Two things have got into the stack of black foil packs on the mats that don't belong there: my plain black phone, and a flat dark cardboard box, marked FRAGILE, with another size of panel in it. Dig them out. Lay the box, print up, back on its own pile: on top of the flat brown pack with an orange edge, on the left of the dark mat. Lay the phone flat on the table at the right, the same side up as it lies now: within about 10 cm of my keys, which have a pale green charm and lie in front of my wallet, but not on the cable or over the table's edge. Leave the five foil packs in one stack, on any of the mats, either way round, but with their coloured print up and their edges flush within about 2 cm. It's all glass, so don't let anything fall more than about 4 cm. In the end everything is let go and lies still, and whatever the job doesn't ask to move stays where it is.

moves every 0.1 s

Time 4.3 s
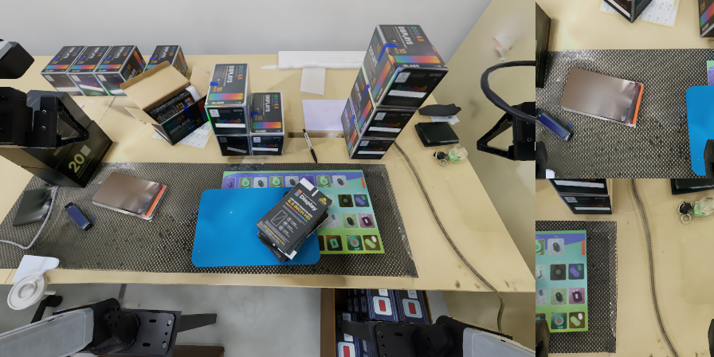C558 R593564304504588547600498496098 L414563315501587549600501496098

R487508500500499504500
R475516501499498508500
R455527501494503515500
R439529502490509520500
R430532503485517521500
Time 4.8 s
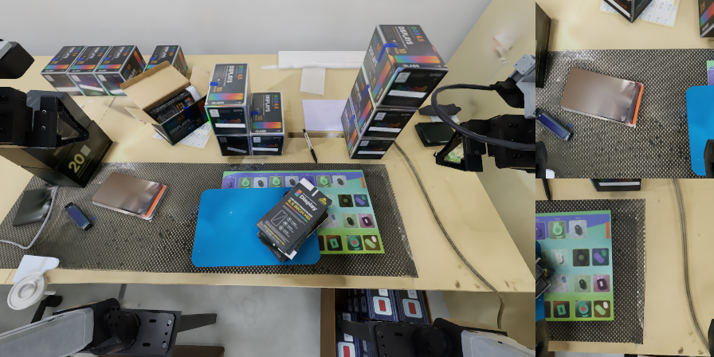C558 R579574303494593537600508496098 L414563315501587549600501496098

R430537503480524519500
R432543503478530514500
R434545502478534509500
R436543501483536504500
R438542503486537501500
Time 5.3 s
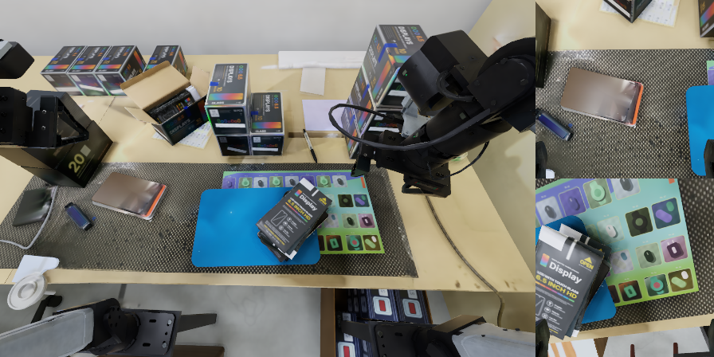C558 R549591304488598513593515467098 L414563315501587549600501496098

R439544503490538500500
R439544505493538500500
R442542505496536501500
R445538506498533502500
R457531506499526502500
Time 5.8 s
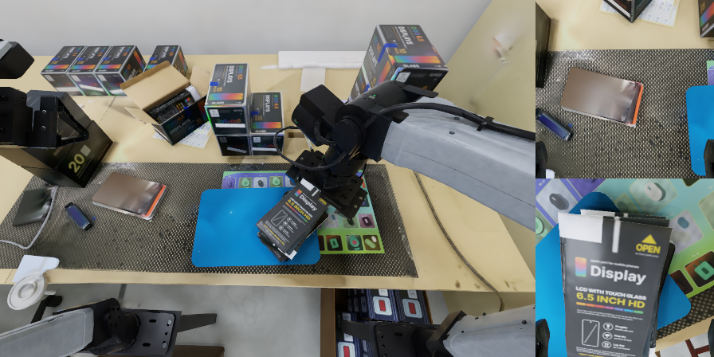C558 R524608305491599508576512436098 L414563315501587549600501496098

R466525505500518502500
R480514503500511501500
R489506501500507500500
R494502498500504499500
R496502497
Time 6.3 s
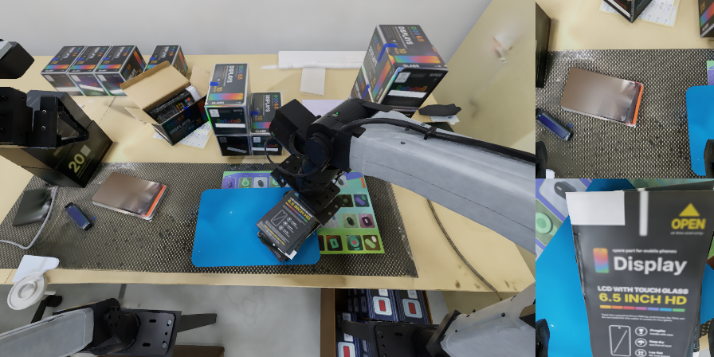C558 R517612306490599509568514428098 L414563315501587549600501496098

R497502497
R499502498
R500502499
R501502498
R500502498
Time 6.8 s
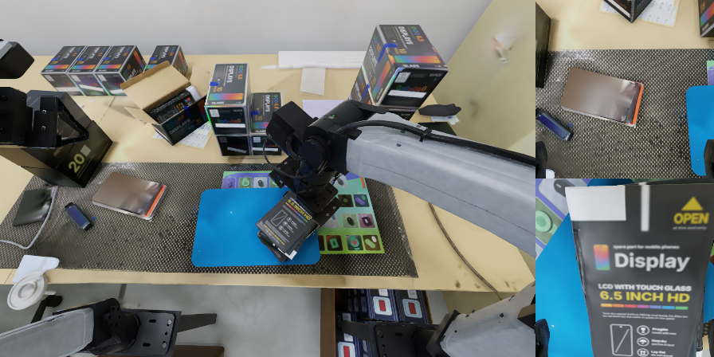C558 R516613305490599509568514428098 L414563315501587549600501496098

hold
hold
R501498500
R502498499
R502499498
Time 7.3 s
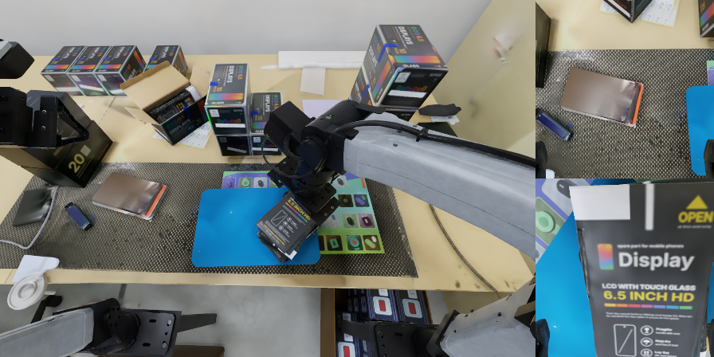C558 R515613306490599510567514427098 L414563315501587549600501496098

R503500497
R503500497
R502500498
R502500499
hold
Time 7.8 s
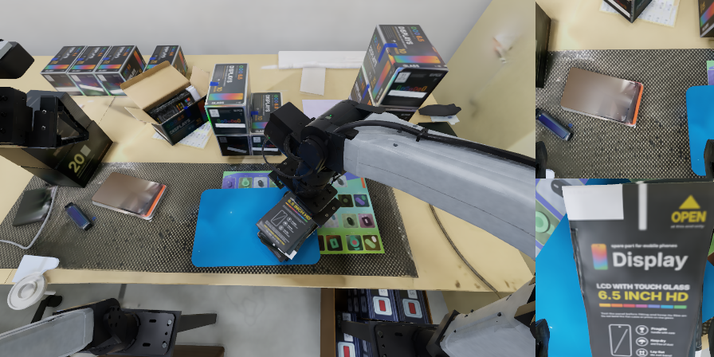C558 R516613305491599509567512427098 L414563315501587549600501496098

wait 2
R497506495499498499500
R493512490497496498500
R494518490495496496500
R496524492494497495500
R500524495494498495500
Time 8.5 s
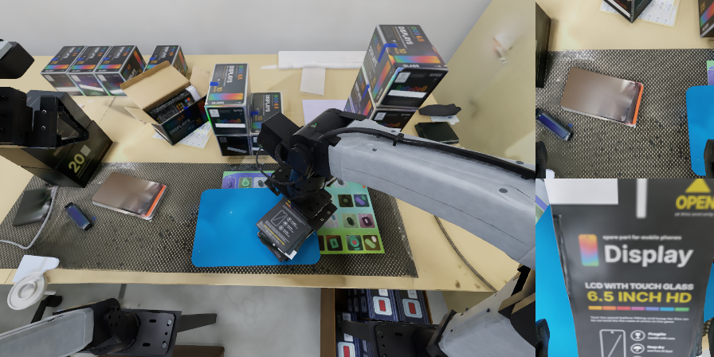C558 R514618303495600505570507429098 L414563315501587549600501496098

R501520496495499496500
R501515496496499497500
R501512496497499497500
R501508497498499498500
R500506497
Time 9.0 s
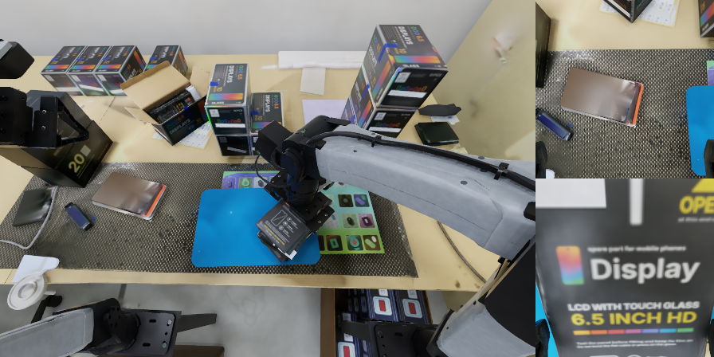C558 R515622303498600501570502428098 L414563315501587549600501496098

R500504497
R500504497
R500504497
R500504497
R500504497
R501503498
R501503498
R502502499
R502502499
R501502499
R501502499
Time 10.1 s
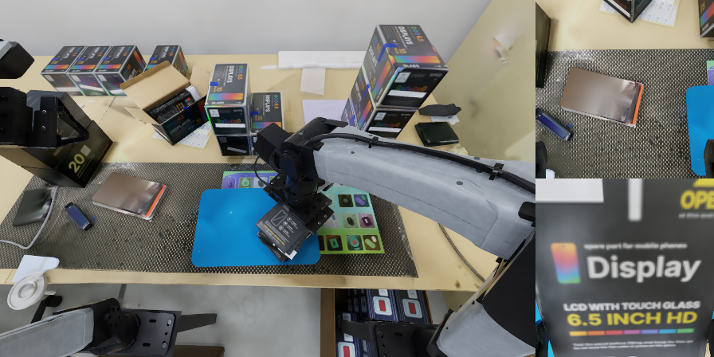C558 R515622302499600500570501429098 L414563315501587549600501496098

hold
hold
hold
hold
R500500500500500500485
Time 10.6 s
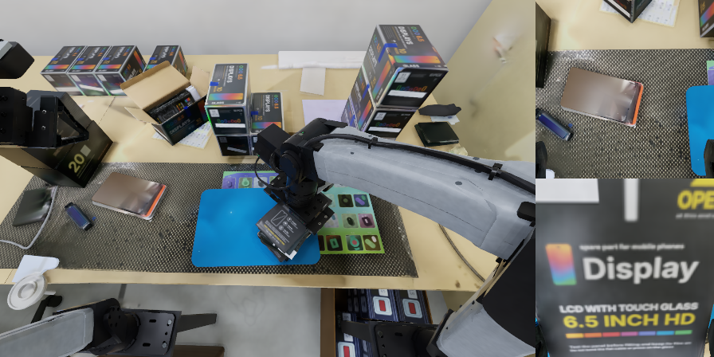C558 R515623302499600500570501429095 L414563315501587549600501496098

R500500501500500500485
R500500500500500500492
R500500500500500500492
R500500500500500500492
R499495501501500502490
R499490501502500503490
R498480502505500505490
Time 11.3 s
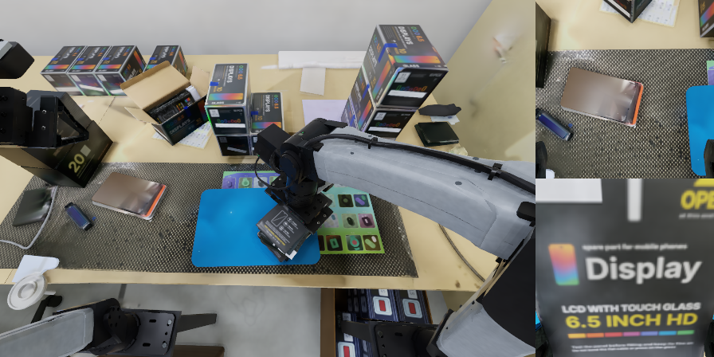C558 R515623302499600500570501429093 L414563315501587549600501496098

R498470503507500507490
R509463504507498506490
R520457505507495506490
R543465505507487503490
R564476506507481499490
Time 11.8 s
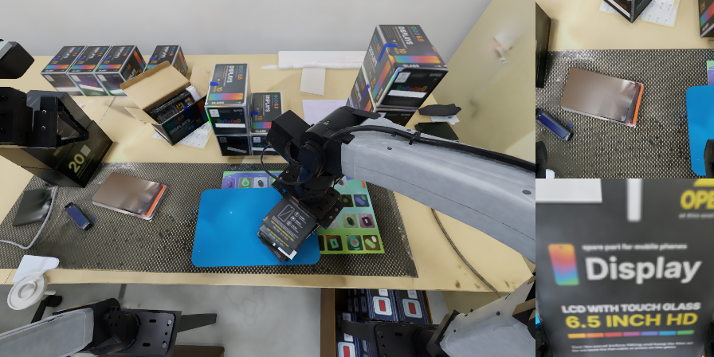C558 R522615303495600505575507434092 L414563315501587549600501496098

R575485506507476497490
R573487509509472497490
R569487511511469498490
R566487514512467499490
R556500516514467500490
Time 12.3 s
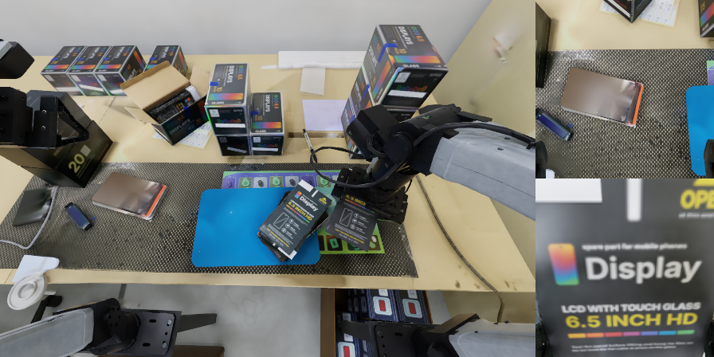C558 R553616302499600505590503456092 L414563315501587549600501496098

R547513517515467501490
R528523516514474502490
R511524520514482503490
R499519522510488503490
R495518520505493503490
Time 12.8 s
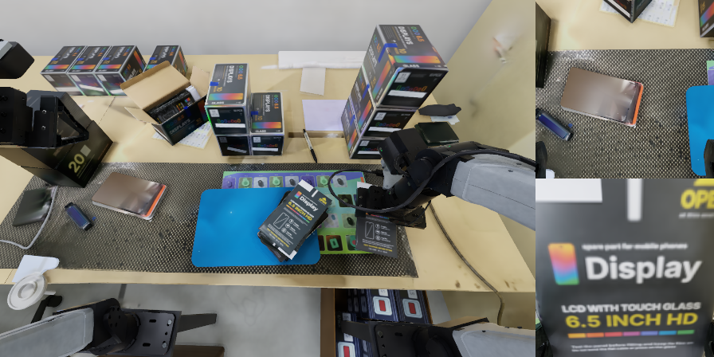C558 R565628300500600505598501478092 L414563315501587549600501496098

R495518516501496503490
R497519510498498502490
R497514508499499502490
R497511507499500503490
R497507507501500503490
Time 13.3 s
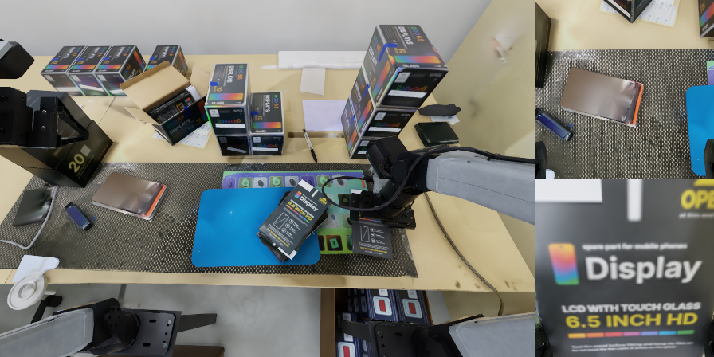C558 R565637300502600496598498481093 L414563315501587549600501496098

R497504508502500503490
R497501509503500504490
R497500509503500504490
R497500509503500504490
R496500509503501504490
R496500509503501504490
R496500509503501504490
R497500509503501503490
R497500508503500503490
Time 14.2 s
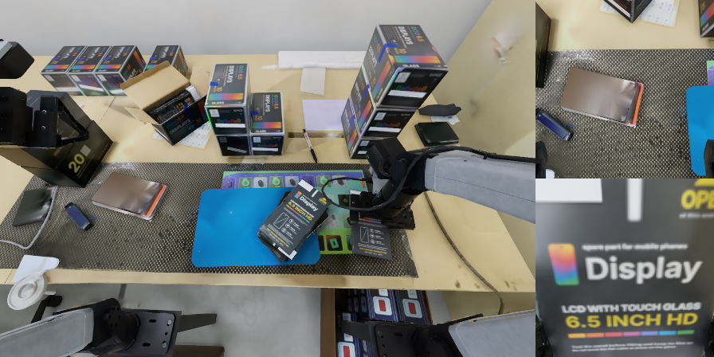C558 R565637300501600496598498481093 L414563315501587549600501496098

R497499507503500502490
R497499506
R498498504
R498498503
R498498503
R498498503
R498498503
R498498503
R498498503
R498498503
R499498503
R499498502
R499498502
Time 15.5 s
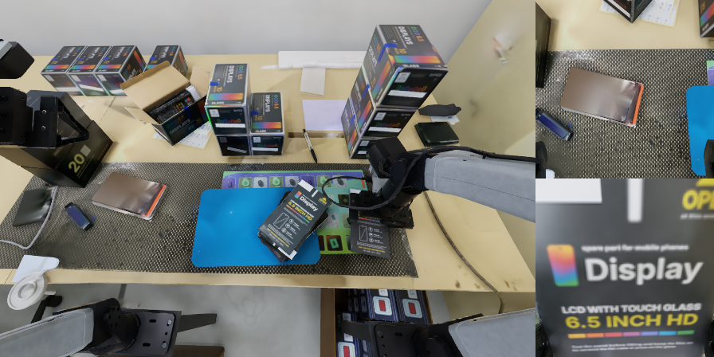C558 R565638301500600497598500480093 L414563315501587549600501496098

R499498502501500501514
R499498502501500501506
R499498502501500501505
R502498498
R504498494498500498500
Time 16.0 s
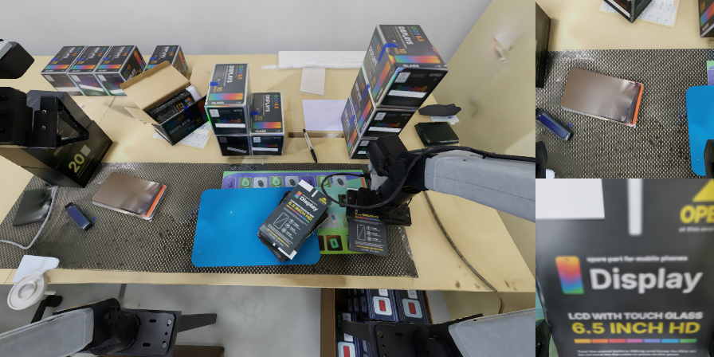C558 R564638303497600500598503481097 L414563315501587549600501496098

R504499494498500498500
R503491497501500498500
R502483500505500499500
R503465500504503499500
R504453498502507498500
R493443495498514498500
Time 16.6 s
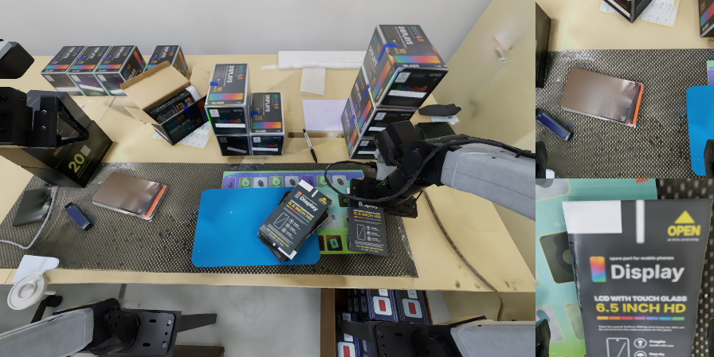C558 R563626307495599510598507479097 L414563315501587549600501496098

R483440488495521499500
R461459482492525500500
R445479478491528501500
R435498477490531501500
R434508482490534501500
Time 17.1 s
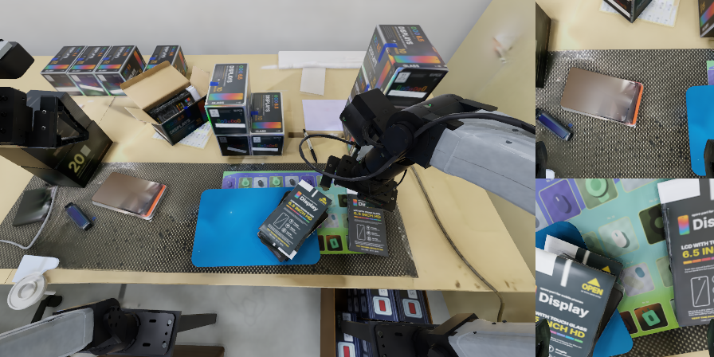C558 R540610307491599511591513460097 L414563315501587549600501496098

R439514489491534501500
R445514493493533500500
R458513495494527499500
R467513497495521498500
R484512496496515497500
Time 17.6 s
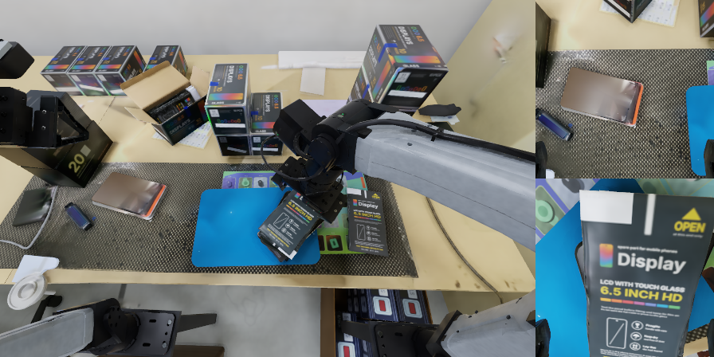C558 R517612305489599509577515438097 L414563315501587549600501496098

R494511495497510496500
R500510494497506496500
R501510494498504496500
R502510495498503495500
R503510496498503495500
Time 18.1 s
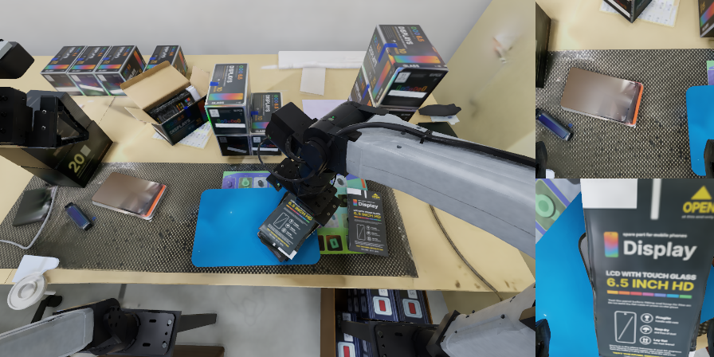C558 R515612304488599509575514435097 L414563315501587549600501496098

R504510497498503495500
R504510497498503495500
R504510497498503495500
R505509497498503495500
R505507498498502496500
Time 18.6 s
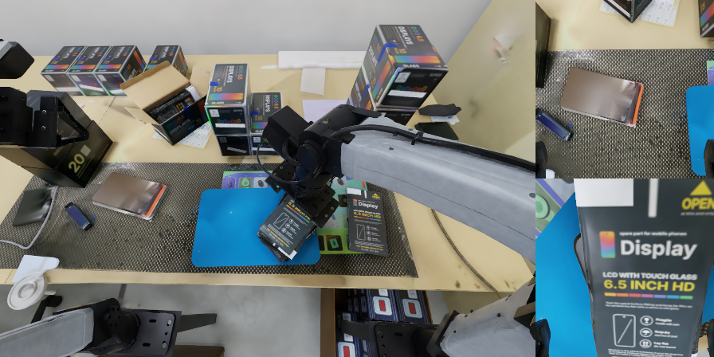C558 R515614304490599508573512433097 L414563315501587549600501496098

R505504498499501497500
R504502498
R503501498
R503501498
R502501498
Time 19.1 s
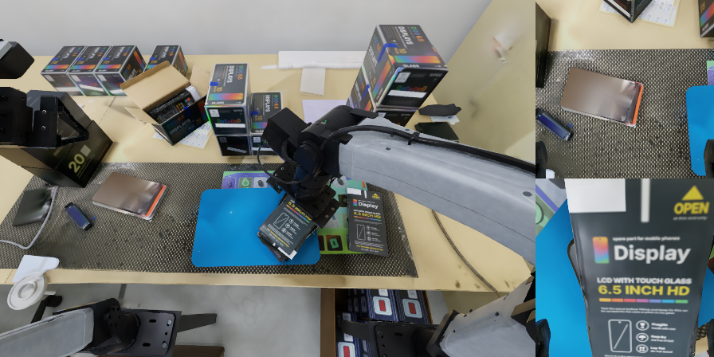C558 R516615304493599508573511433097 L414563315501587549600501496098

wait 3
R499507496498499499500
R498512493497497497500
R498519493495497496500
R500524494494498495500
R502523495494499495500
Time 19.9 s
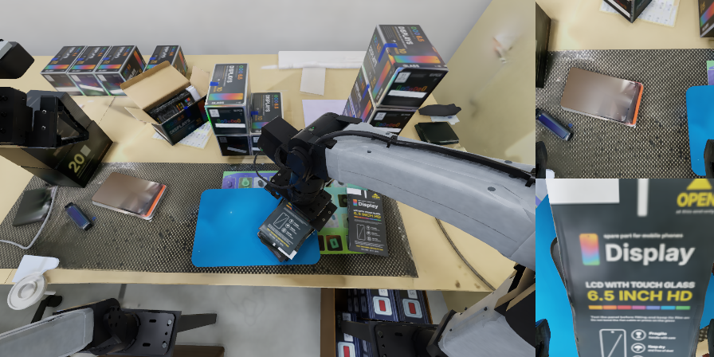C558 R515620303496600503574505433097 L414563315501587549600501496098

R503520496495499496500
R502515496496499497500
R502512497497499497500
R501509497497499498500
R501506498
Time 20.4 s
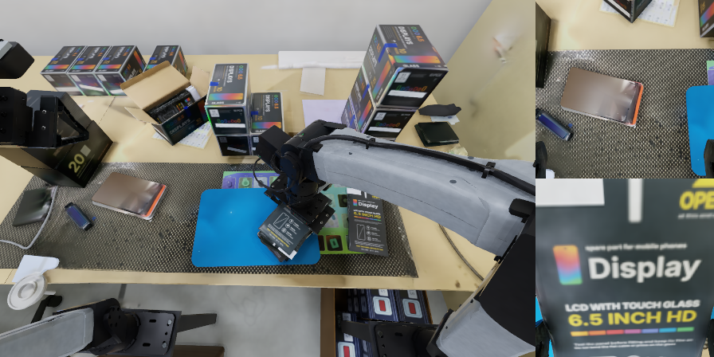C558 R516624302500600499574499433097 L414563315501587549600501496098

R501503498
R501501498
R501501498
R500501498
R501501498
R500501499
hold
R500501499500499500486
R499500500500499501486
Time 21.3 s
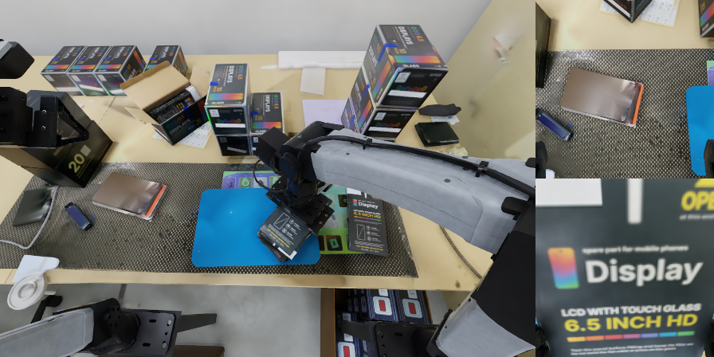C558 R516625301501600498575498433093 L414563315501587549600501496098

R499500500500500501491
R499500500500500501492
R499500500500500501492
R499495501502500502490
R498490501503500503490
R497480502505500505490
R497470503507500507490
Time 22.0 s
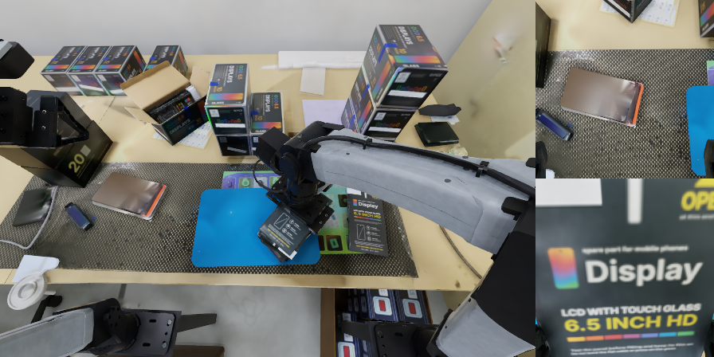C558 R516625302501600499575498434092 L414563315501587549600501496098

R511463504508496507490
R526459504507493505490
R551469505507485502490
R571481507507479499490
R582490507507474497490
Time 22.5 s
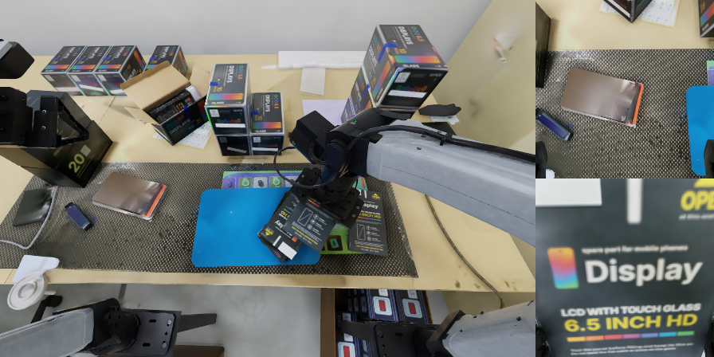C558 R532617301498600502583503444092 L414563315501587549600501496098

R580490510510470497490
R572497514512467498490
R568504518515466498490
R550516520514472499490
R533523521514479500490
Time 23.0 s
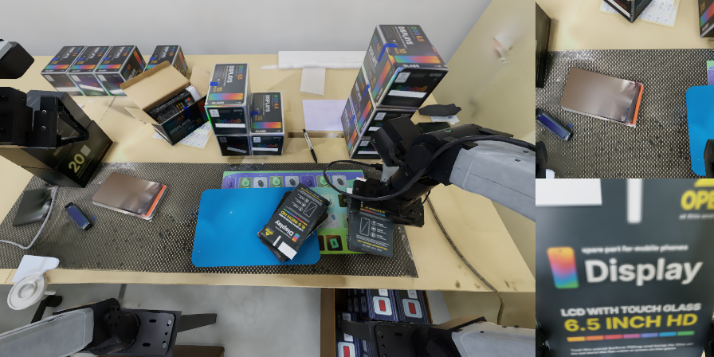C558 R562622299499600502596501471092 L414563315501587549600501496098

R514520521511485500490
R504515521508491501490
R500513520504496500490
R501518515500499500490
R502517511499500500490
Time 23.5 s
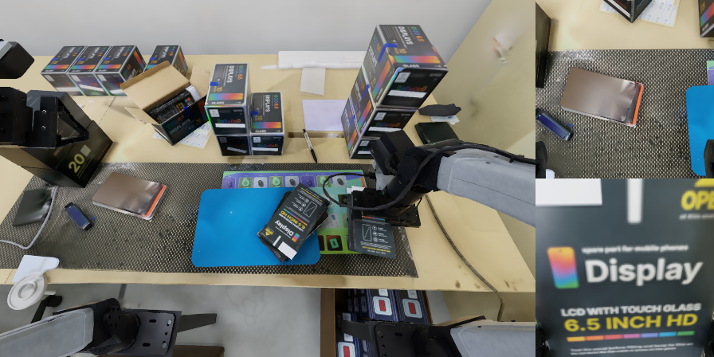C558 R564631299500600498599499483092 L414563315501587549600501496098

R502512511500501500490
R502508511
R502505512503502500490
R501502513505502501490
R501501512505502501490
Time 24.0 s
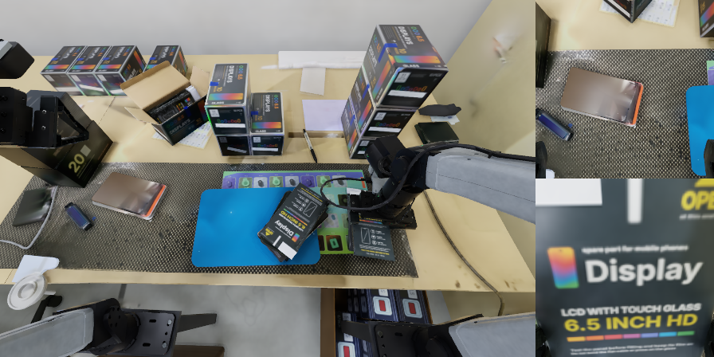C558 R564635298501600494599498484092 L414563315501587549600501496098

R501499513505502501490
R501499512505502501490
R501499512505502501490
R501499512505502501490
R501499511505502500490
R501499509504501500490
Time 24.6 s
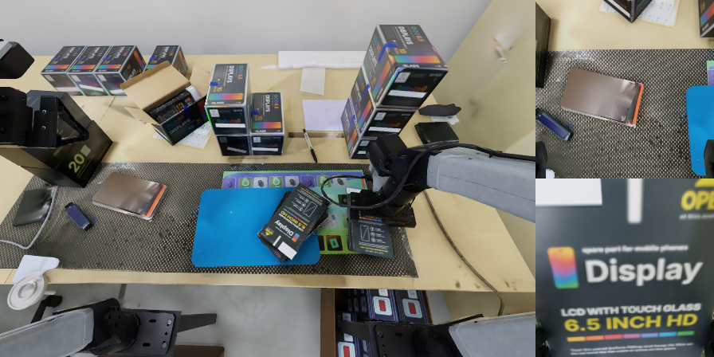C558 R564635300500600496598499483092 L414563315501587549600501496098

R500499506
R500499503
hold
hold
hold
hold
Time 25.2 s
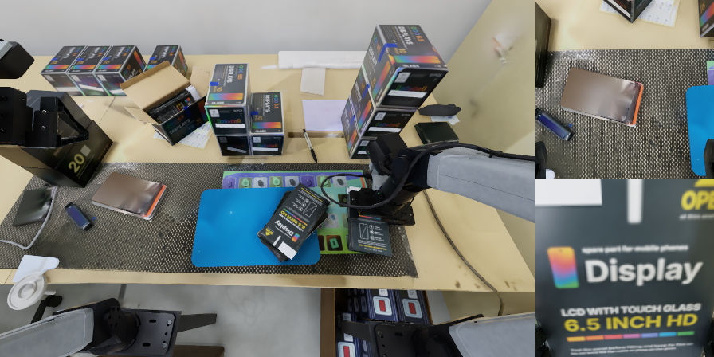C558 R564635301500600498598499483092 L414563315501587549600501496098

R501499500500501500514
R501499500500501500507
R500499500500501500505
hold
hold
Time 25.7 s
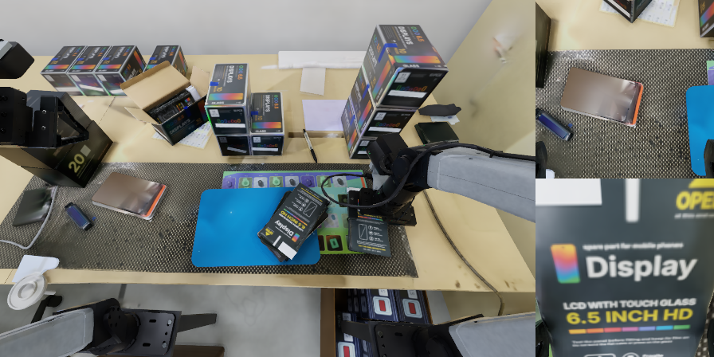C558 R564635301500600498598499482097 L414563315501587549600501496098

hold
R499491503503500501500
R499483506507500501500
R498467506507503502500
R498453505506505502500
R482446501502512502500
R467446494499517502500
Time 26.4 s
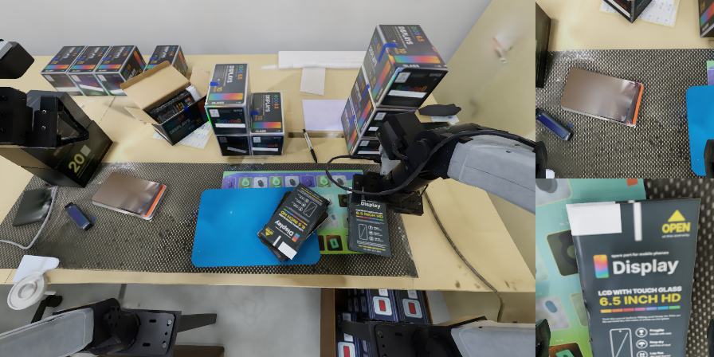C558 R562621307498600509597504475097 L414563315501587549600501496098

R447465487496521503500
R435482482494523503500
R432497482494526504500
R432505487493528504500
R437508490494528504500
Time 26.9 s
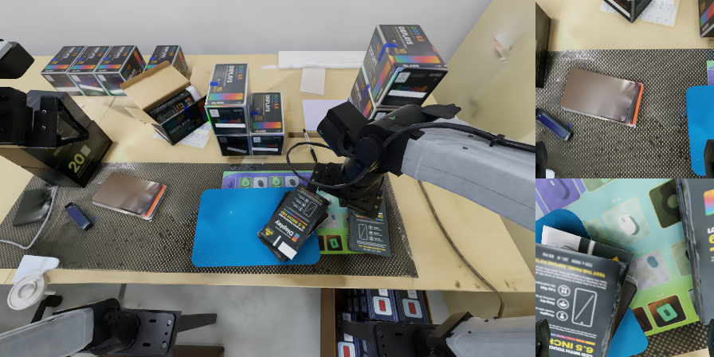C558 R534615305494599509588509454097 L414563315501587549600501496098

R441507494496527504500
R453506495497521503500
R462506497497515502500
R476505497498509501500
R485504496498505501500
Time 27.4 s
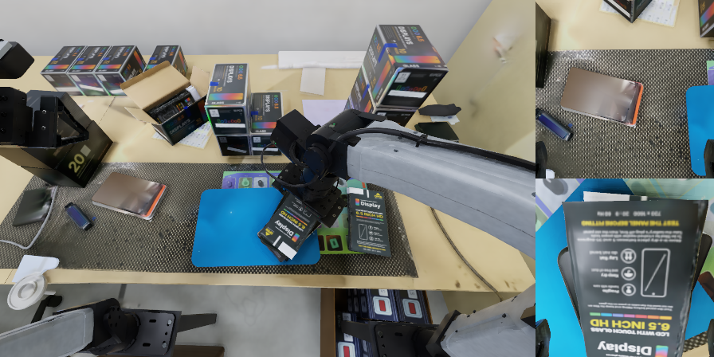C558 R519616304493599508577511437097 L414563315501587549600501496098

R491503494
R491503494499499500500
R492503494
R492503495
R494503497
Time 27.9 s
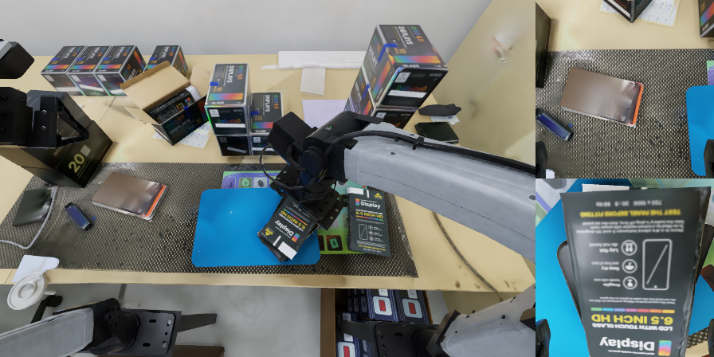C558 R518616303493599508576511436097 L414563315501587549600501496098

R495503497
R495503497
R495503497
R495503497
R496503498
R498501500
hold
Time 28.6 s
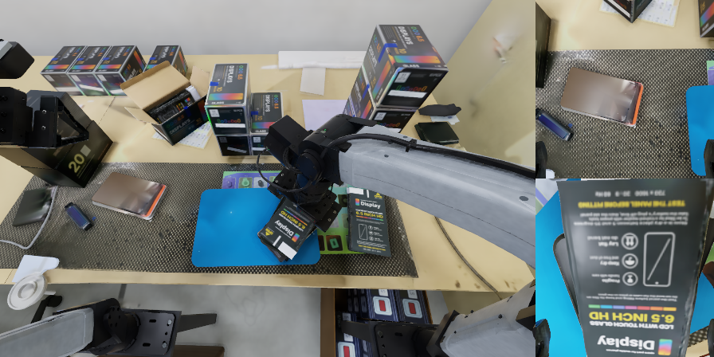C558 R517617302493600507577510437097 L414563315501587549600501496098

R499499501
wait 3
R498506497498499499500
R496512494497498497500
R497518494495498496500
R499521494495499495500
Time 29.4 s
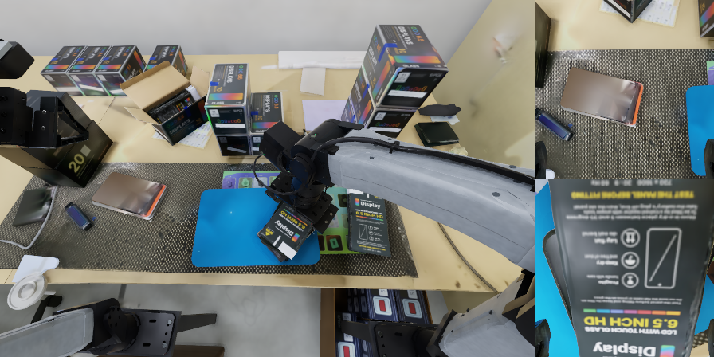C558 R516621301496600504578506438097 L414563315501587549600501496098

R501519496495500496500
R502516497496500496500
R501512497497500497500
R501510498497500498500
R501506498
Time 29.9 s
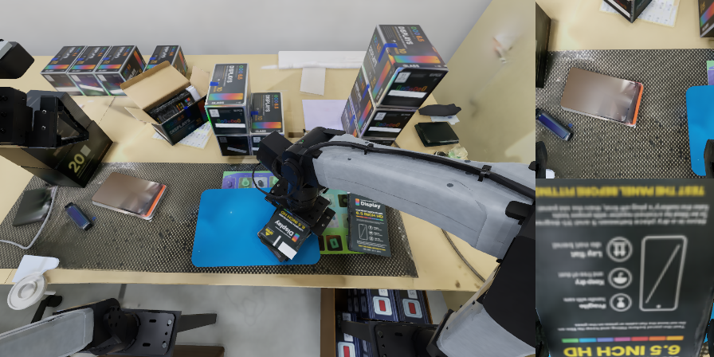C558 R516626301500600499578499438097 L414563315501587549600501496098

R500503498
R501503498
R501503498
R501503498
R501503498
R501503498
R501502498
R501502498
R501502498
R501502498
R501502498
R501502498
R501502498499500499486
R501502498499500499486
R502502498499500498491
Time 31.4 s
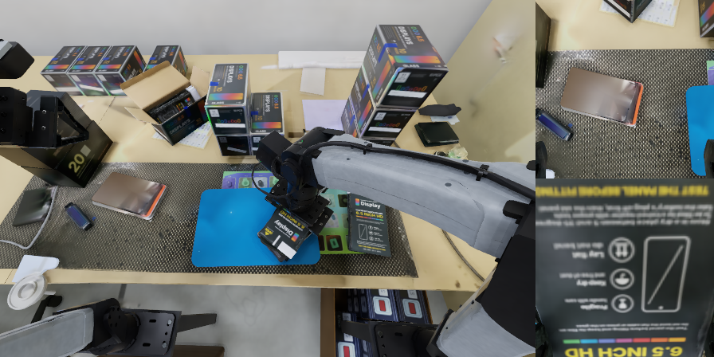C558 R516627301500600499578500438093 L414563315501587549600501496098

R502502498499500498491
R502502498499500498491
R502497498501500500490
R501492499502500501490
R500482500504500503490
R499472501507500506490
R513465502507497505490
R527458503507494504490
R551462506507486503490
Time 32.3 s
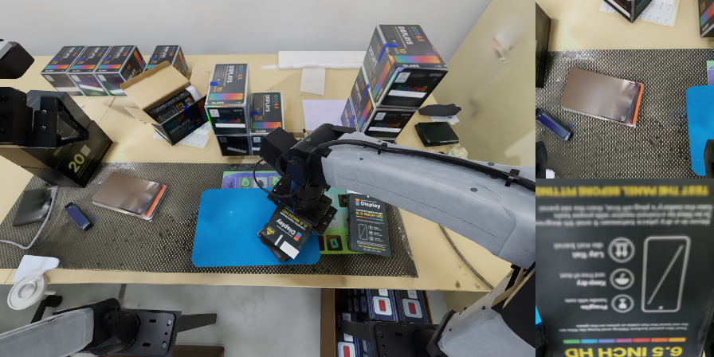C558 R518622301497600502580503440092 L414563315501587549600501496098

R572471508507479500490
R585481507507474498490
R583484507508469498490
R577491508510466498490
R572496510511465499490
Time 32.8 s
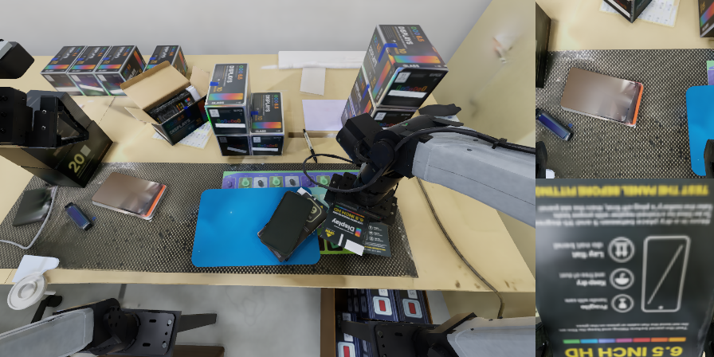C558 R551621301499600500591501460092 L414563315501587549600501496098

R555506512512471500490
R541511515513477501490
R521514514509483500490
R509514513505488500490
R503511513503492500490
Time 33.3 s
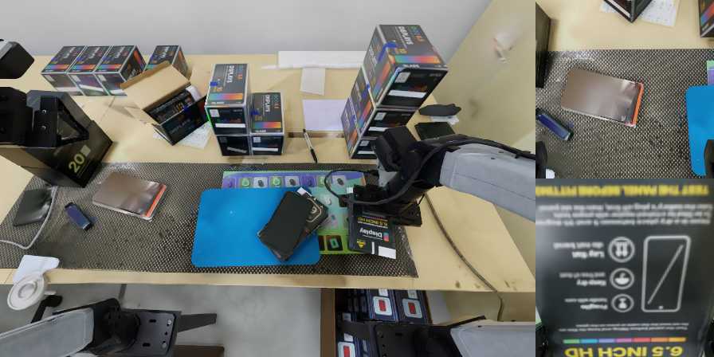C558 R564630300499600498598500478092 L414563315501587549600501496098

R503511510501495500490
R503505509502496500490
R503501509504497501490
R503498509505498501490
R503498509505498501490
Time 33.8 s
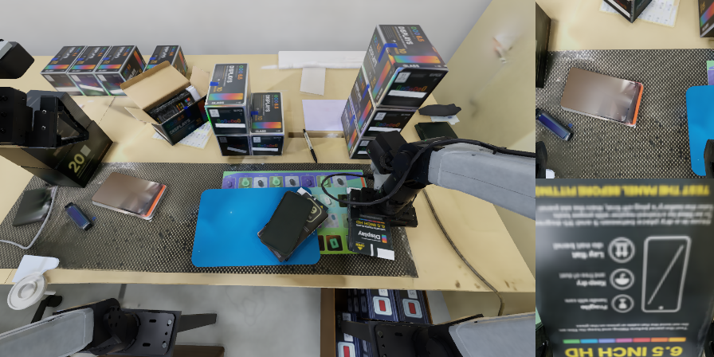C558 R564633300500600494598499480093 L414563315501587549600501496098

R503498509505498501490
R503498509505498501490
R503498509505498501490
R503498509505498501490
R502498509505499501490
R501498506503499500490
R500498503
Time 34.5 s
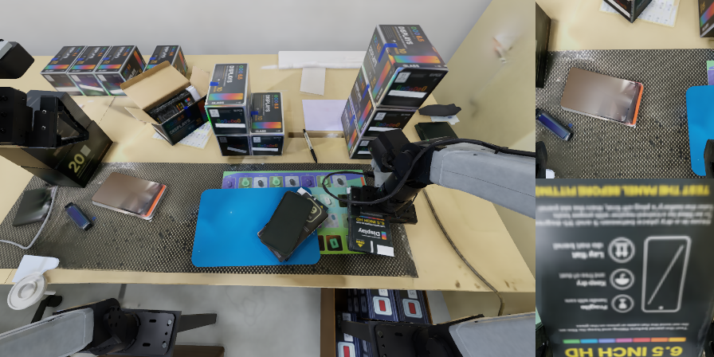C558 R565633302499600497598500482093 L414563315501587549600501496098

R501497501
R501498500
R501498500
R501498500
R500498500
R500498500
R500498500
R500498500
R500498500
R500498500
R500498500501501500514
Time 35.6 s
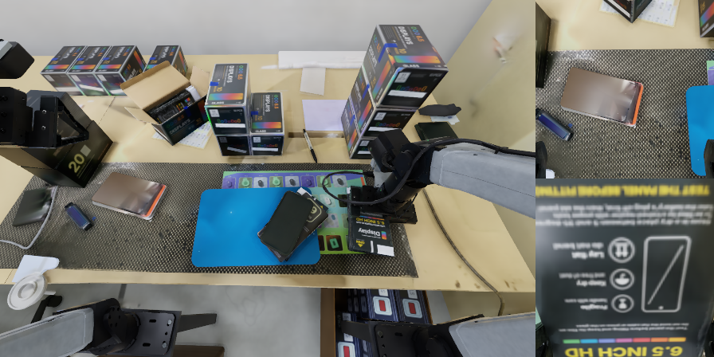C558 R565633302499600497598500482093 L414563315501587549600501496098

R500498500501501500506
R500498500501500500505
R500498500
hold
hold
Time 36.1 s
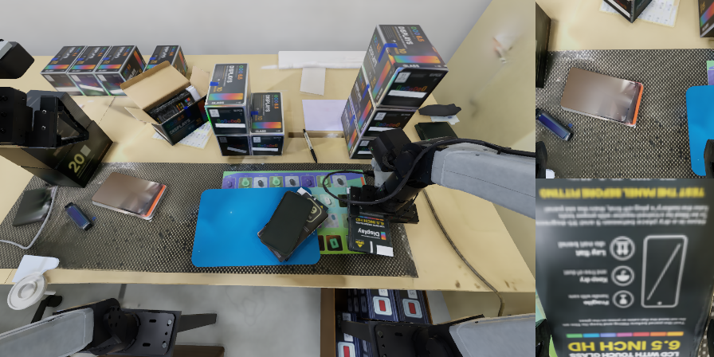C558 R564633302499600498598500482097 L414563315501587549600501496098

R499492502503500501500
R499484504506500501500
R496469503506502501500
R493458501503504501500
R471460499500509501500
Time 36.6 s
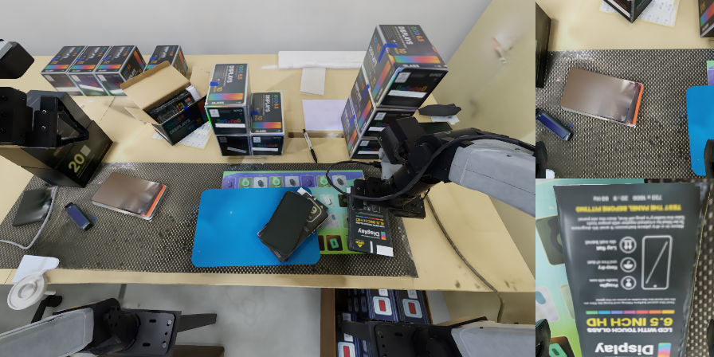C558 R563623305498600506598504480097 L414563315501587549600501496098

R450467495498512502500
R433483489496515502500
R430495487495519502500
R430505491495523502500
R429510493495524502500
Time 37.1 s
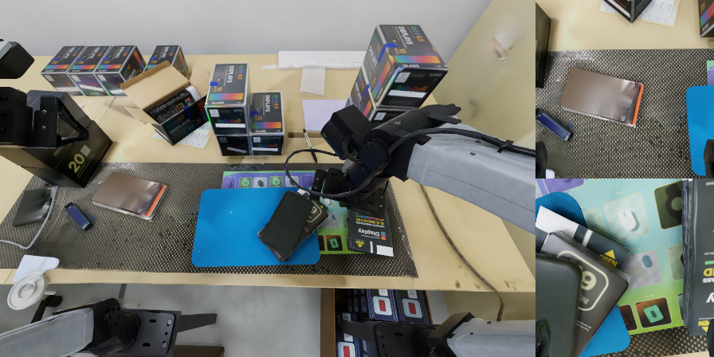C558 R535615303494599508595509469097 L414563315501587549600501496098

R434511496496523502500
R438511498497522502500
R451511500497518502500
R461511501497514501500
R475510500498509500500
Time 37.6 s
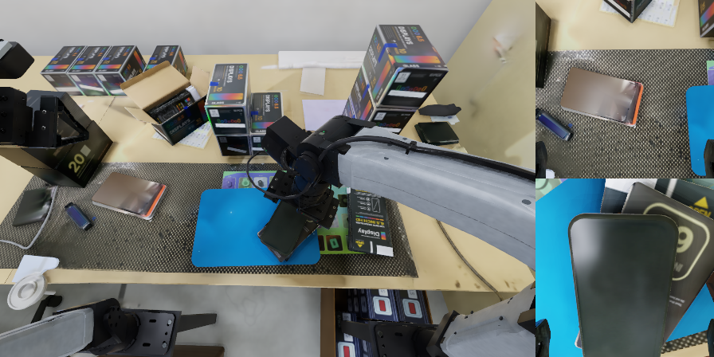C558 R514617302491599507587511453097 L414563315501587549600501496098

R484509499498505499500
R490508497498503499500
R492508498
R493509498
R493509499
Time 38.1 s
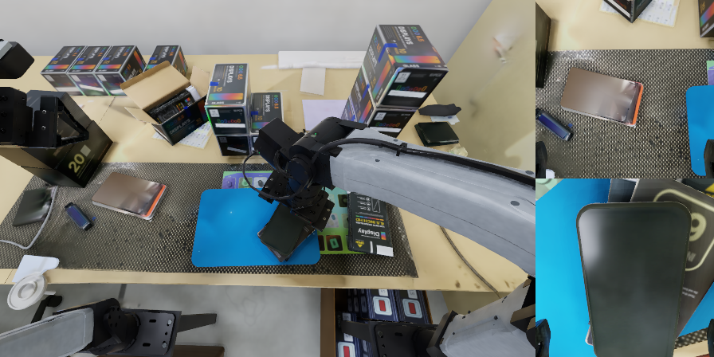C558 R512617301491599508586512450097 L414563315501587549600501496098

R494509499
R494509500
R494509500
R495507500
R497504500
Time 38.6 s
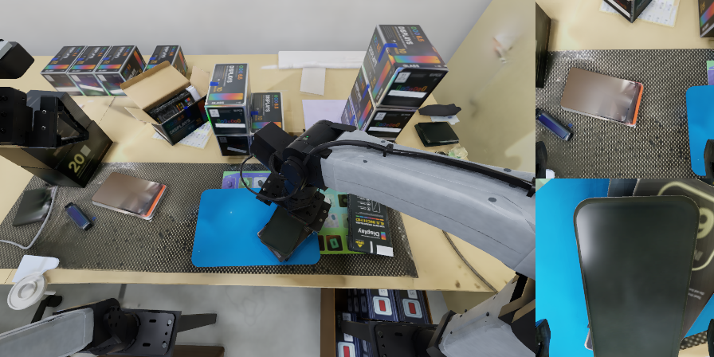C558 R511619301492600506586510450097 L414563315501587549600501496098

hold
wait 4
R498505496499498498500
R496510492498496497500
R498517492497496496500
R501520494496498495500
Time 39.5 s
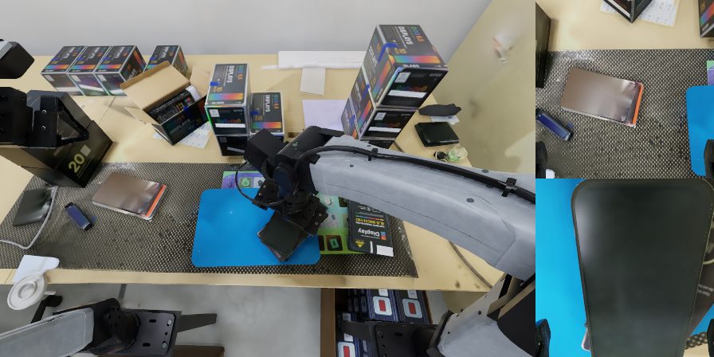C558 R509622299494600504587507451097 L414563315501587549600501496098

R504520497496499495500
R505520498496499495500
R505515498497499496500
R504512498498499497500
R504507499
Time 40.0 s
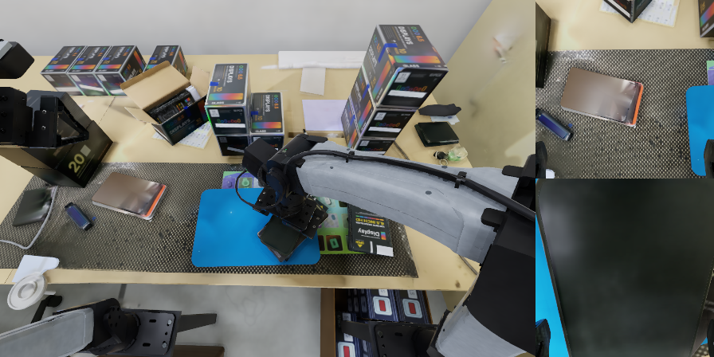C558 R510628298499600499587500451097 L414563315501587549600501496098

R503505499
R503504499
R503504499
R503504500
R503504499
R503504499
R503503500
R503503499
R503503499
R503503499
R502501500
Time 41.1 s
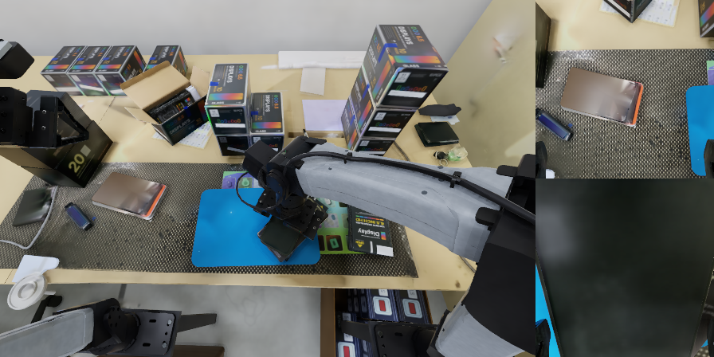C558 R510629298500600499587499451097 L414563315501587549600501496098

hold
hold
hold
R500500501500500500476
R500500501500500500476
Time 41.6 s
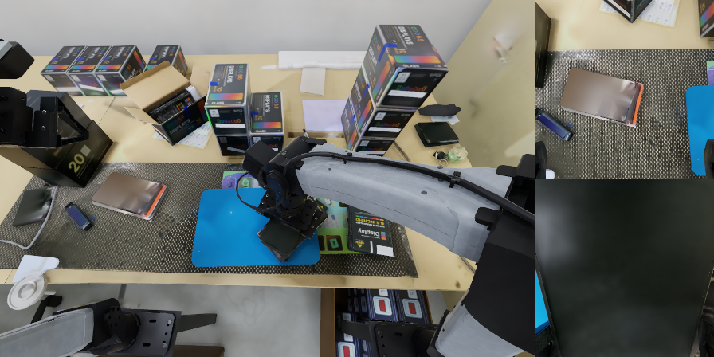C558 R510629298500600499588499452084 L414563315501587549600501496098

R500500501500500500487
R500500500500500500492
R500500500500500500492
R500500500500500500492
R500495501501500501490
R499490501502500502490
R498480502504500504490
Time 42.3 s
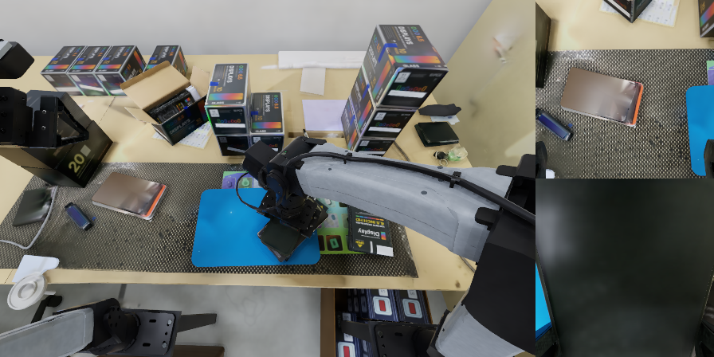C558 R510629298500600499588499452082 L414563315501587549600501496098

R496470503506500507490
R511463506506500507490
R525456509506500506490
R549461512505497505490
R569471514503494502490
R581481511501490499490
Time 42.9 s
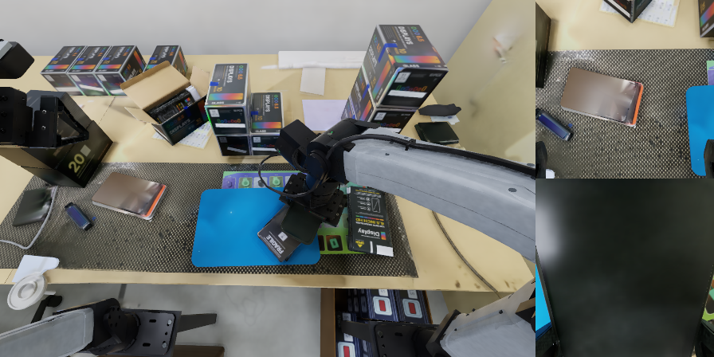C558 R526621303497600503588504453082 L414563315501587549600501496098

R580485510500486499490
R577485509501483499490
R576484509502481499490
R575484508502480499490
R575485508502480499490
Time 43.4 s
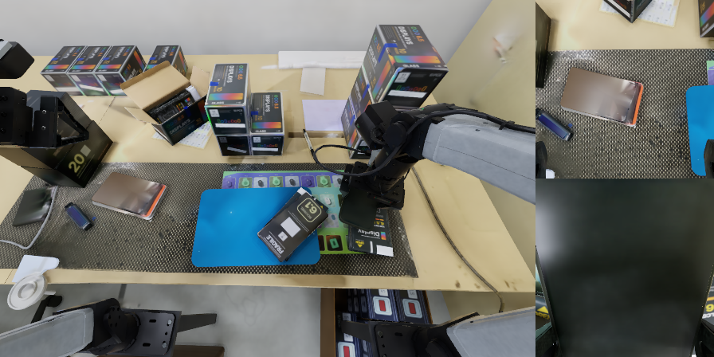C558 R559621310499600501593501463082 L414563315501587549600501496098

R575486508502479498490
R574486507502479498490
R574487508502479497490
R574487512503479497490
R574487517503479497490
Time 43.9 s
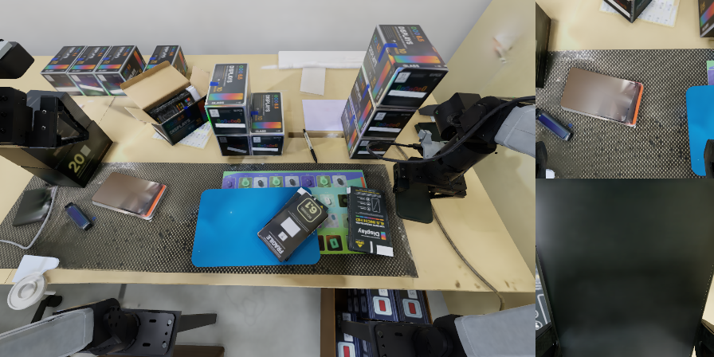C558 R592621313501600502598499479082 L414563315501587549600501496098

R574489518503480497490
R574489518503480497490
R574489517503480497490
R572495517502482498490
R569501515502485498490
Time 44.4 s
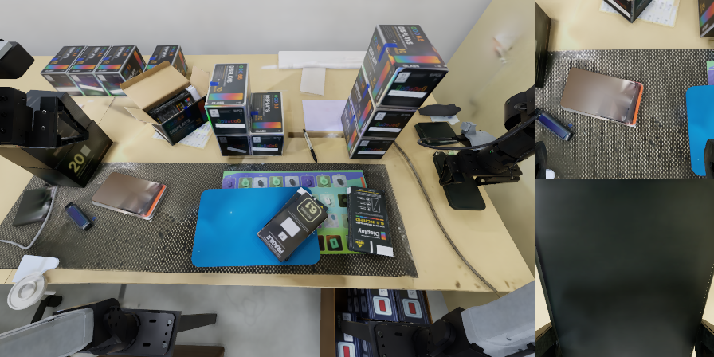C558 R624622320504600504600496496082 L414563315501587549600501496098

R551512511502488499490
R535519508502492500490
R517514508502494501490
R510507511503496500490
R506504512503497500490
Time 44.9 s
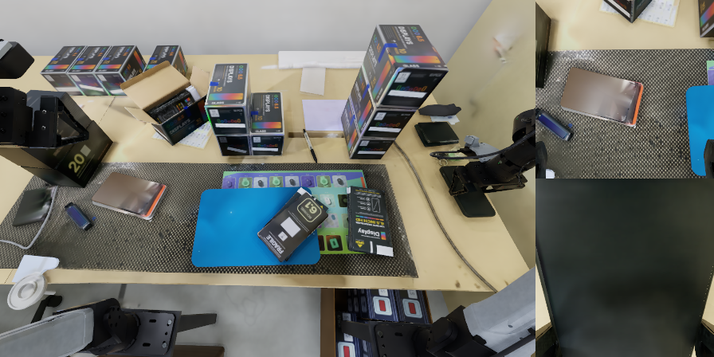C558 R634633318501600497600499504082 L414563315501587549600501496098

R505505511503499501490
R504506510502500501490
R503505509502500501490
R504500510503500501490
R504498510504501500490
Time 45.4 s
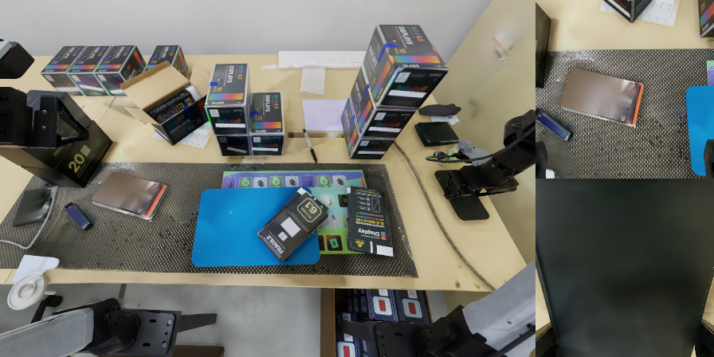C558 R634638318499600494600501506082 L414563315501587549600501496098

R503498509504501500490
R502497508503501501490
R502497507503501501490
R502497507503501501490
R502497507503501501490
R502497506503501501490
R501497506503501501490
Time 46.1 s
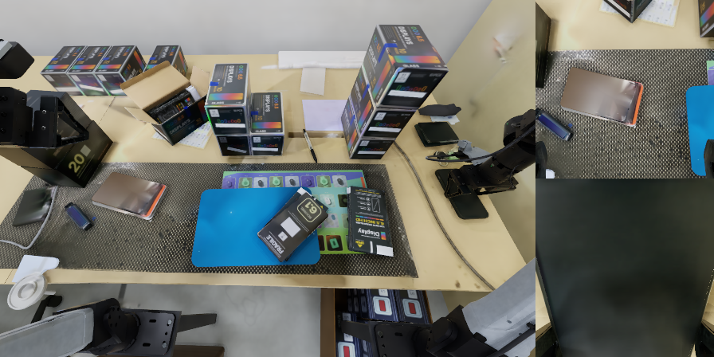C558 R635638319500600495600501506082 L414563315501587549600501496098

R501496505503501501490
R500496504
R500496504
R500497503
R500497503
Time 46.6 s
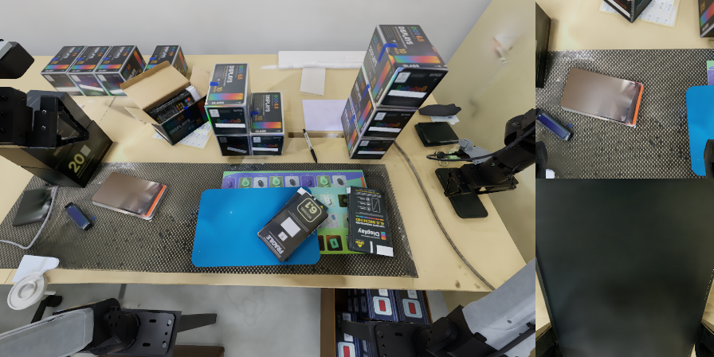C558 R635638320499600496600501505082 L414563315501587549600501496098

R500497502
R500497502
R500498501
R500498501
R500498501
R500498501
R500498501
R500498501
R500498501
R500498501
R500498501
R500498501501500500517 L513507499500502497500
R500498501500500500517 L526514497500504494500
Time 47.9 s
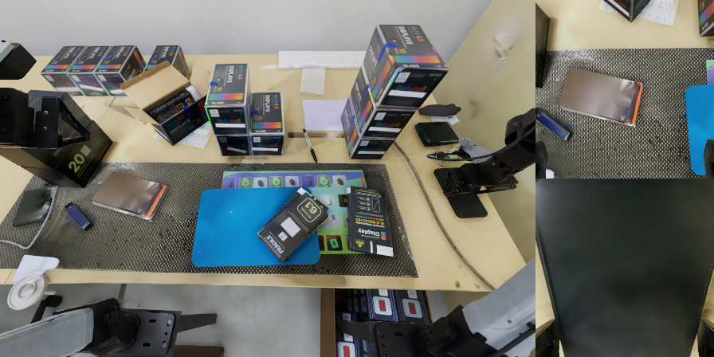C558 R634638321498600498600502505091 L415564315502588548600501495098

R502490501502500498513 L547525495497510493500
R503482501503500496500 L562528494496514492500
R503464501502501497500 L570529495494516493500
R502450499501502498500 L570532496493515495500
R491436493498506499500 L569533496492514497500
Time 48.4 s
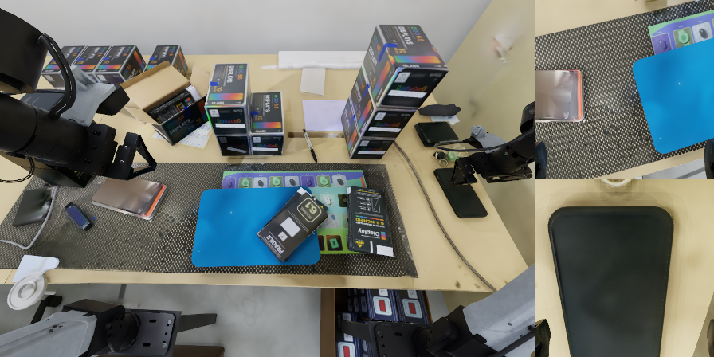C558 R637627325503600506600497504097 L442577310518592535595493471098

R478430482494508502500 L568537498491512499500
R450448469491510504500 L567540500491511502500
R428469461490511505500 L567541500492511504500
R411493456488511506500 L566541499494510506500
R410505456488512505500 L565540499496510507500
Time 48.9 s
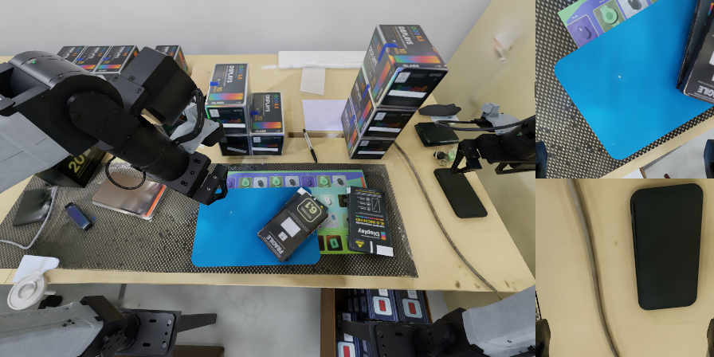C558 R617608318502600506600499494097 L471593306521596517586490449098

R422510461490513503500 L565540499497511508500
R431512465492514502500 L565538501498511508500
R448510473494512500500 L567536503499512507500
R460510480496510499500 L567536503500513506500
R479509487497507499500 L561537502499512506500
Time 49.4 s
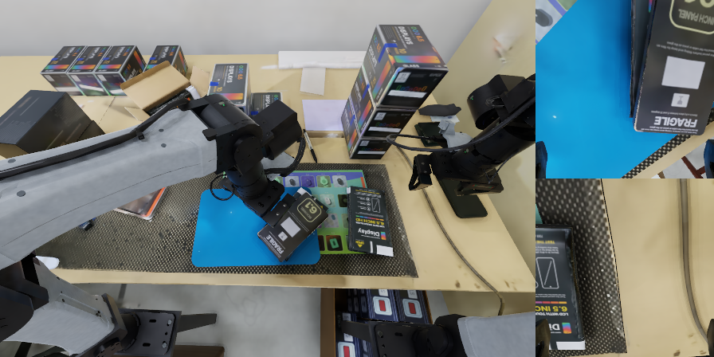C558 R592610309499600500599501484097 L499610302512599506574495433098

R491508491497505499500 L556537501499512506500
R498507494497503499500 L543530501500507505500
R499506494497502498500 L533524501501504503500
R499506493496501498500 L518513499502502502500
R499506493496500498500 L510506500
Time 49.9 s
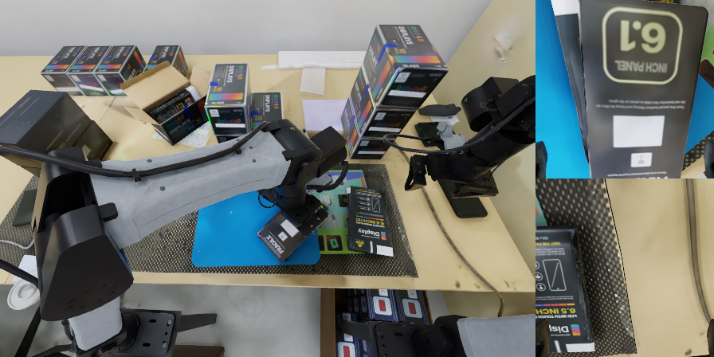C558 R591611308498600501598502480097 L514621301509600503567496426098

R499506493496499498500 L505503499
R500505494497499498500 L504503499
R501503496 L504503500
R502501498 L503503501
R502500499 L502503502
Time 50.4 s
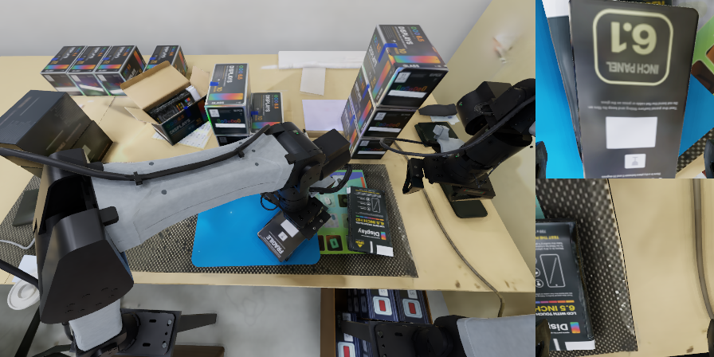C558 R590612307499600499598501480097 L515621300510599503567496426098

R502500499 L501503503
L501503502
L501503502
L500504500
L499503500
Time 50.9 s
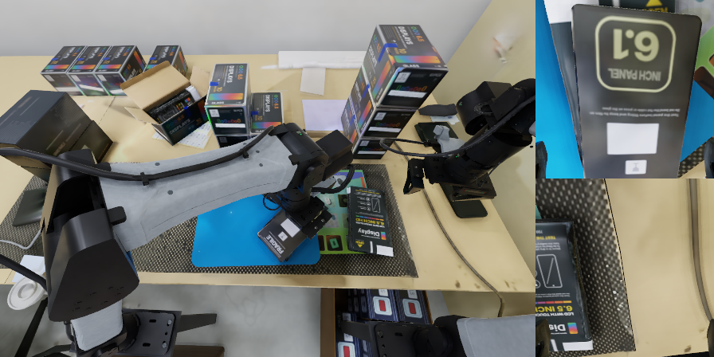C558 R591612307500600498598500480097 L516621301509600505567498426098

hold
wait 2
L501504496499502501500
L502507493498502502500
L503510492498503503500
L503512492498502503500
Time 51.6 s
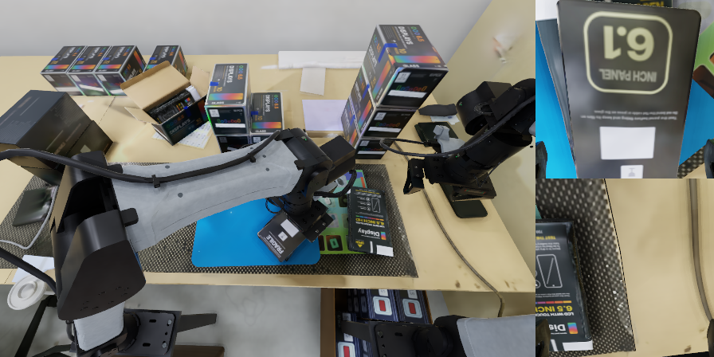C558 R591612307500600498598500480097 L516624299507600504566498425098

L501514494498502503500
L498517497497501504500
L497518498497500504500
L497519498497500504500
L497514498498500503500
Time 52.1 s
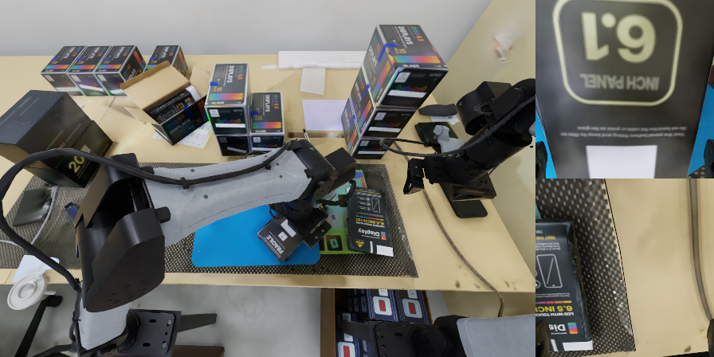C558 R591612307500600498598500480097 L516630298501600501566500425098

L498510499498500502500
L498506499
L499504499
L499502499
L499502500
L499502499
L499502499
L499502500
L499502499
L499502499
L499502499
L499502499
L499502499
L499502499
L499501499
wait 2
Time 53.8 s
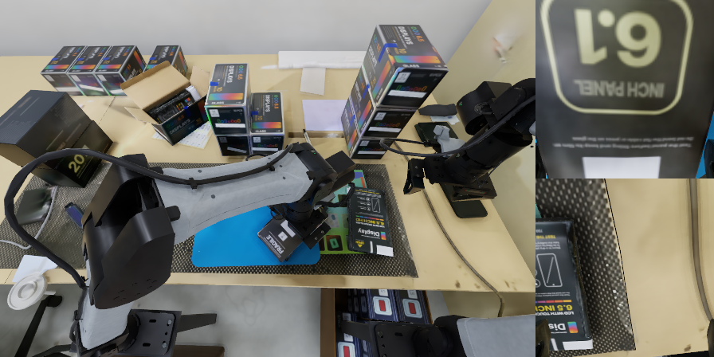C558 R591612307500600498598500480097 L516632298500600500566500425098

L499501499500500501480
L499501499500500501480
L499500499500500501489
L499500500500500500493
L499500500500500500493
L499500500500500500493
L500495500
L500490500501500498490
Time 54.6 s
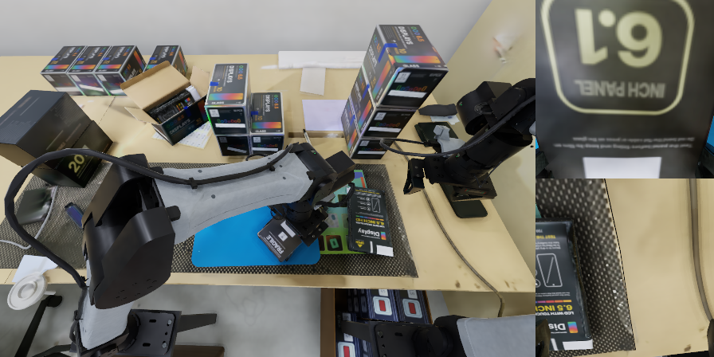C558 R591612307500600498598500480097 L516632298500600500566500425086

L502480501502500496490
L503471502504500493504
L491463505504500493500
L478456508504500494490
L459458514504506494490
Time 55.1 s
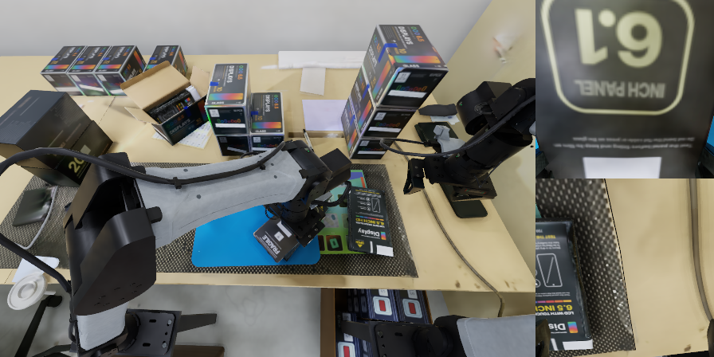C558 R591612307500600498598500480097 L512629298501600500566500425086

L442466520503512496504
L430476521503517498500
L432481521503522497490
L436482521504525496490
L438482522505527496504
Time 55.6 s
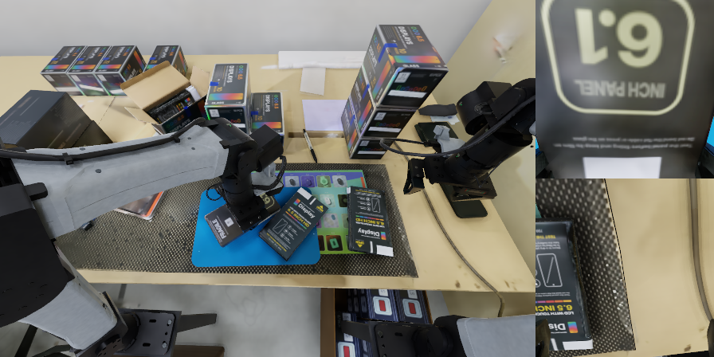C558 R591612307500600498598500480097 L482625305498600497554499416086

L438482523506527496500
L437484522506528497490
L435485522507529497490
L434486522507529498504
L433486522508529499500
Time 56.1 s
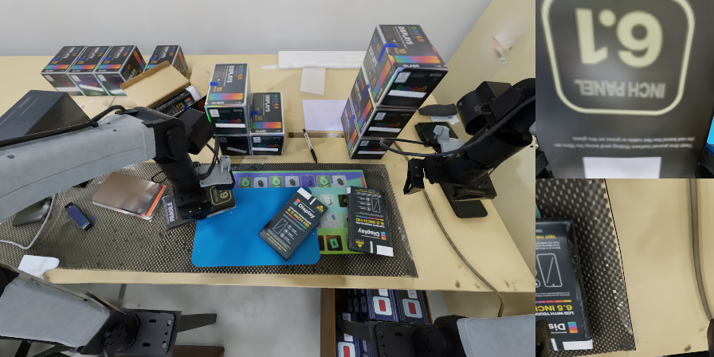C558 R591612307500600498598500480097 L453625312499600497533498406086

L433486523508530500490
L432487522508530501490
L431487522508531501504
L430487522508531502500
L429487522508531503490
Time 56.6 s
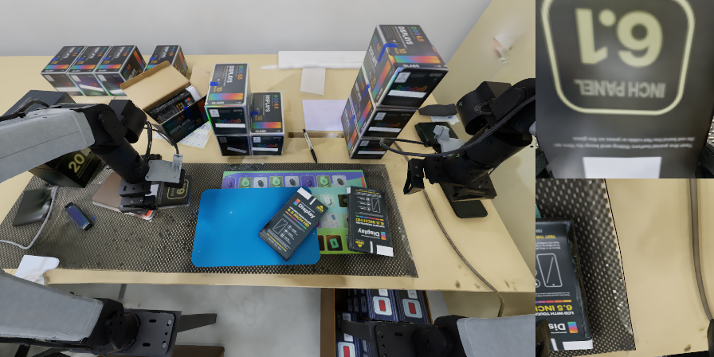C558 R591612307500600498598500480097 L424625319500600500508500400086

L432490523508527503490
L434493526507524503504
L444498525506518502500
L452499522505514502490
L472503516503511501490
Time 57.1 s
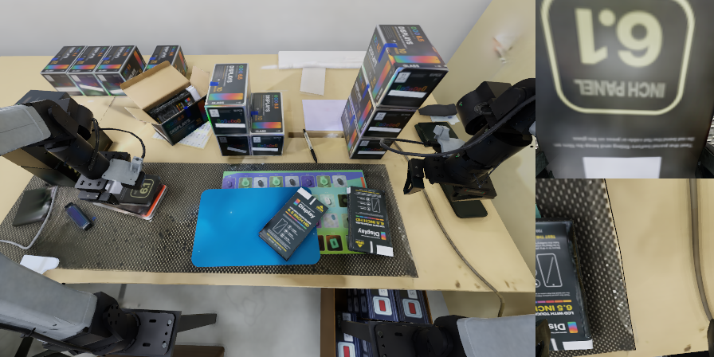C558 R591612307500600498598500480097 L401627324499600503490502400086

L487506511500508500504
L497507507499506499500
L498506506499504499490
L498501507501503499490
L498498507502503500504
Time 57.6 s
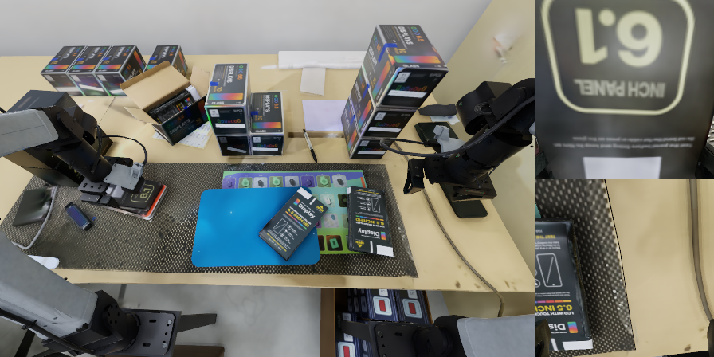C558 R591612307500600498598500480097 L399633324501600497486497401086

L498495508503502500500
L498494507502502500500
L498494507502502500490
L498494507502502500490
L498494507502502500504
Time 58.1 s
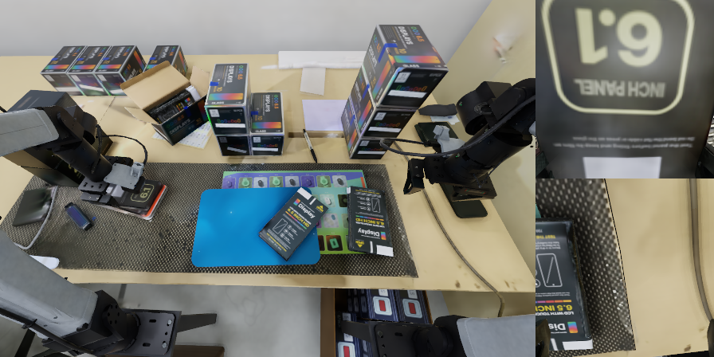C558 R591612307500600498598500480097 L399633325501600498485498401086

L499494506
L500495504502501500490
L500497501
L501498500501500499504
L501498500
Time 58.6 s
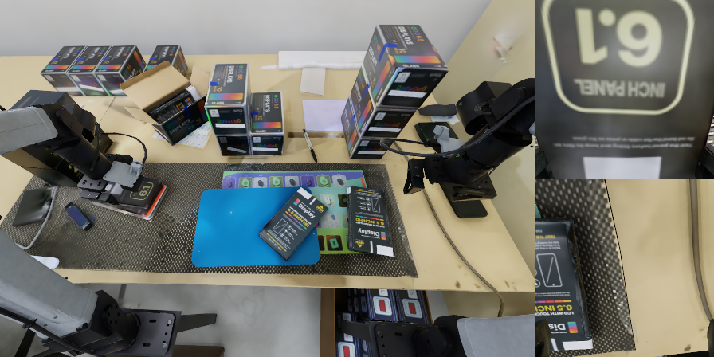C558 R591612307500600498598500480097 L399632326500600499484499401086

L501498500
L500498499500500500490
L500498499
L500498499500500500504
L500498499
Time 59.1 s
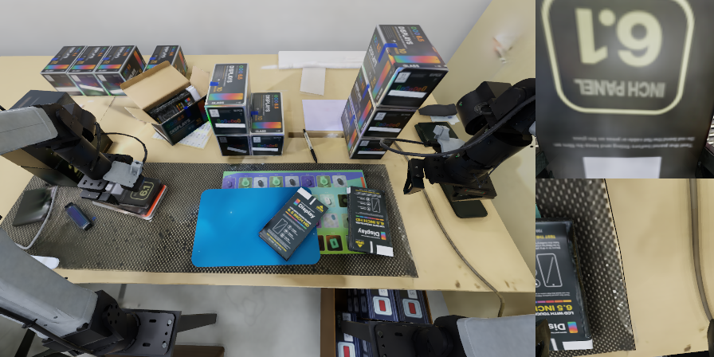C558 R591612307500600498598500480097 L399632326501600499484499401086

L500498499500500500490
L500498499
L500498499500500500504
R485502499500502500500 L500498499500500500514
R471505499500503500500 L500498499500500500514
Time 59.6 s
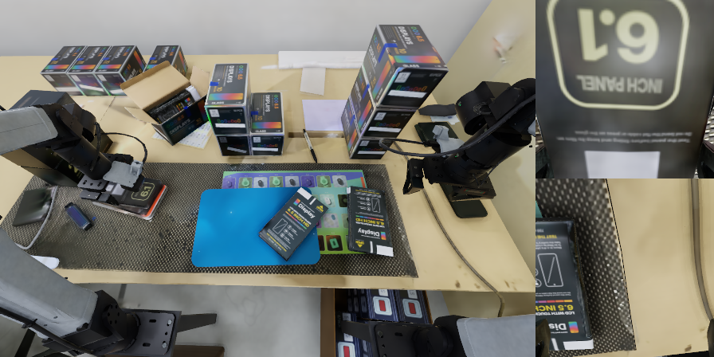C558 R589612307500600498598500481097 L399632326501600499484499401093

R448509497500510500500 L499490501503500501510
R433513495501517501500 L499482503506500502500
R426514495503525501500 L499470502505499501500
R424513498506530501500 L500462499503499501500
R424512501508533503500 L503458490
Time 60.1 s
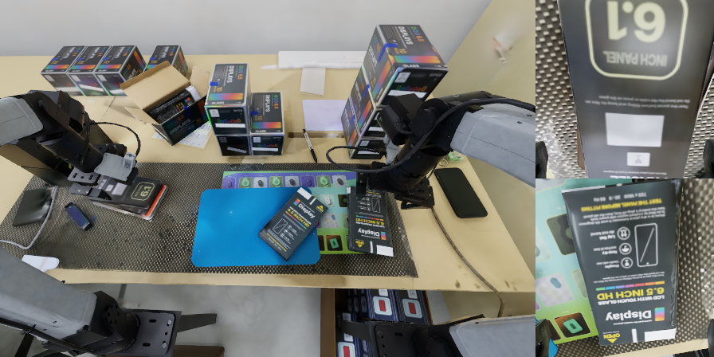C558 R561616305500600497596499471097 L398623328499600506484506402098

R424514502508534504500 L506457480
R424517502507535506500 L508465473497500499500
R422520503506535507500 L509472473496500499500
R426518505505533508500 L507486479496500499500
R428514508506532509500 L504495487496500499500
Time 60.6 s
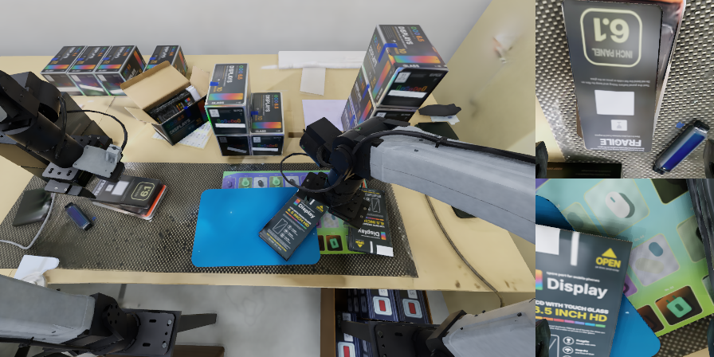C558 R531623302498600502583502444097 L400610322499600506484506402098

R441509510506526508500 L502500493497500499500
R452507509504520507500 L502501495
R469504507503513506500 L501501497
R480502504503509505500 L501501497
R487500501502505504500 L501501497
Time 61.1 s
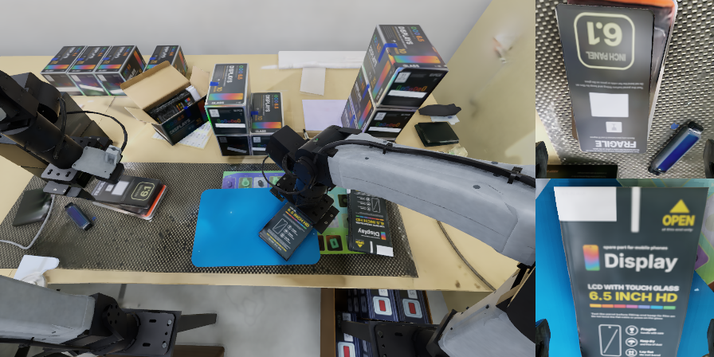C558 R518625304495600505573507432097 L400610321499600505484505401098

R488500500502503503500 L501501498
R490500501502503503500
R491500502502503503500
R492500503502503503500
R492500503502503503500
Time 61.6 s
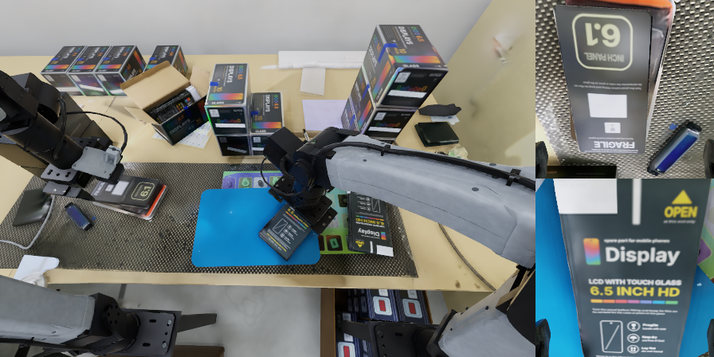C558 R517625303495600505572507431097 L400610320499600504484504401098

R492500503502502503500
R493500503502502502500
R495500502
R498500501
hold
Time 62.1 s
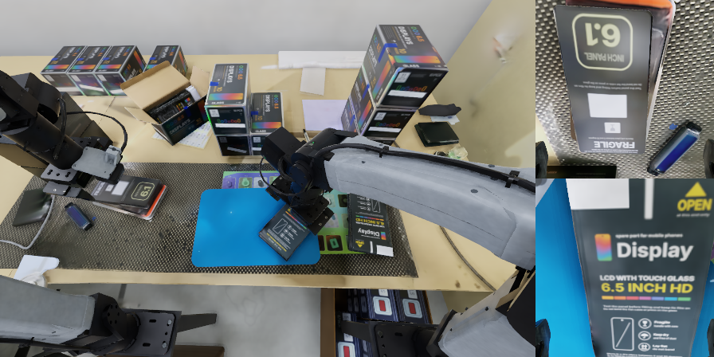C558 R515625304493599507571510430097 L400610320499600504484504401098

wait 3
R500507497498498499500
R500514494496497497500
R501520493495497496500
R502522493494497495500
R503520494495498496500
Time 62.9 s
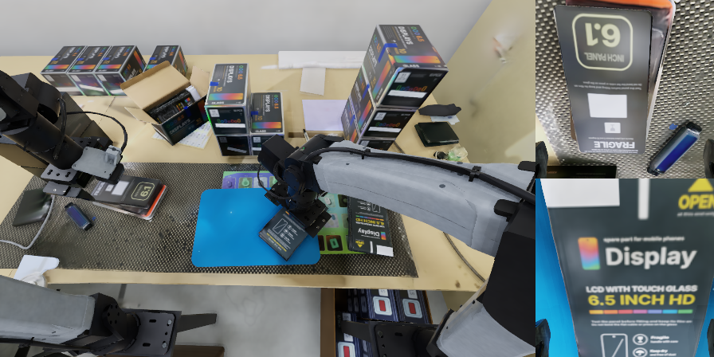C558 R515631303497600503571504430097 L400610320499600504484504401098

R503517494495498496500
R503513495496498497500
R503511495497498497500
R502506496498498498500
R502503497
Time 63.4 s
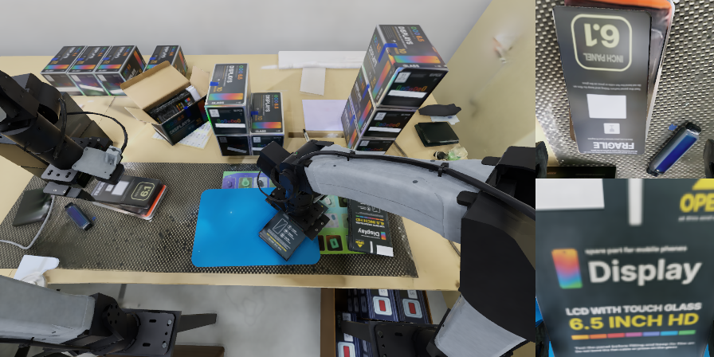C558 R516635302500600499572499430097 L400611320499600504484504401098

R501502497
R502502497
R502502497
R501502497
R502502497
R502501497
R502501497
R502501497
R502501497
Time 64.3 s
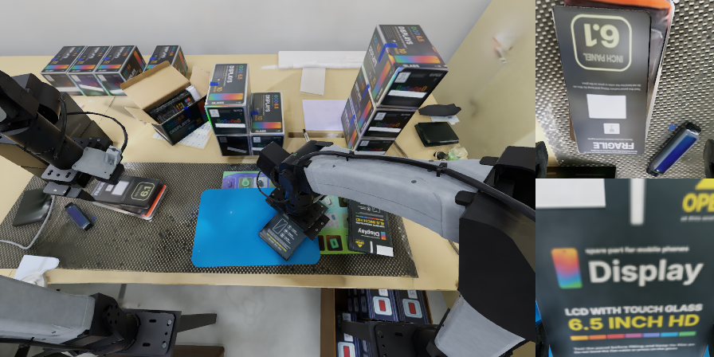C558 R516635302500600499572499431097 L400611320499600504484504401098

R502501497
R502501498
R502501498
R502501498
R502501498
R502501498
R502500498
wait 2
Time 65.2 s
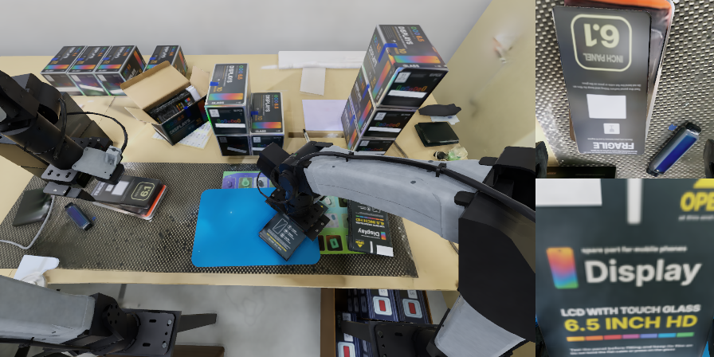C558 R516636301501600499573499431097 L400611320499600504484504401098

R501500499500500500486
R501499499500500500486
R500499499500500500491
R500499499500500500491
R500499499500500500491
R500494500501500501490
R499489502502500502490
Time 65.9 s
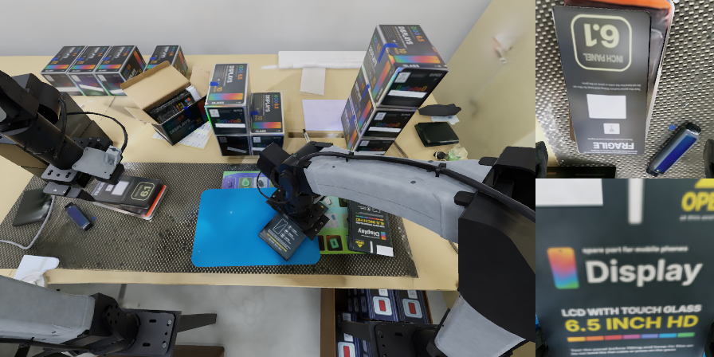C558 R516636301501600499573499431093 L400611320499600504484504401098

R497479503504500504490
R495470505507500507490
R505456505507497506490
R515446505506493504490
R541456506505484501490
R563470508505477499490
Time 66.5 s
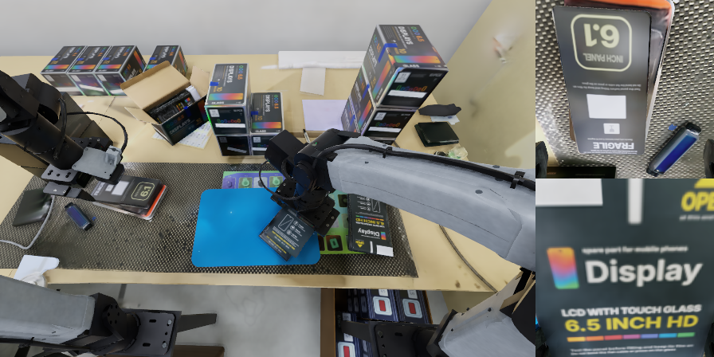C558 R521625301497600503579504439093 L400611320499600504484504401098

R579483509505472498490
R583490507505468496490
R576493508507465497490
R572494510508464498490
R560497513509471499490
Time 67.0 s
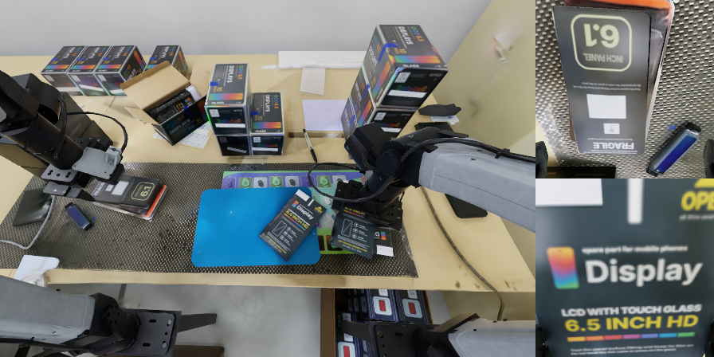C558 R555625299500600500594500466092 L400611320499600504484504401098

R548499518510477500490
R526505517507484501490
R511509516504489500490
R502510515503493500490
R502513513501497500490
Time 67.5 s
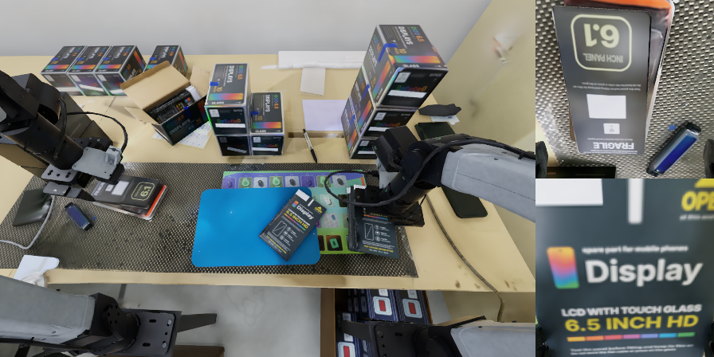C558 R564629299500600497598499481092 L400611320499600504484504401098

R502510512501499500490
R501507512
R501503512504500500490
R501501513504500500490
R501500513504500501490
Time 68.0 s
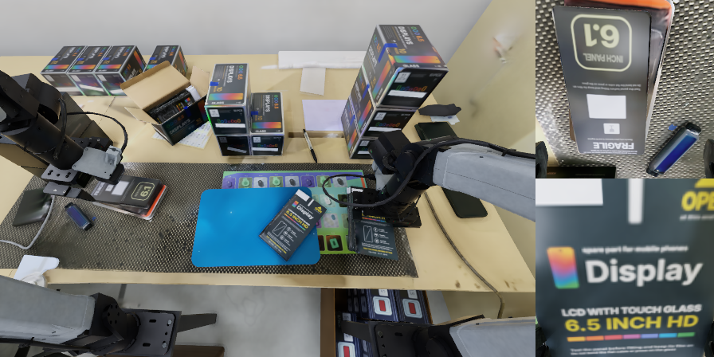C558 R564631298501600494598498482093 L400611320499600504484504401098

R501500513505501501490
R501499513505501501490
R501499513505501500490
R501499512504501500490
R501499510503501500490
R501498508
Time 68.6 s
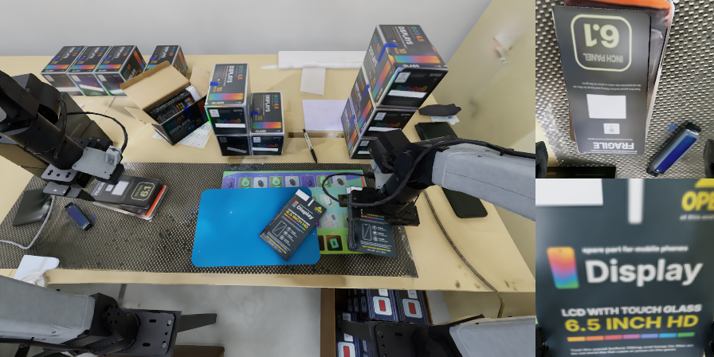C558 R564632300500600496598499482093 L400611320499600504484504401098

R500498507
R500498506
R499497504
R499498502
hold
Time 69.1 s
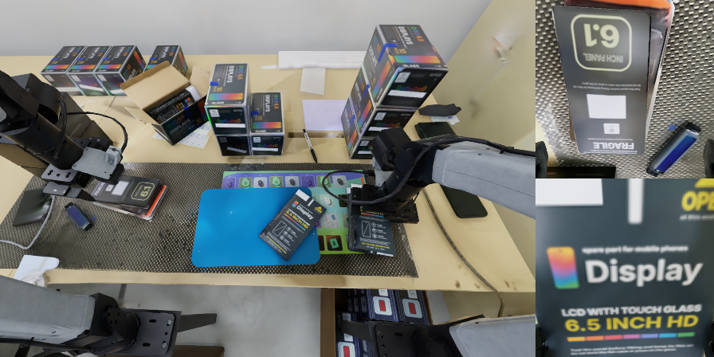C558 R564631302500600498598499482093 L400611320499600504484504401098

hold
hold
R500499499500500500514
R500499500500500500506
R500499500500500500505
hold
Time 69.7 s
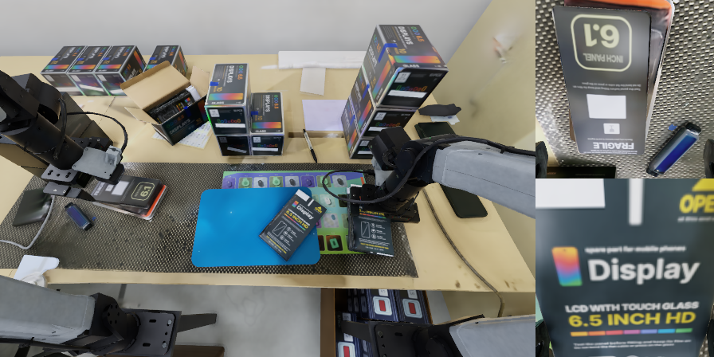C558 R564631302500600498598500482097 L400611320499600504484504401098

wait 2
R500492501503500501500
R499484503507500502500
R493472503507503502500
R487463503505506502500
R466471500502513502500
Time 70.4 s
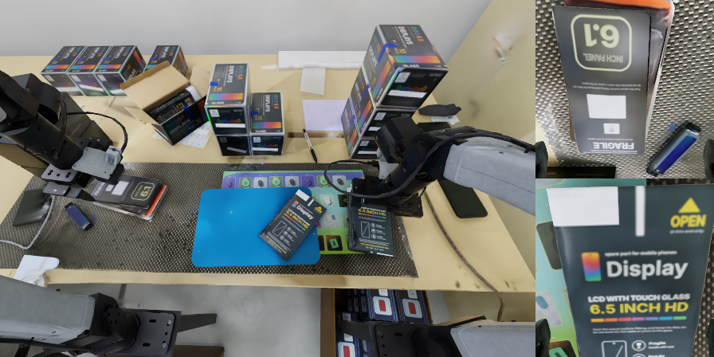C558 R562624306498600506598503479097 L400611320499600504484504401098

R447483494499519502500
R435496488496524503500
R434502489495529503500
R436508492495533504500
R436511493495534504500
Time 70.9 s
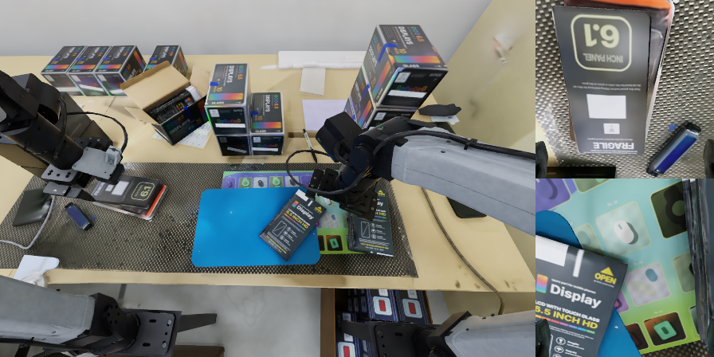C558 R535621305495600508590508458097 L400611320499600504484504401098

R442513494496532504500
R447516497497530504500
R459515498499524504500
R466514501500517504500
R477509500500511503500
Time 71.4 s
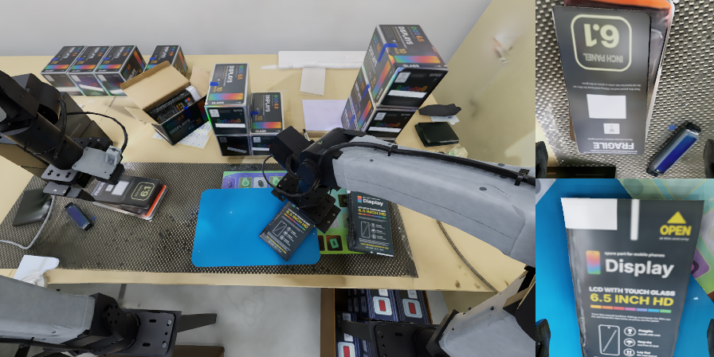C558 R518626304494600507576509435097 L400611320499600504484504401098

R484506499500506502500
R489504497500503501500
R490504496
R492504496
R493504497
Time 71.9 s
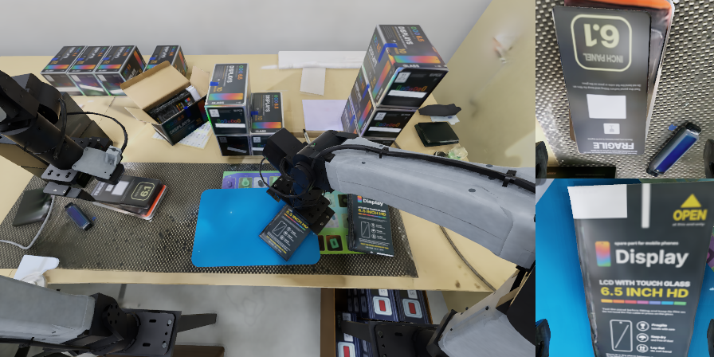C558 R515626304493599507573510433097 L400611320499600504484504401098

R494504498
R495504498
R495504498
R495504498
R495504499
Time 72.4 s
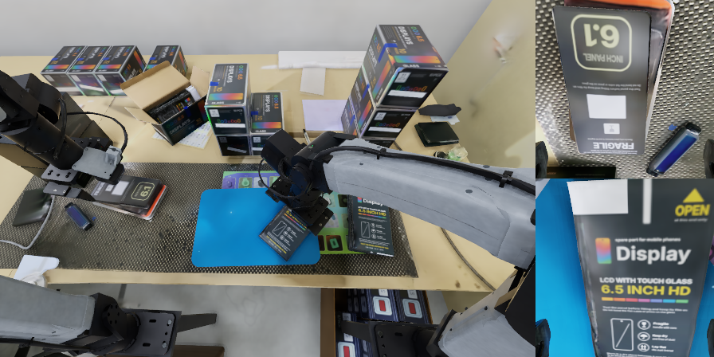C558 R515627304493599507573510433097 L400611320499600504484504401098

R497503499
hold
hold
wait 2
R500505497498498499500
R500511493497497497500
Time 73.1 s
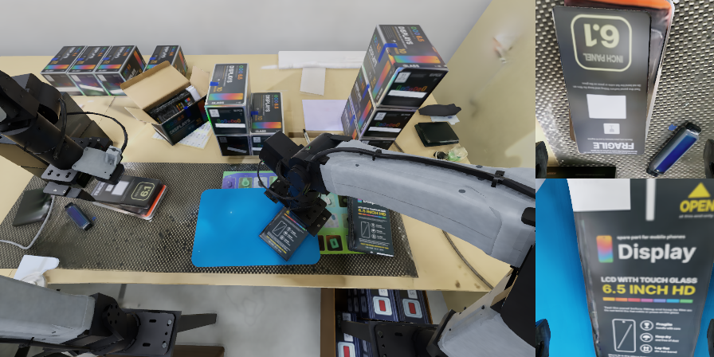C558 R514628303493600507573510432097 L400611320499600504484504401098

R501517492496497496500
R502521492495497495500
R505521494495498495500
R506520495495498495500
R506516495496498496500
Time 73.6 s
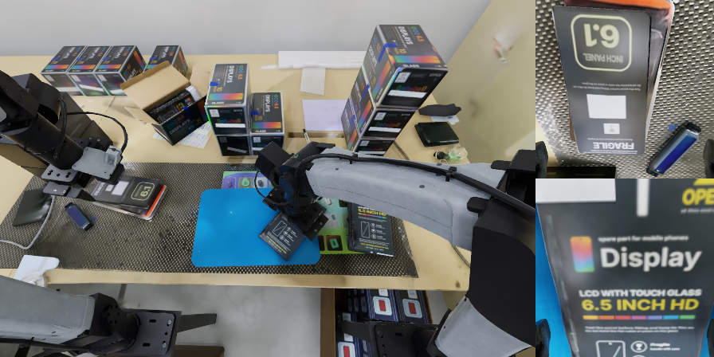C558 R514635302498600501574502433097 L400611320499600504484504401098

R505512496496498497500
R505508497497499498500
R504505497498499498500
R504504497
R504504497
R504504497498498498500
R504504497
R504504497
R504504497
R504504497
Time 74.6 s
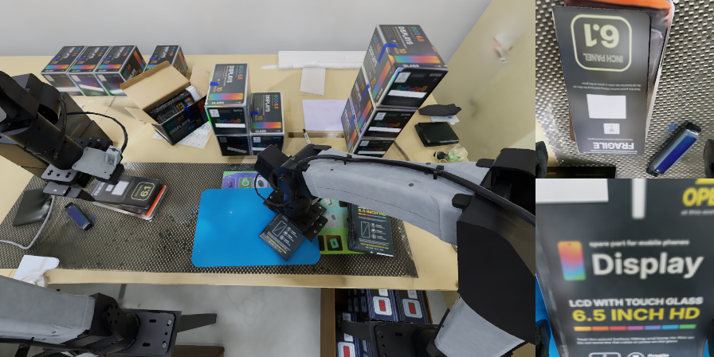C558 R514636301500600500575500433097 L400611320499600504484504401098

R504503498
R503502498
R502499499
R502499499
R502499499
R502499499
R502499499
R502499498
R502499498
R502499498
R502499498
R502499498
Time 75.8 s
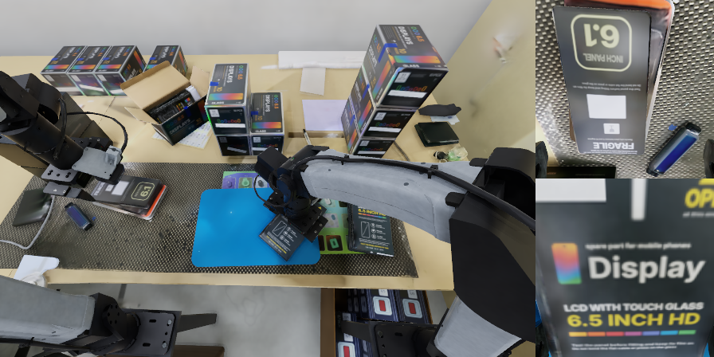C558 R515637301500600499575499434097 L400611320499600504484504401098

R502499498499501500486
R502499498500501500486
R501499498500500500491
R501499498500500500492
R501499499500501500492
R500494500501501501490
R499489501502501502490
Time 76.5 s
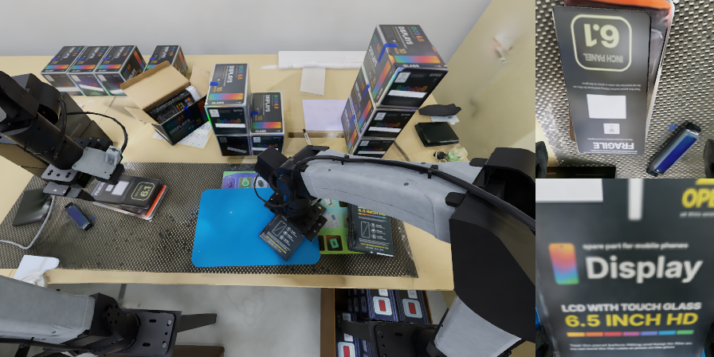C558 R515637301500600499576499434092 L400611320499600504484504401098

R497480503504501505490
R495470505507501507490
R496455506507498507490
R496444506506496506490
R517448507505489503490
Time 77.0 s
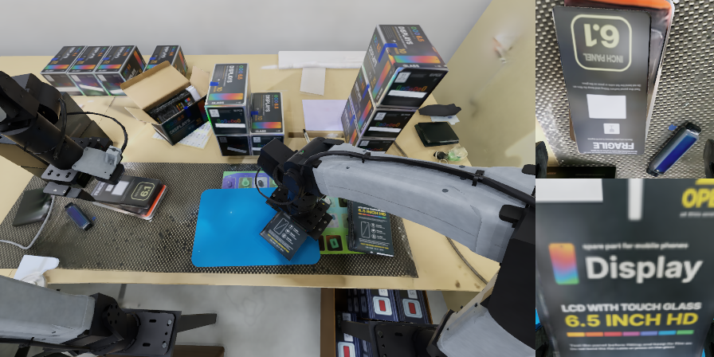C558 R516628300498600501577502436092 L400611320499600504484504401098

R536455509505483501490
R557469508505479500490
R568482506505476498490
R569492505505473497490
R566494508507470498490
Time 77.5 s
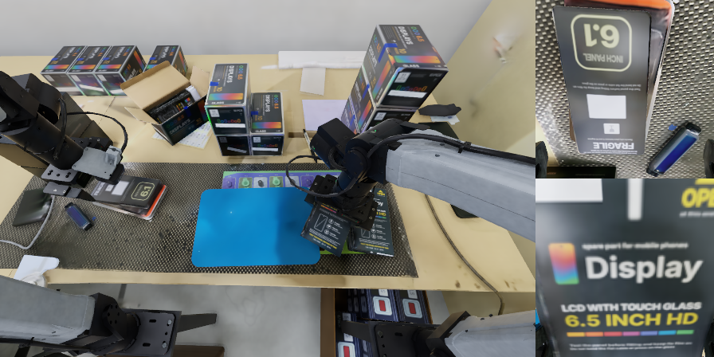C558 R540621300499600501589501454092 L400611320499600504484504401098

R562495511508470499490
R558496515510470499490
R547498518511476500490
R537501520511482501490
R520506520508488501490
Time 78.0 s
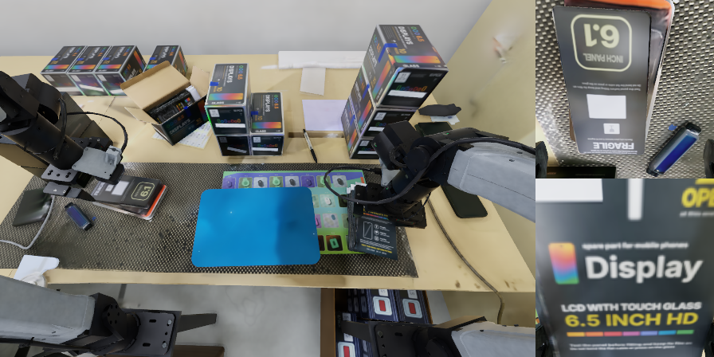C558 R563624297500600498597500476092 L400611320499600504484504401098

R507510519505492501490
R499511518503494501490
R498514516501497500490
R498512515
R498508516504499501490
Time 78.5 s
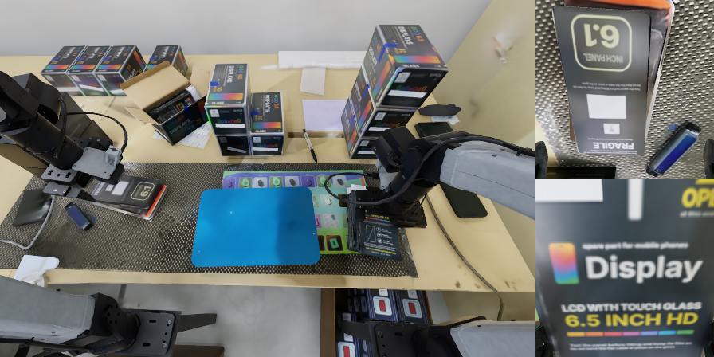C558 R565628297501600493598498481092 L400611320500600504484504401098

R497504517505499501490
R497503517506499501490
R497502517506500501490
R497501517506500501490
R497501517506500501490
R497501517506500501490
R497501517506500501490
R498501515505500501490
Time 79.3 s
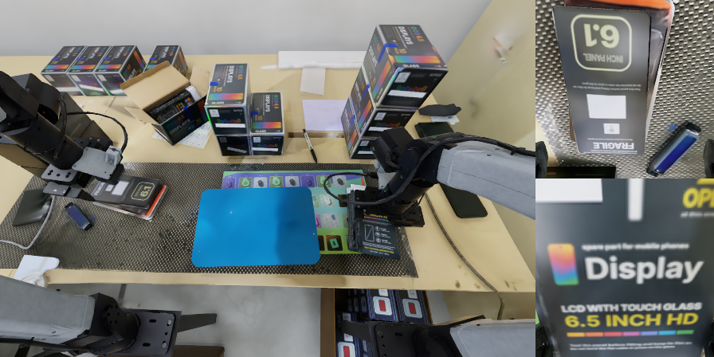C558 R565629299501600494598498482092 L400611320500600504484504401098

R498499512505500501490
R499497508503500501490
R500497505
R500496505
R500497502
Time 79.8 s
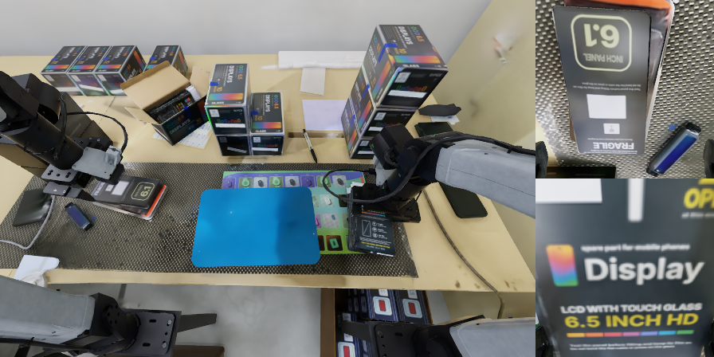C558 R564629302500600498598500482092 L400611320500600504484504401098

R501498500
R501499497
R501499497
R501499497
R501499497
R501499497
R500499497
R500500497
R500500496
R500500496499500500514
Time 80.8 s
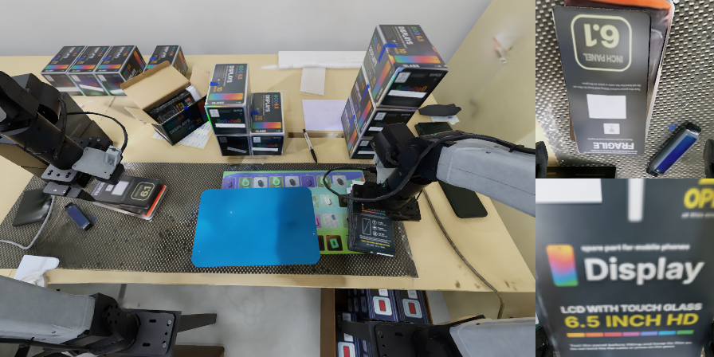C558 R564629302500600499598500482093 L400611320500600504484504401098

R500500496499500500507
R500500497499500500505
R500500497
R500500498
hold
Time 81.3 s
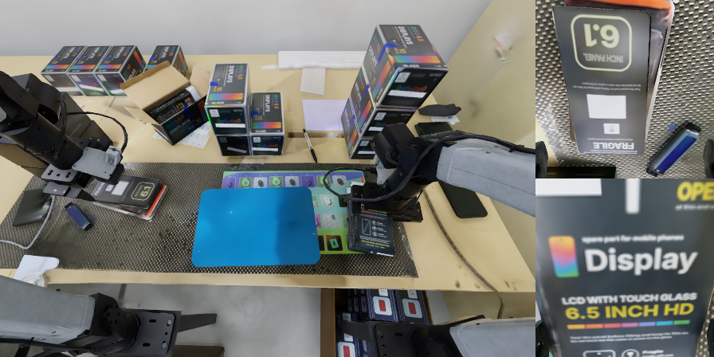C558 R564629302500600498598500482097 L400611320500600504484504401098

R500492501504500500500
R499484503507500501500
R500471502507500501500
R500462500505500501500
R501456492
R502454485
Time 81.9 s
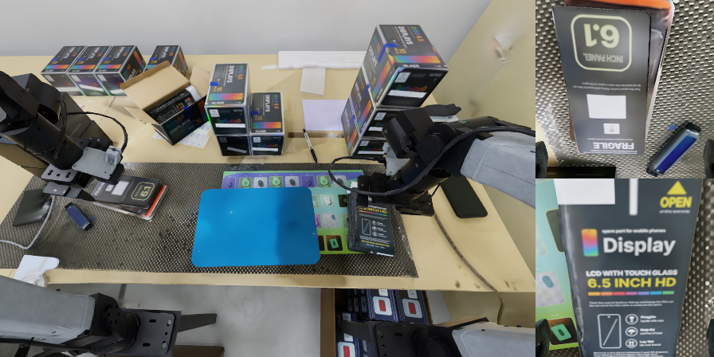C558 R564617302499600505598502482097 L400611320500600504484504401098

R504462477
R505470475
R503484481
R502492490
R500496497
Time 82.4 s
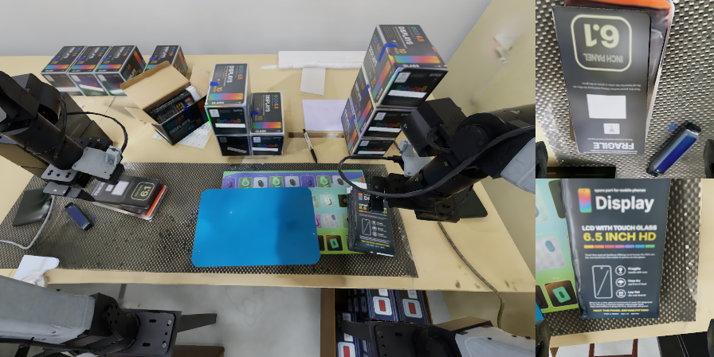C558 R566609295499600503598502482097 L400611320500600504484504401098

R499497500
R499496502
R499496503
R499497503
R499498502
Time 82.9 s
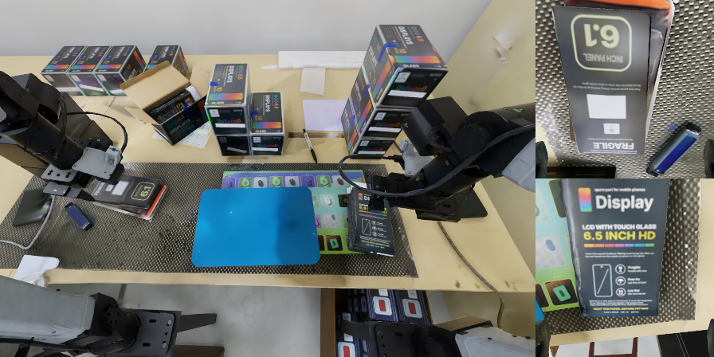C558 R566608295499600503598502482097 L400611320500600504484504401098

hold
hold
hold
hold
hold
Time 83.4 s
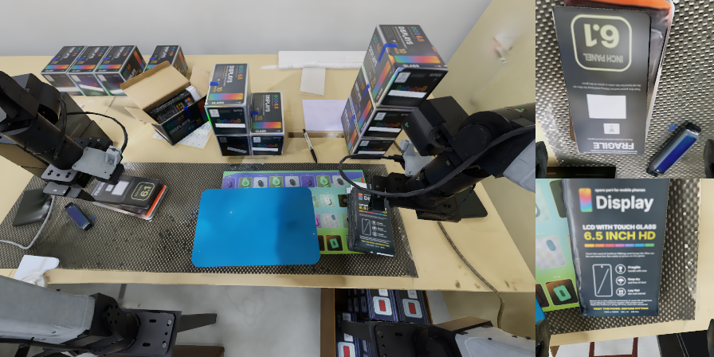C558 R566608295499600504598502482097 L400611320500600504484504401098

hold
hold
hold
hold
hold
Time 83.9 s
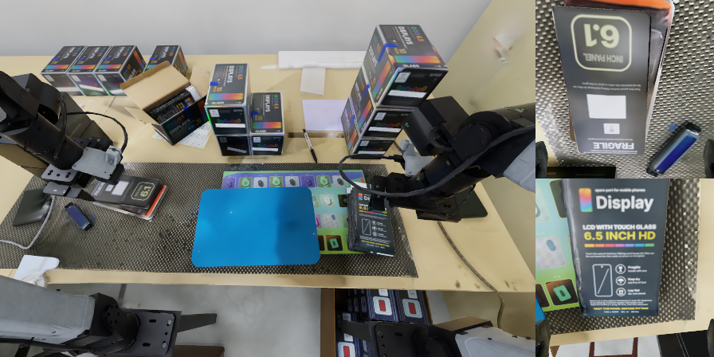C558 R566608295499600504598502482097 L400611320500600504484504401098

hold
hold
hold
hold
hold
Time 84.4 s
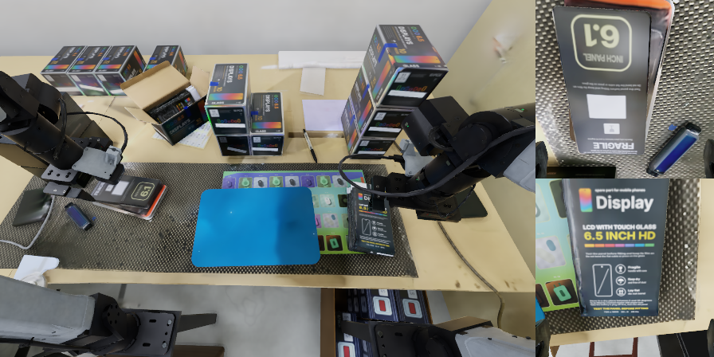C558 R566608295499600504598502482097 L400611320500600504484504401098

done
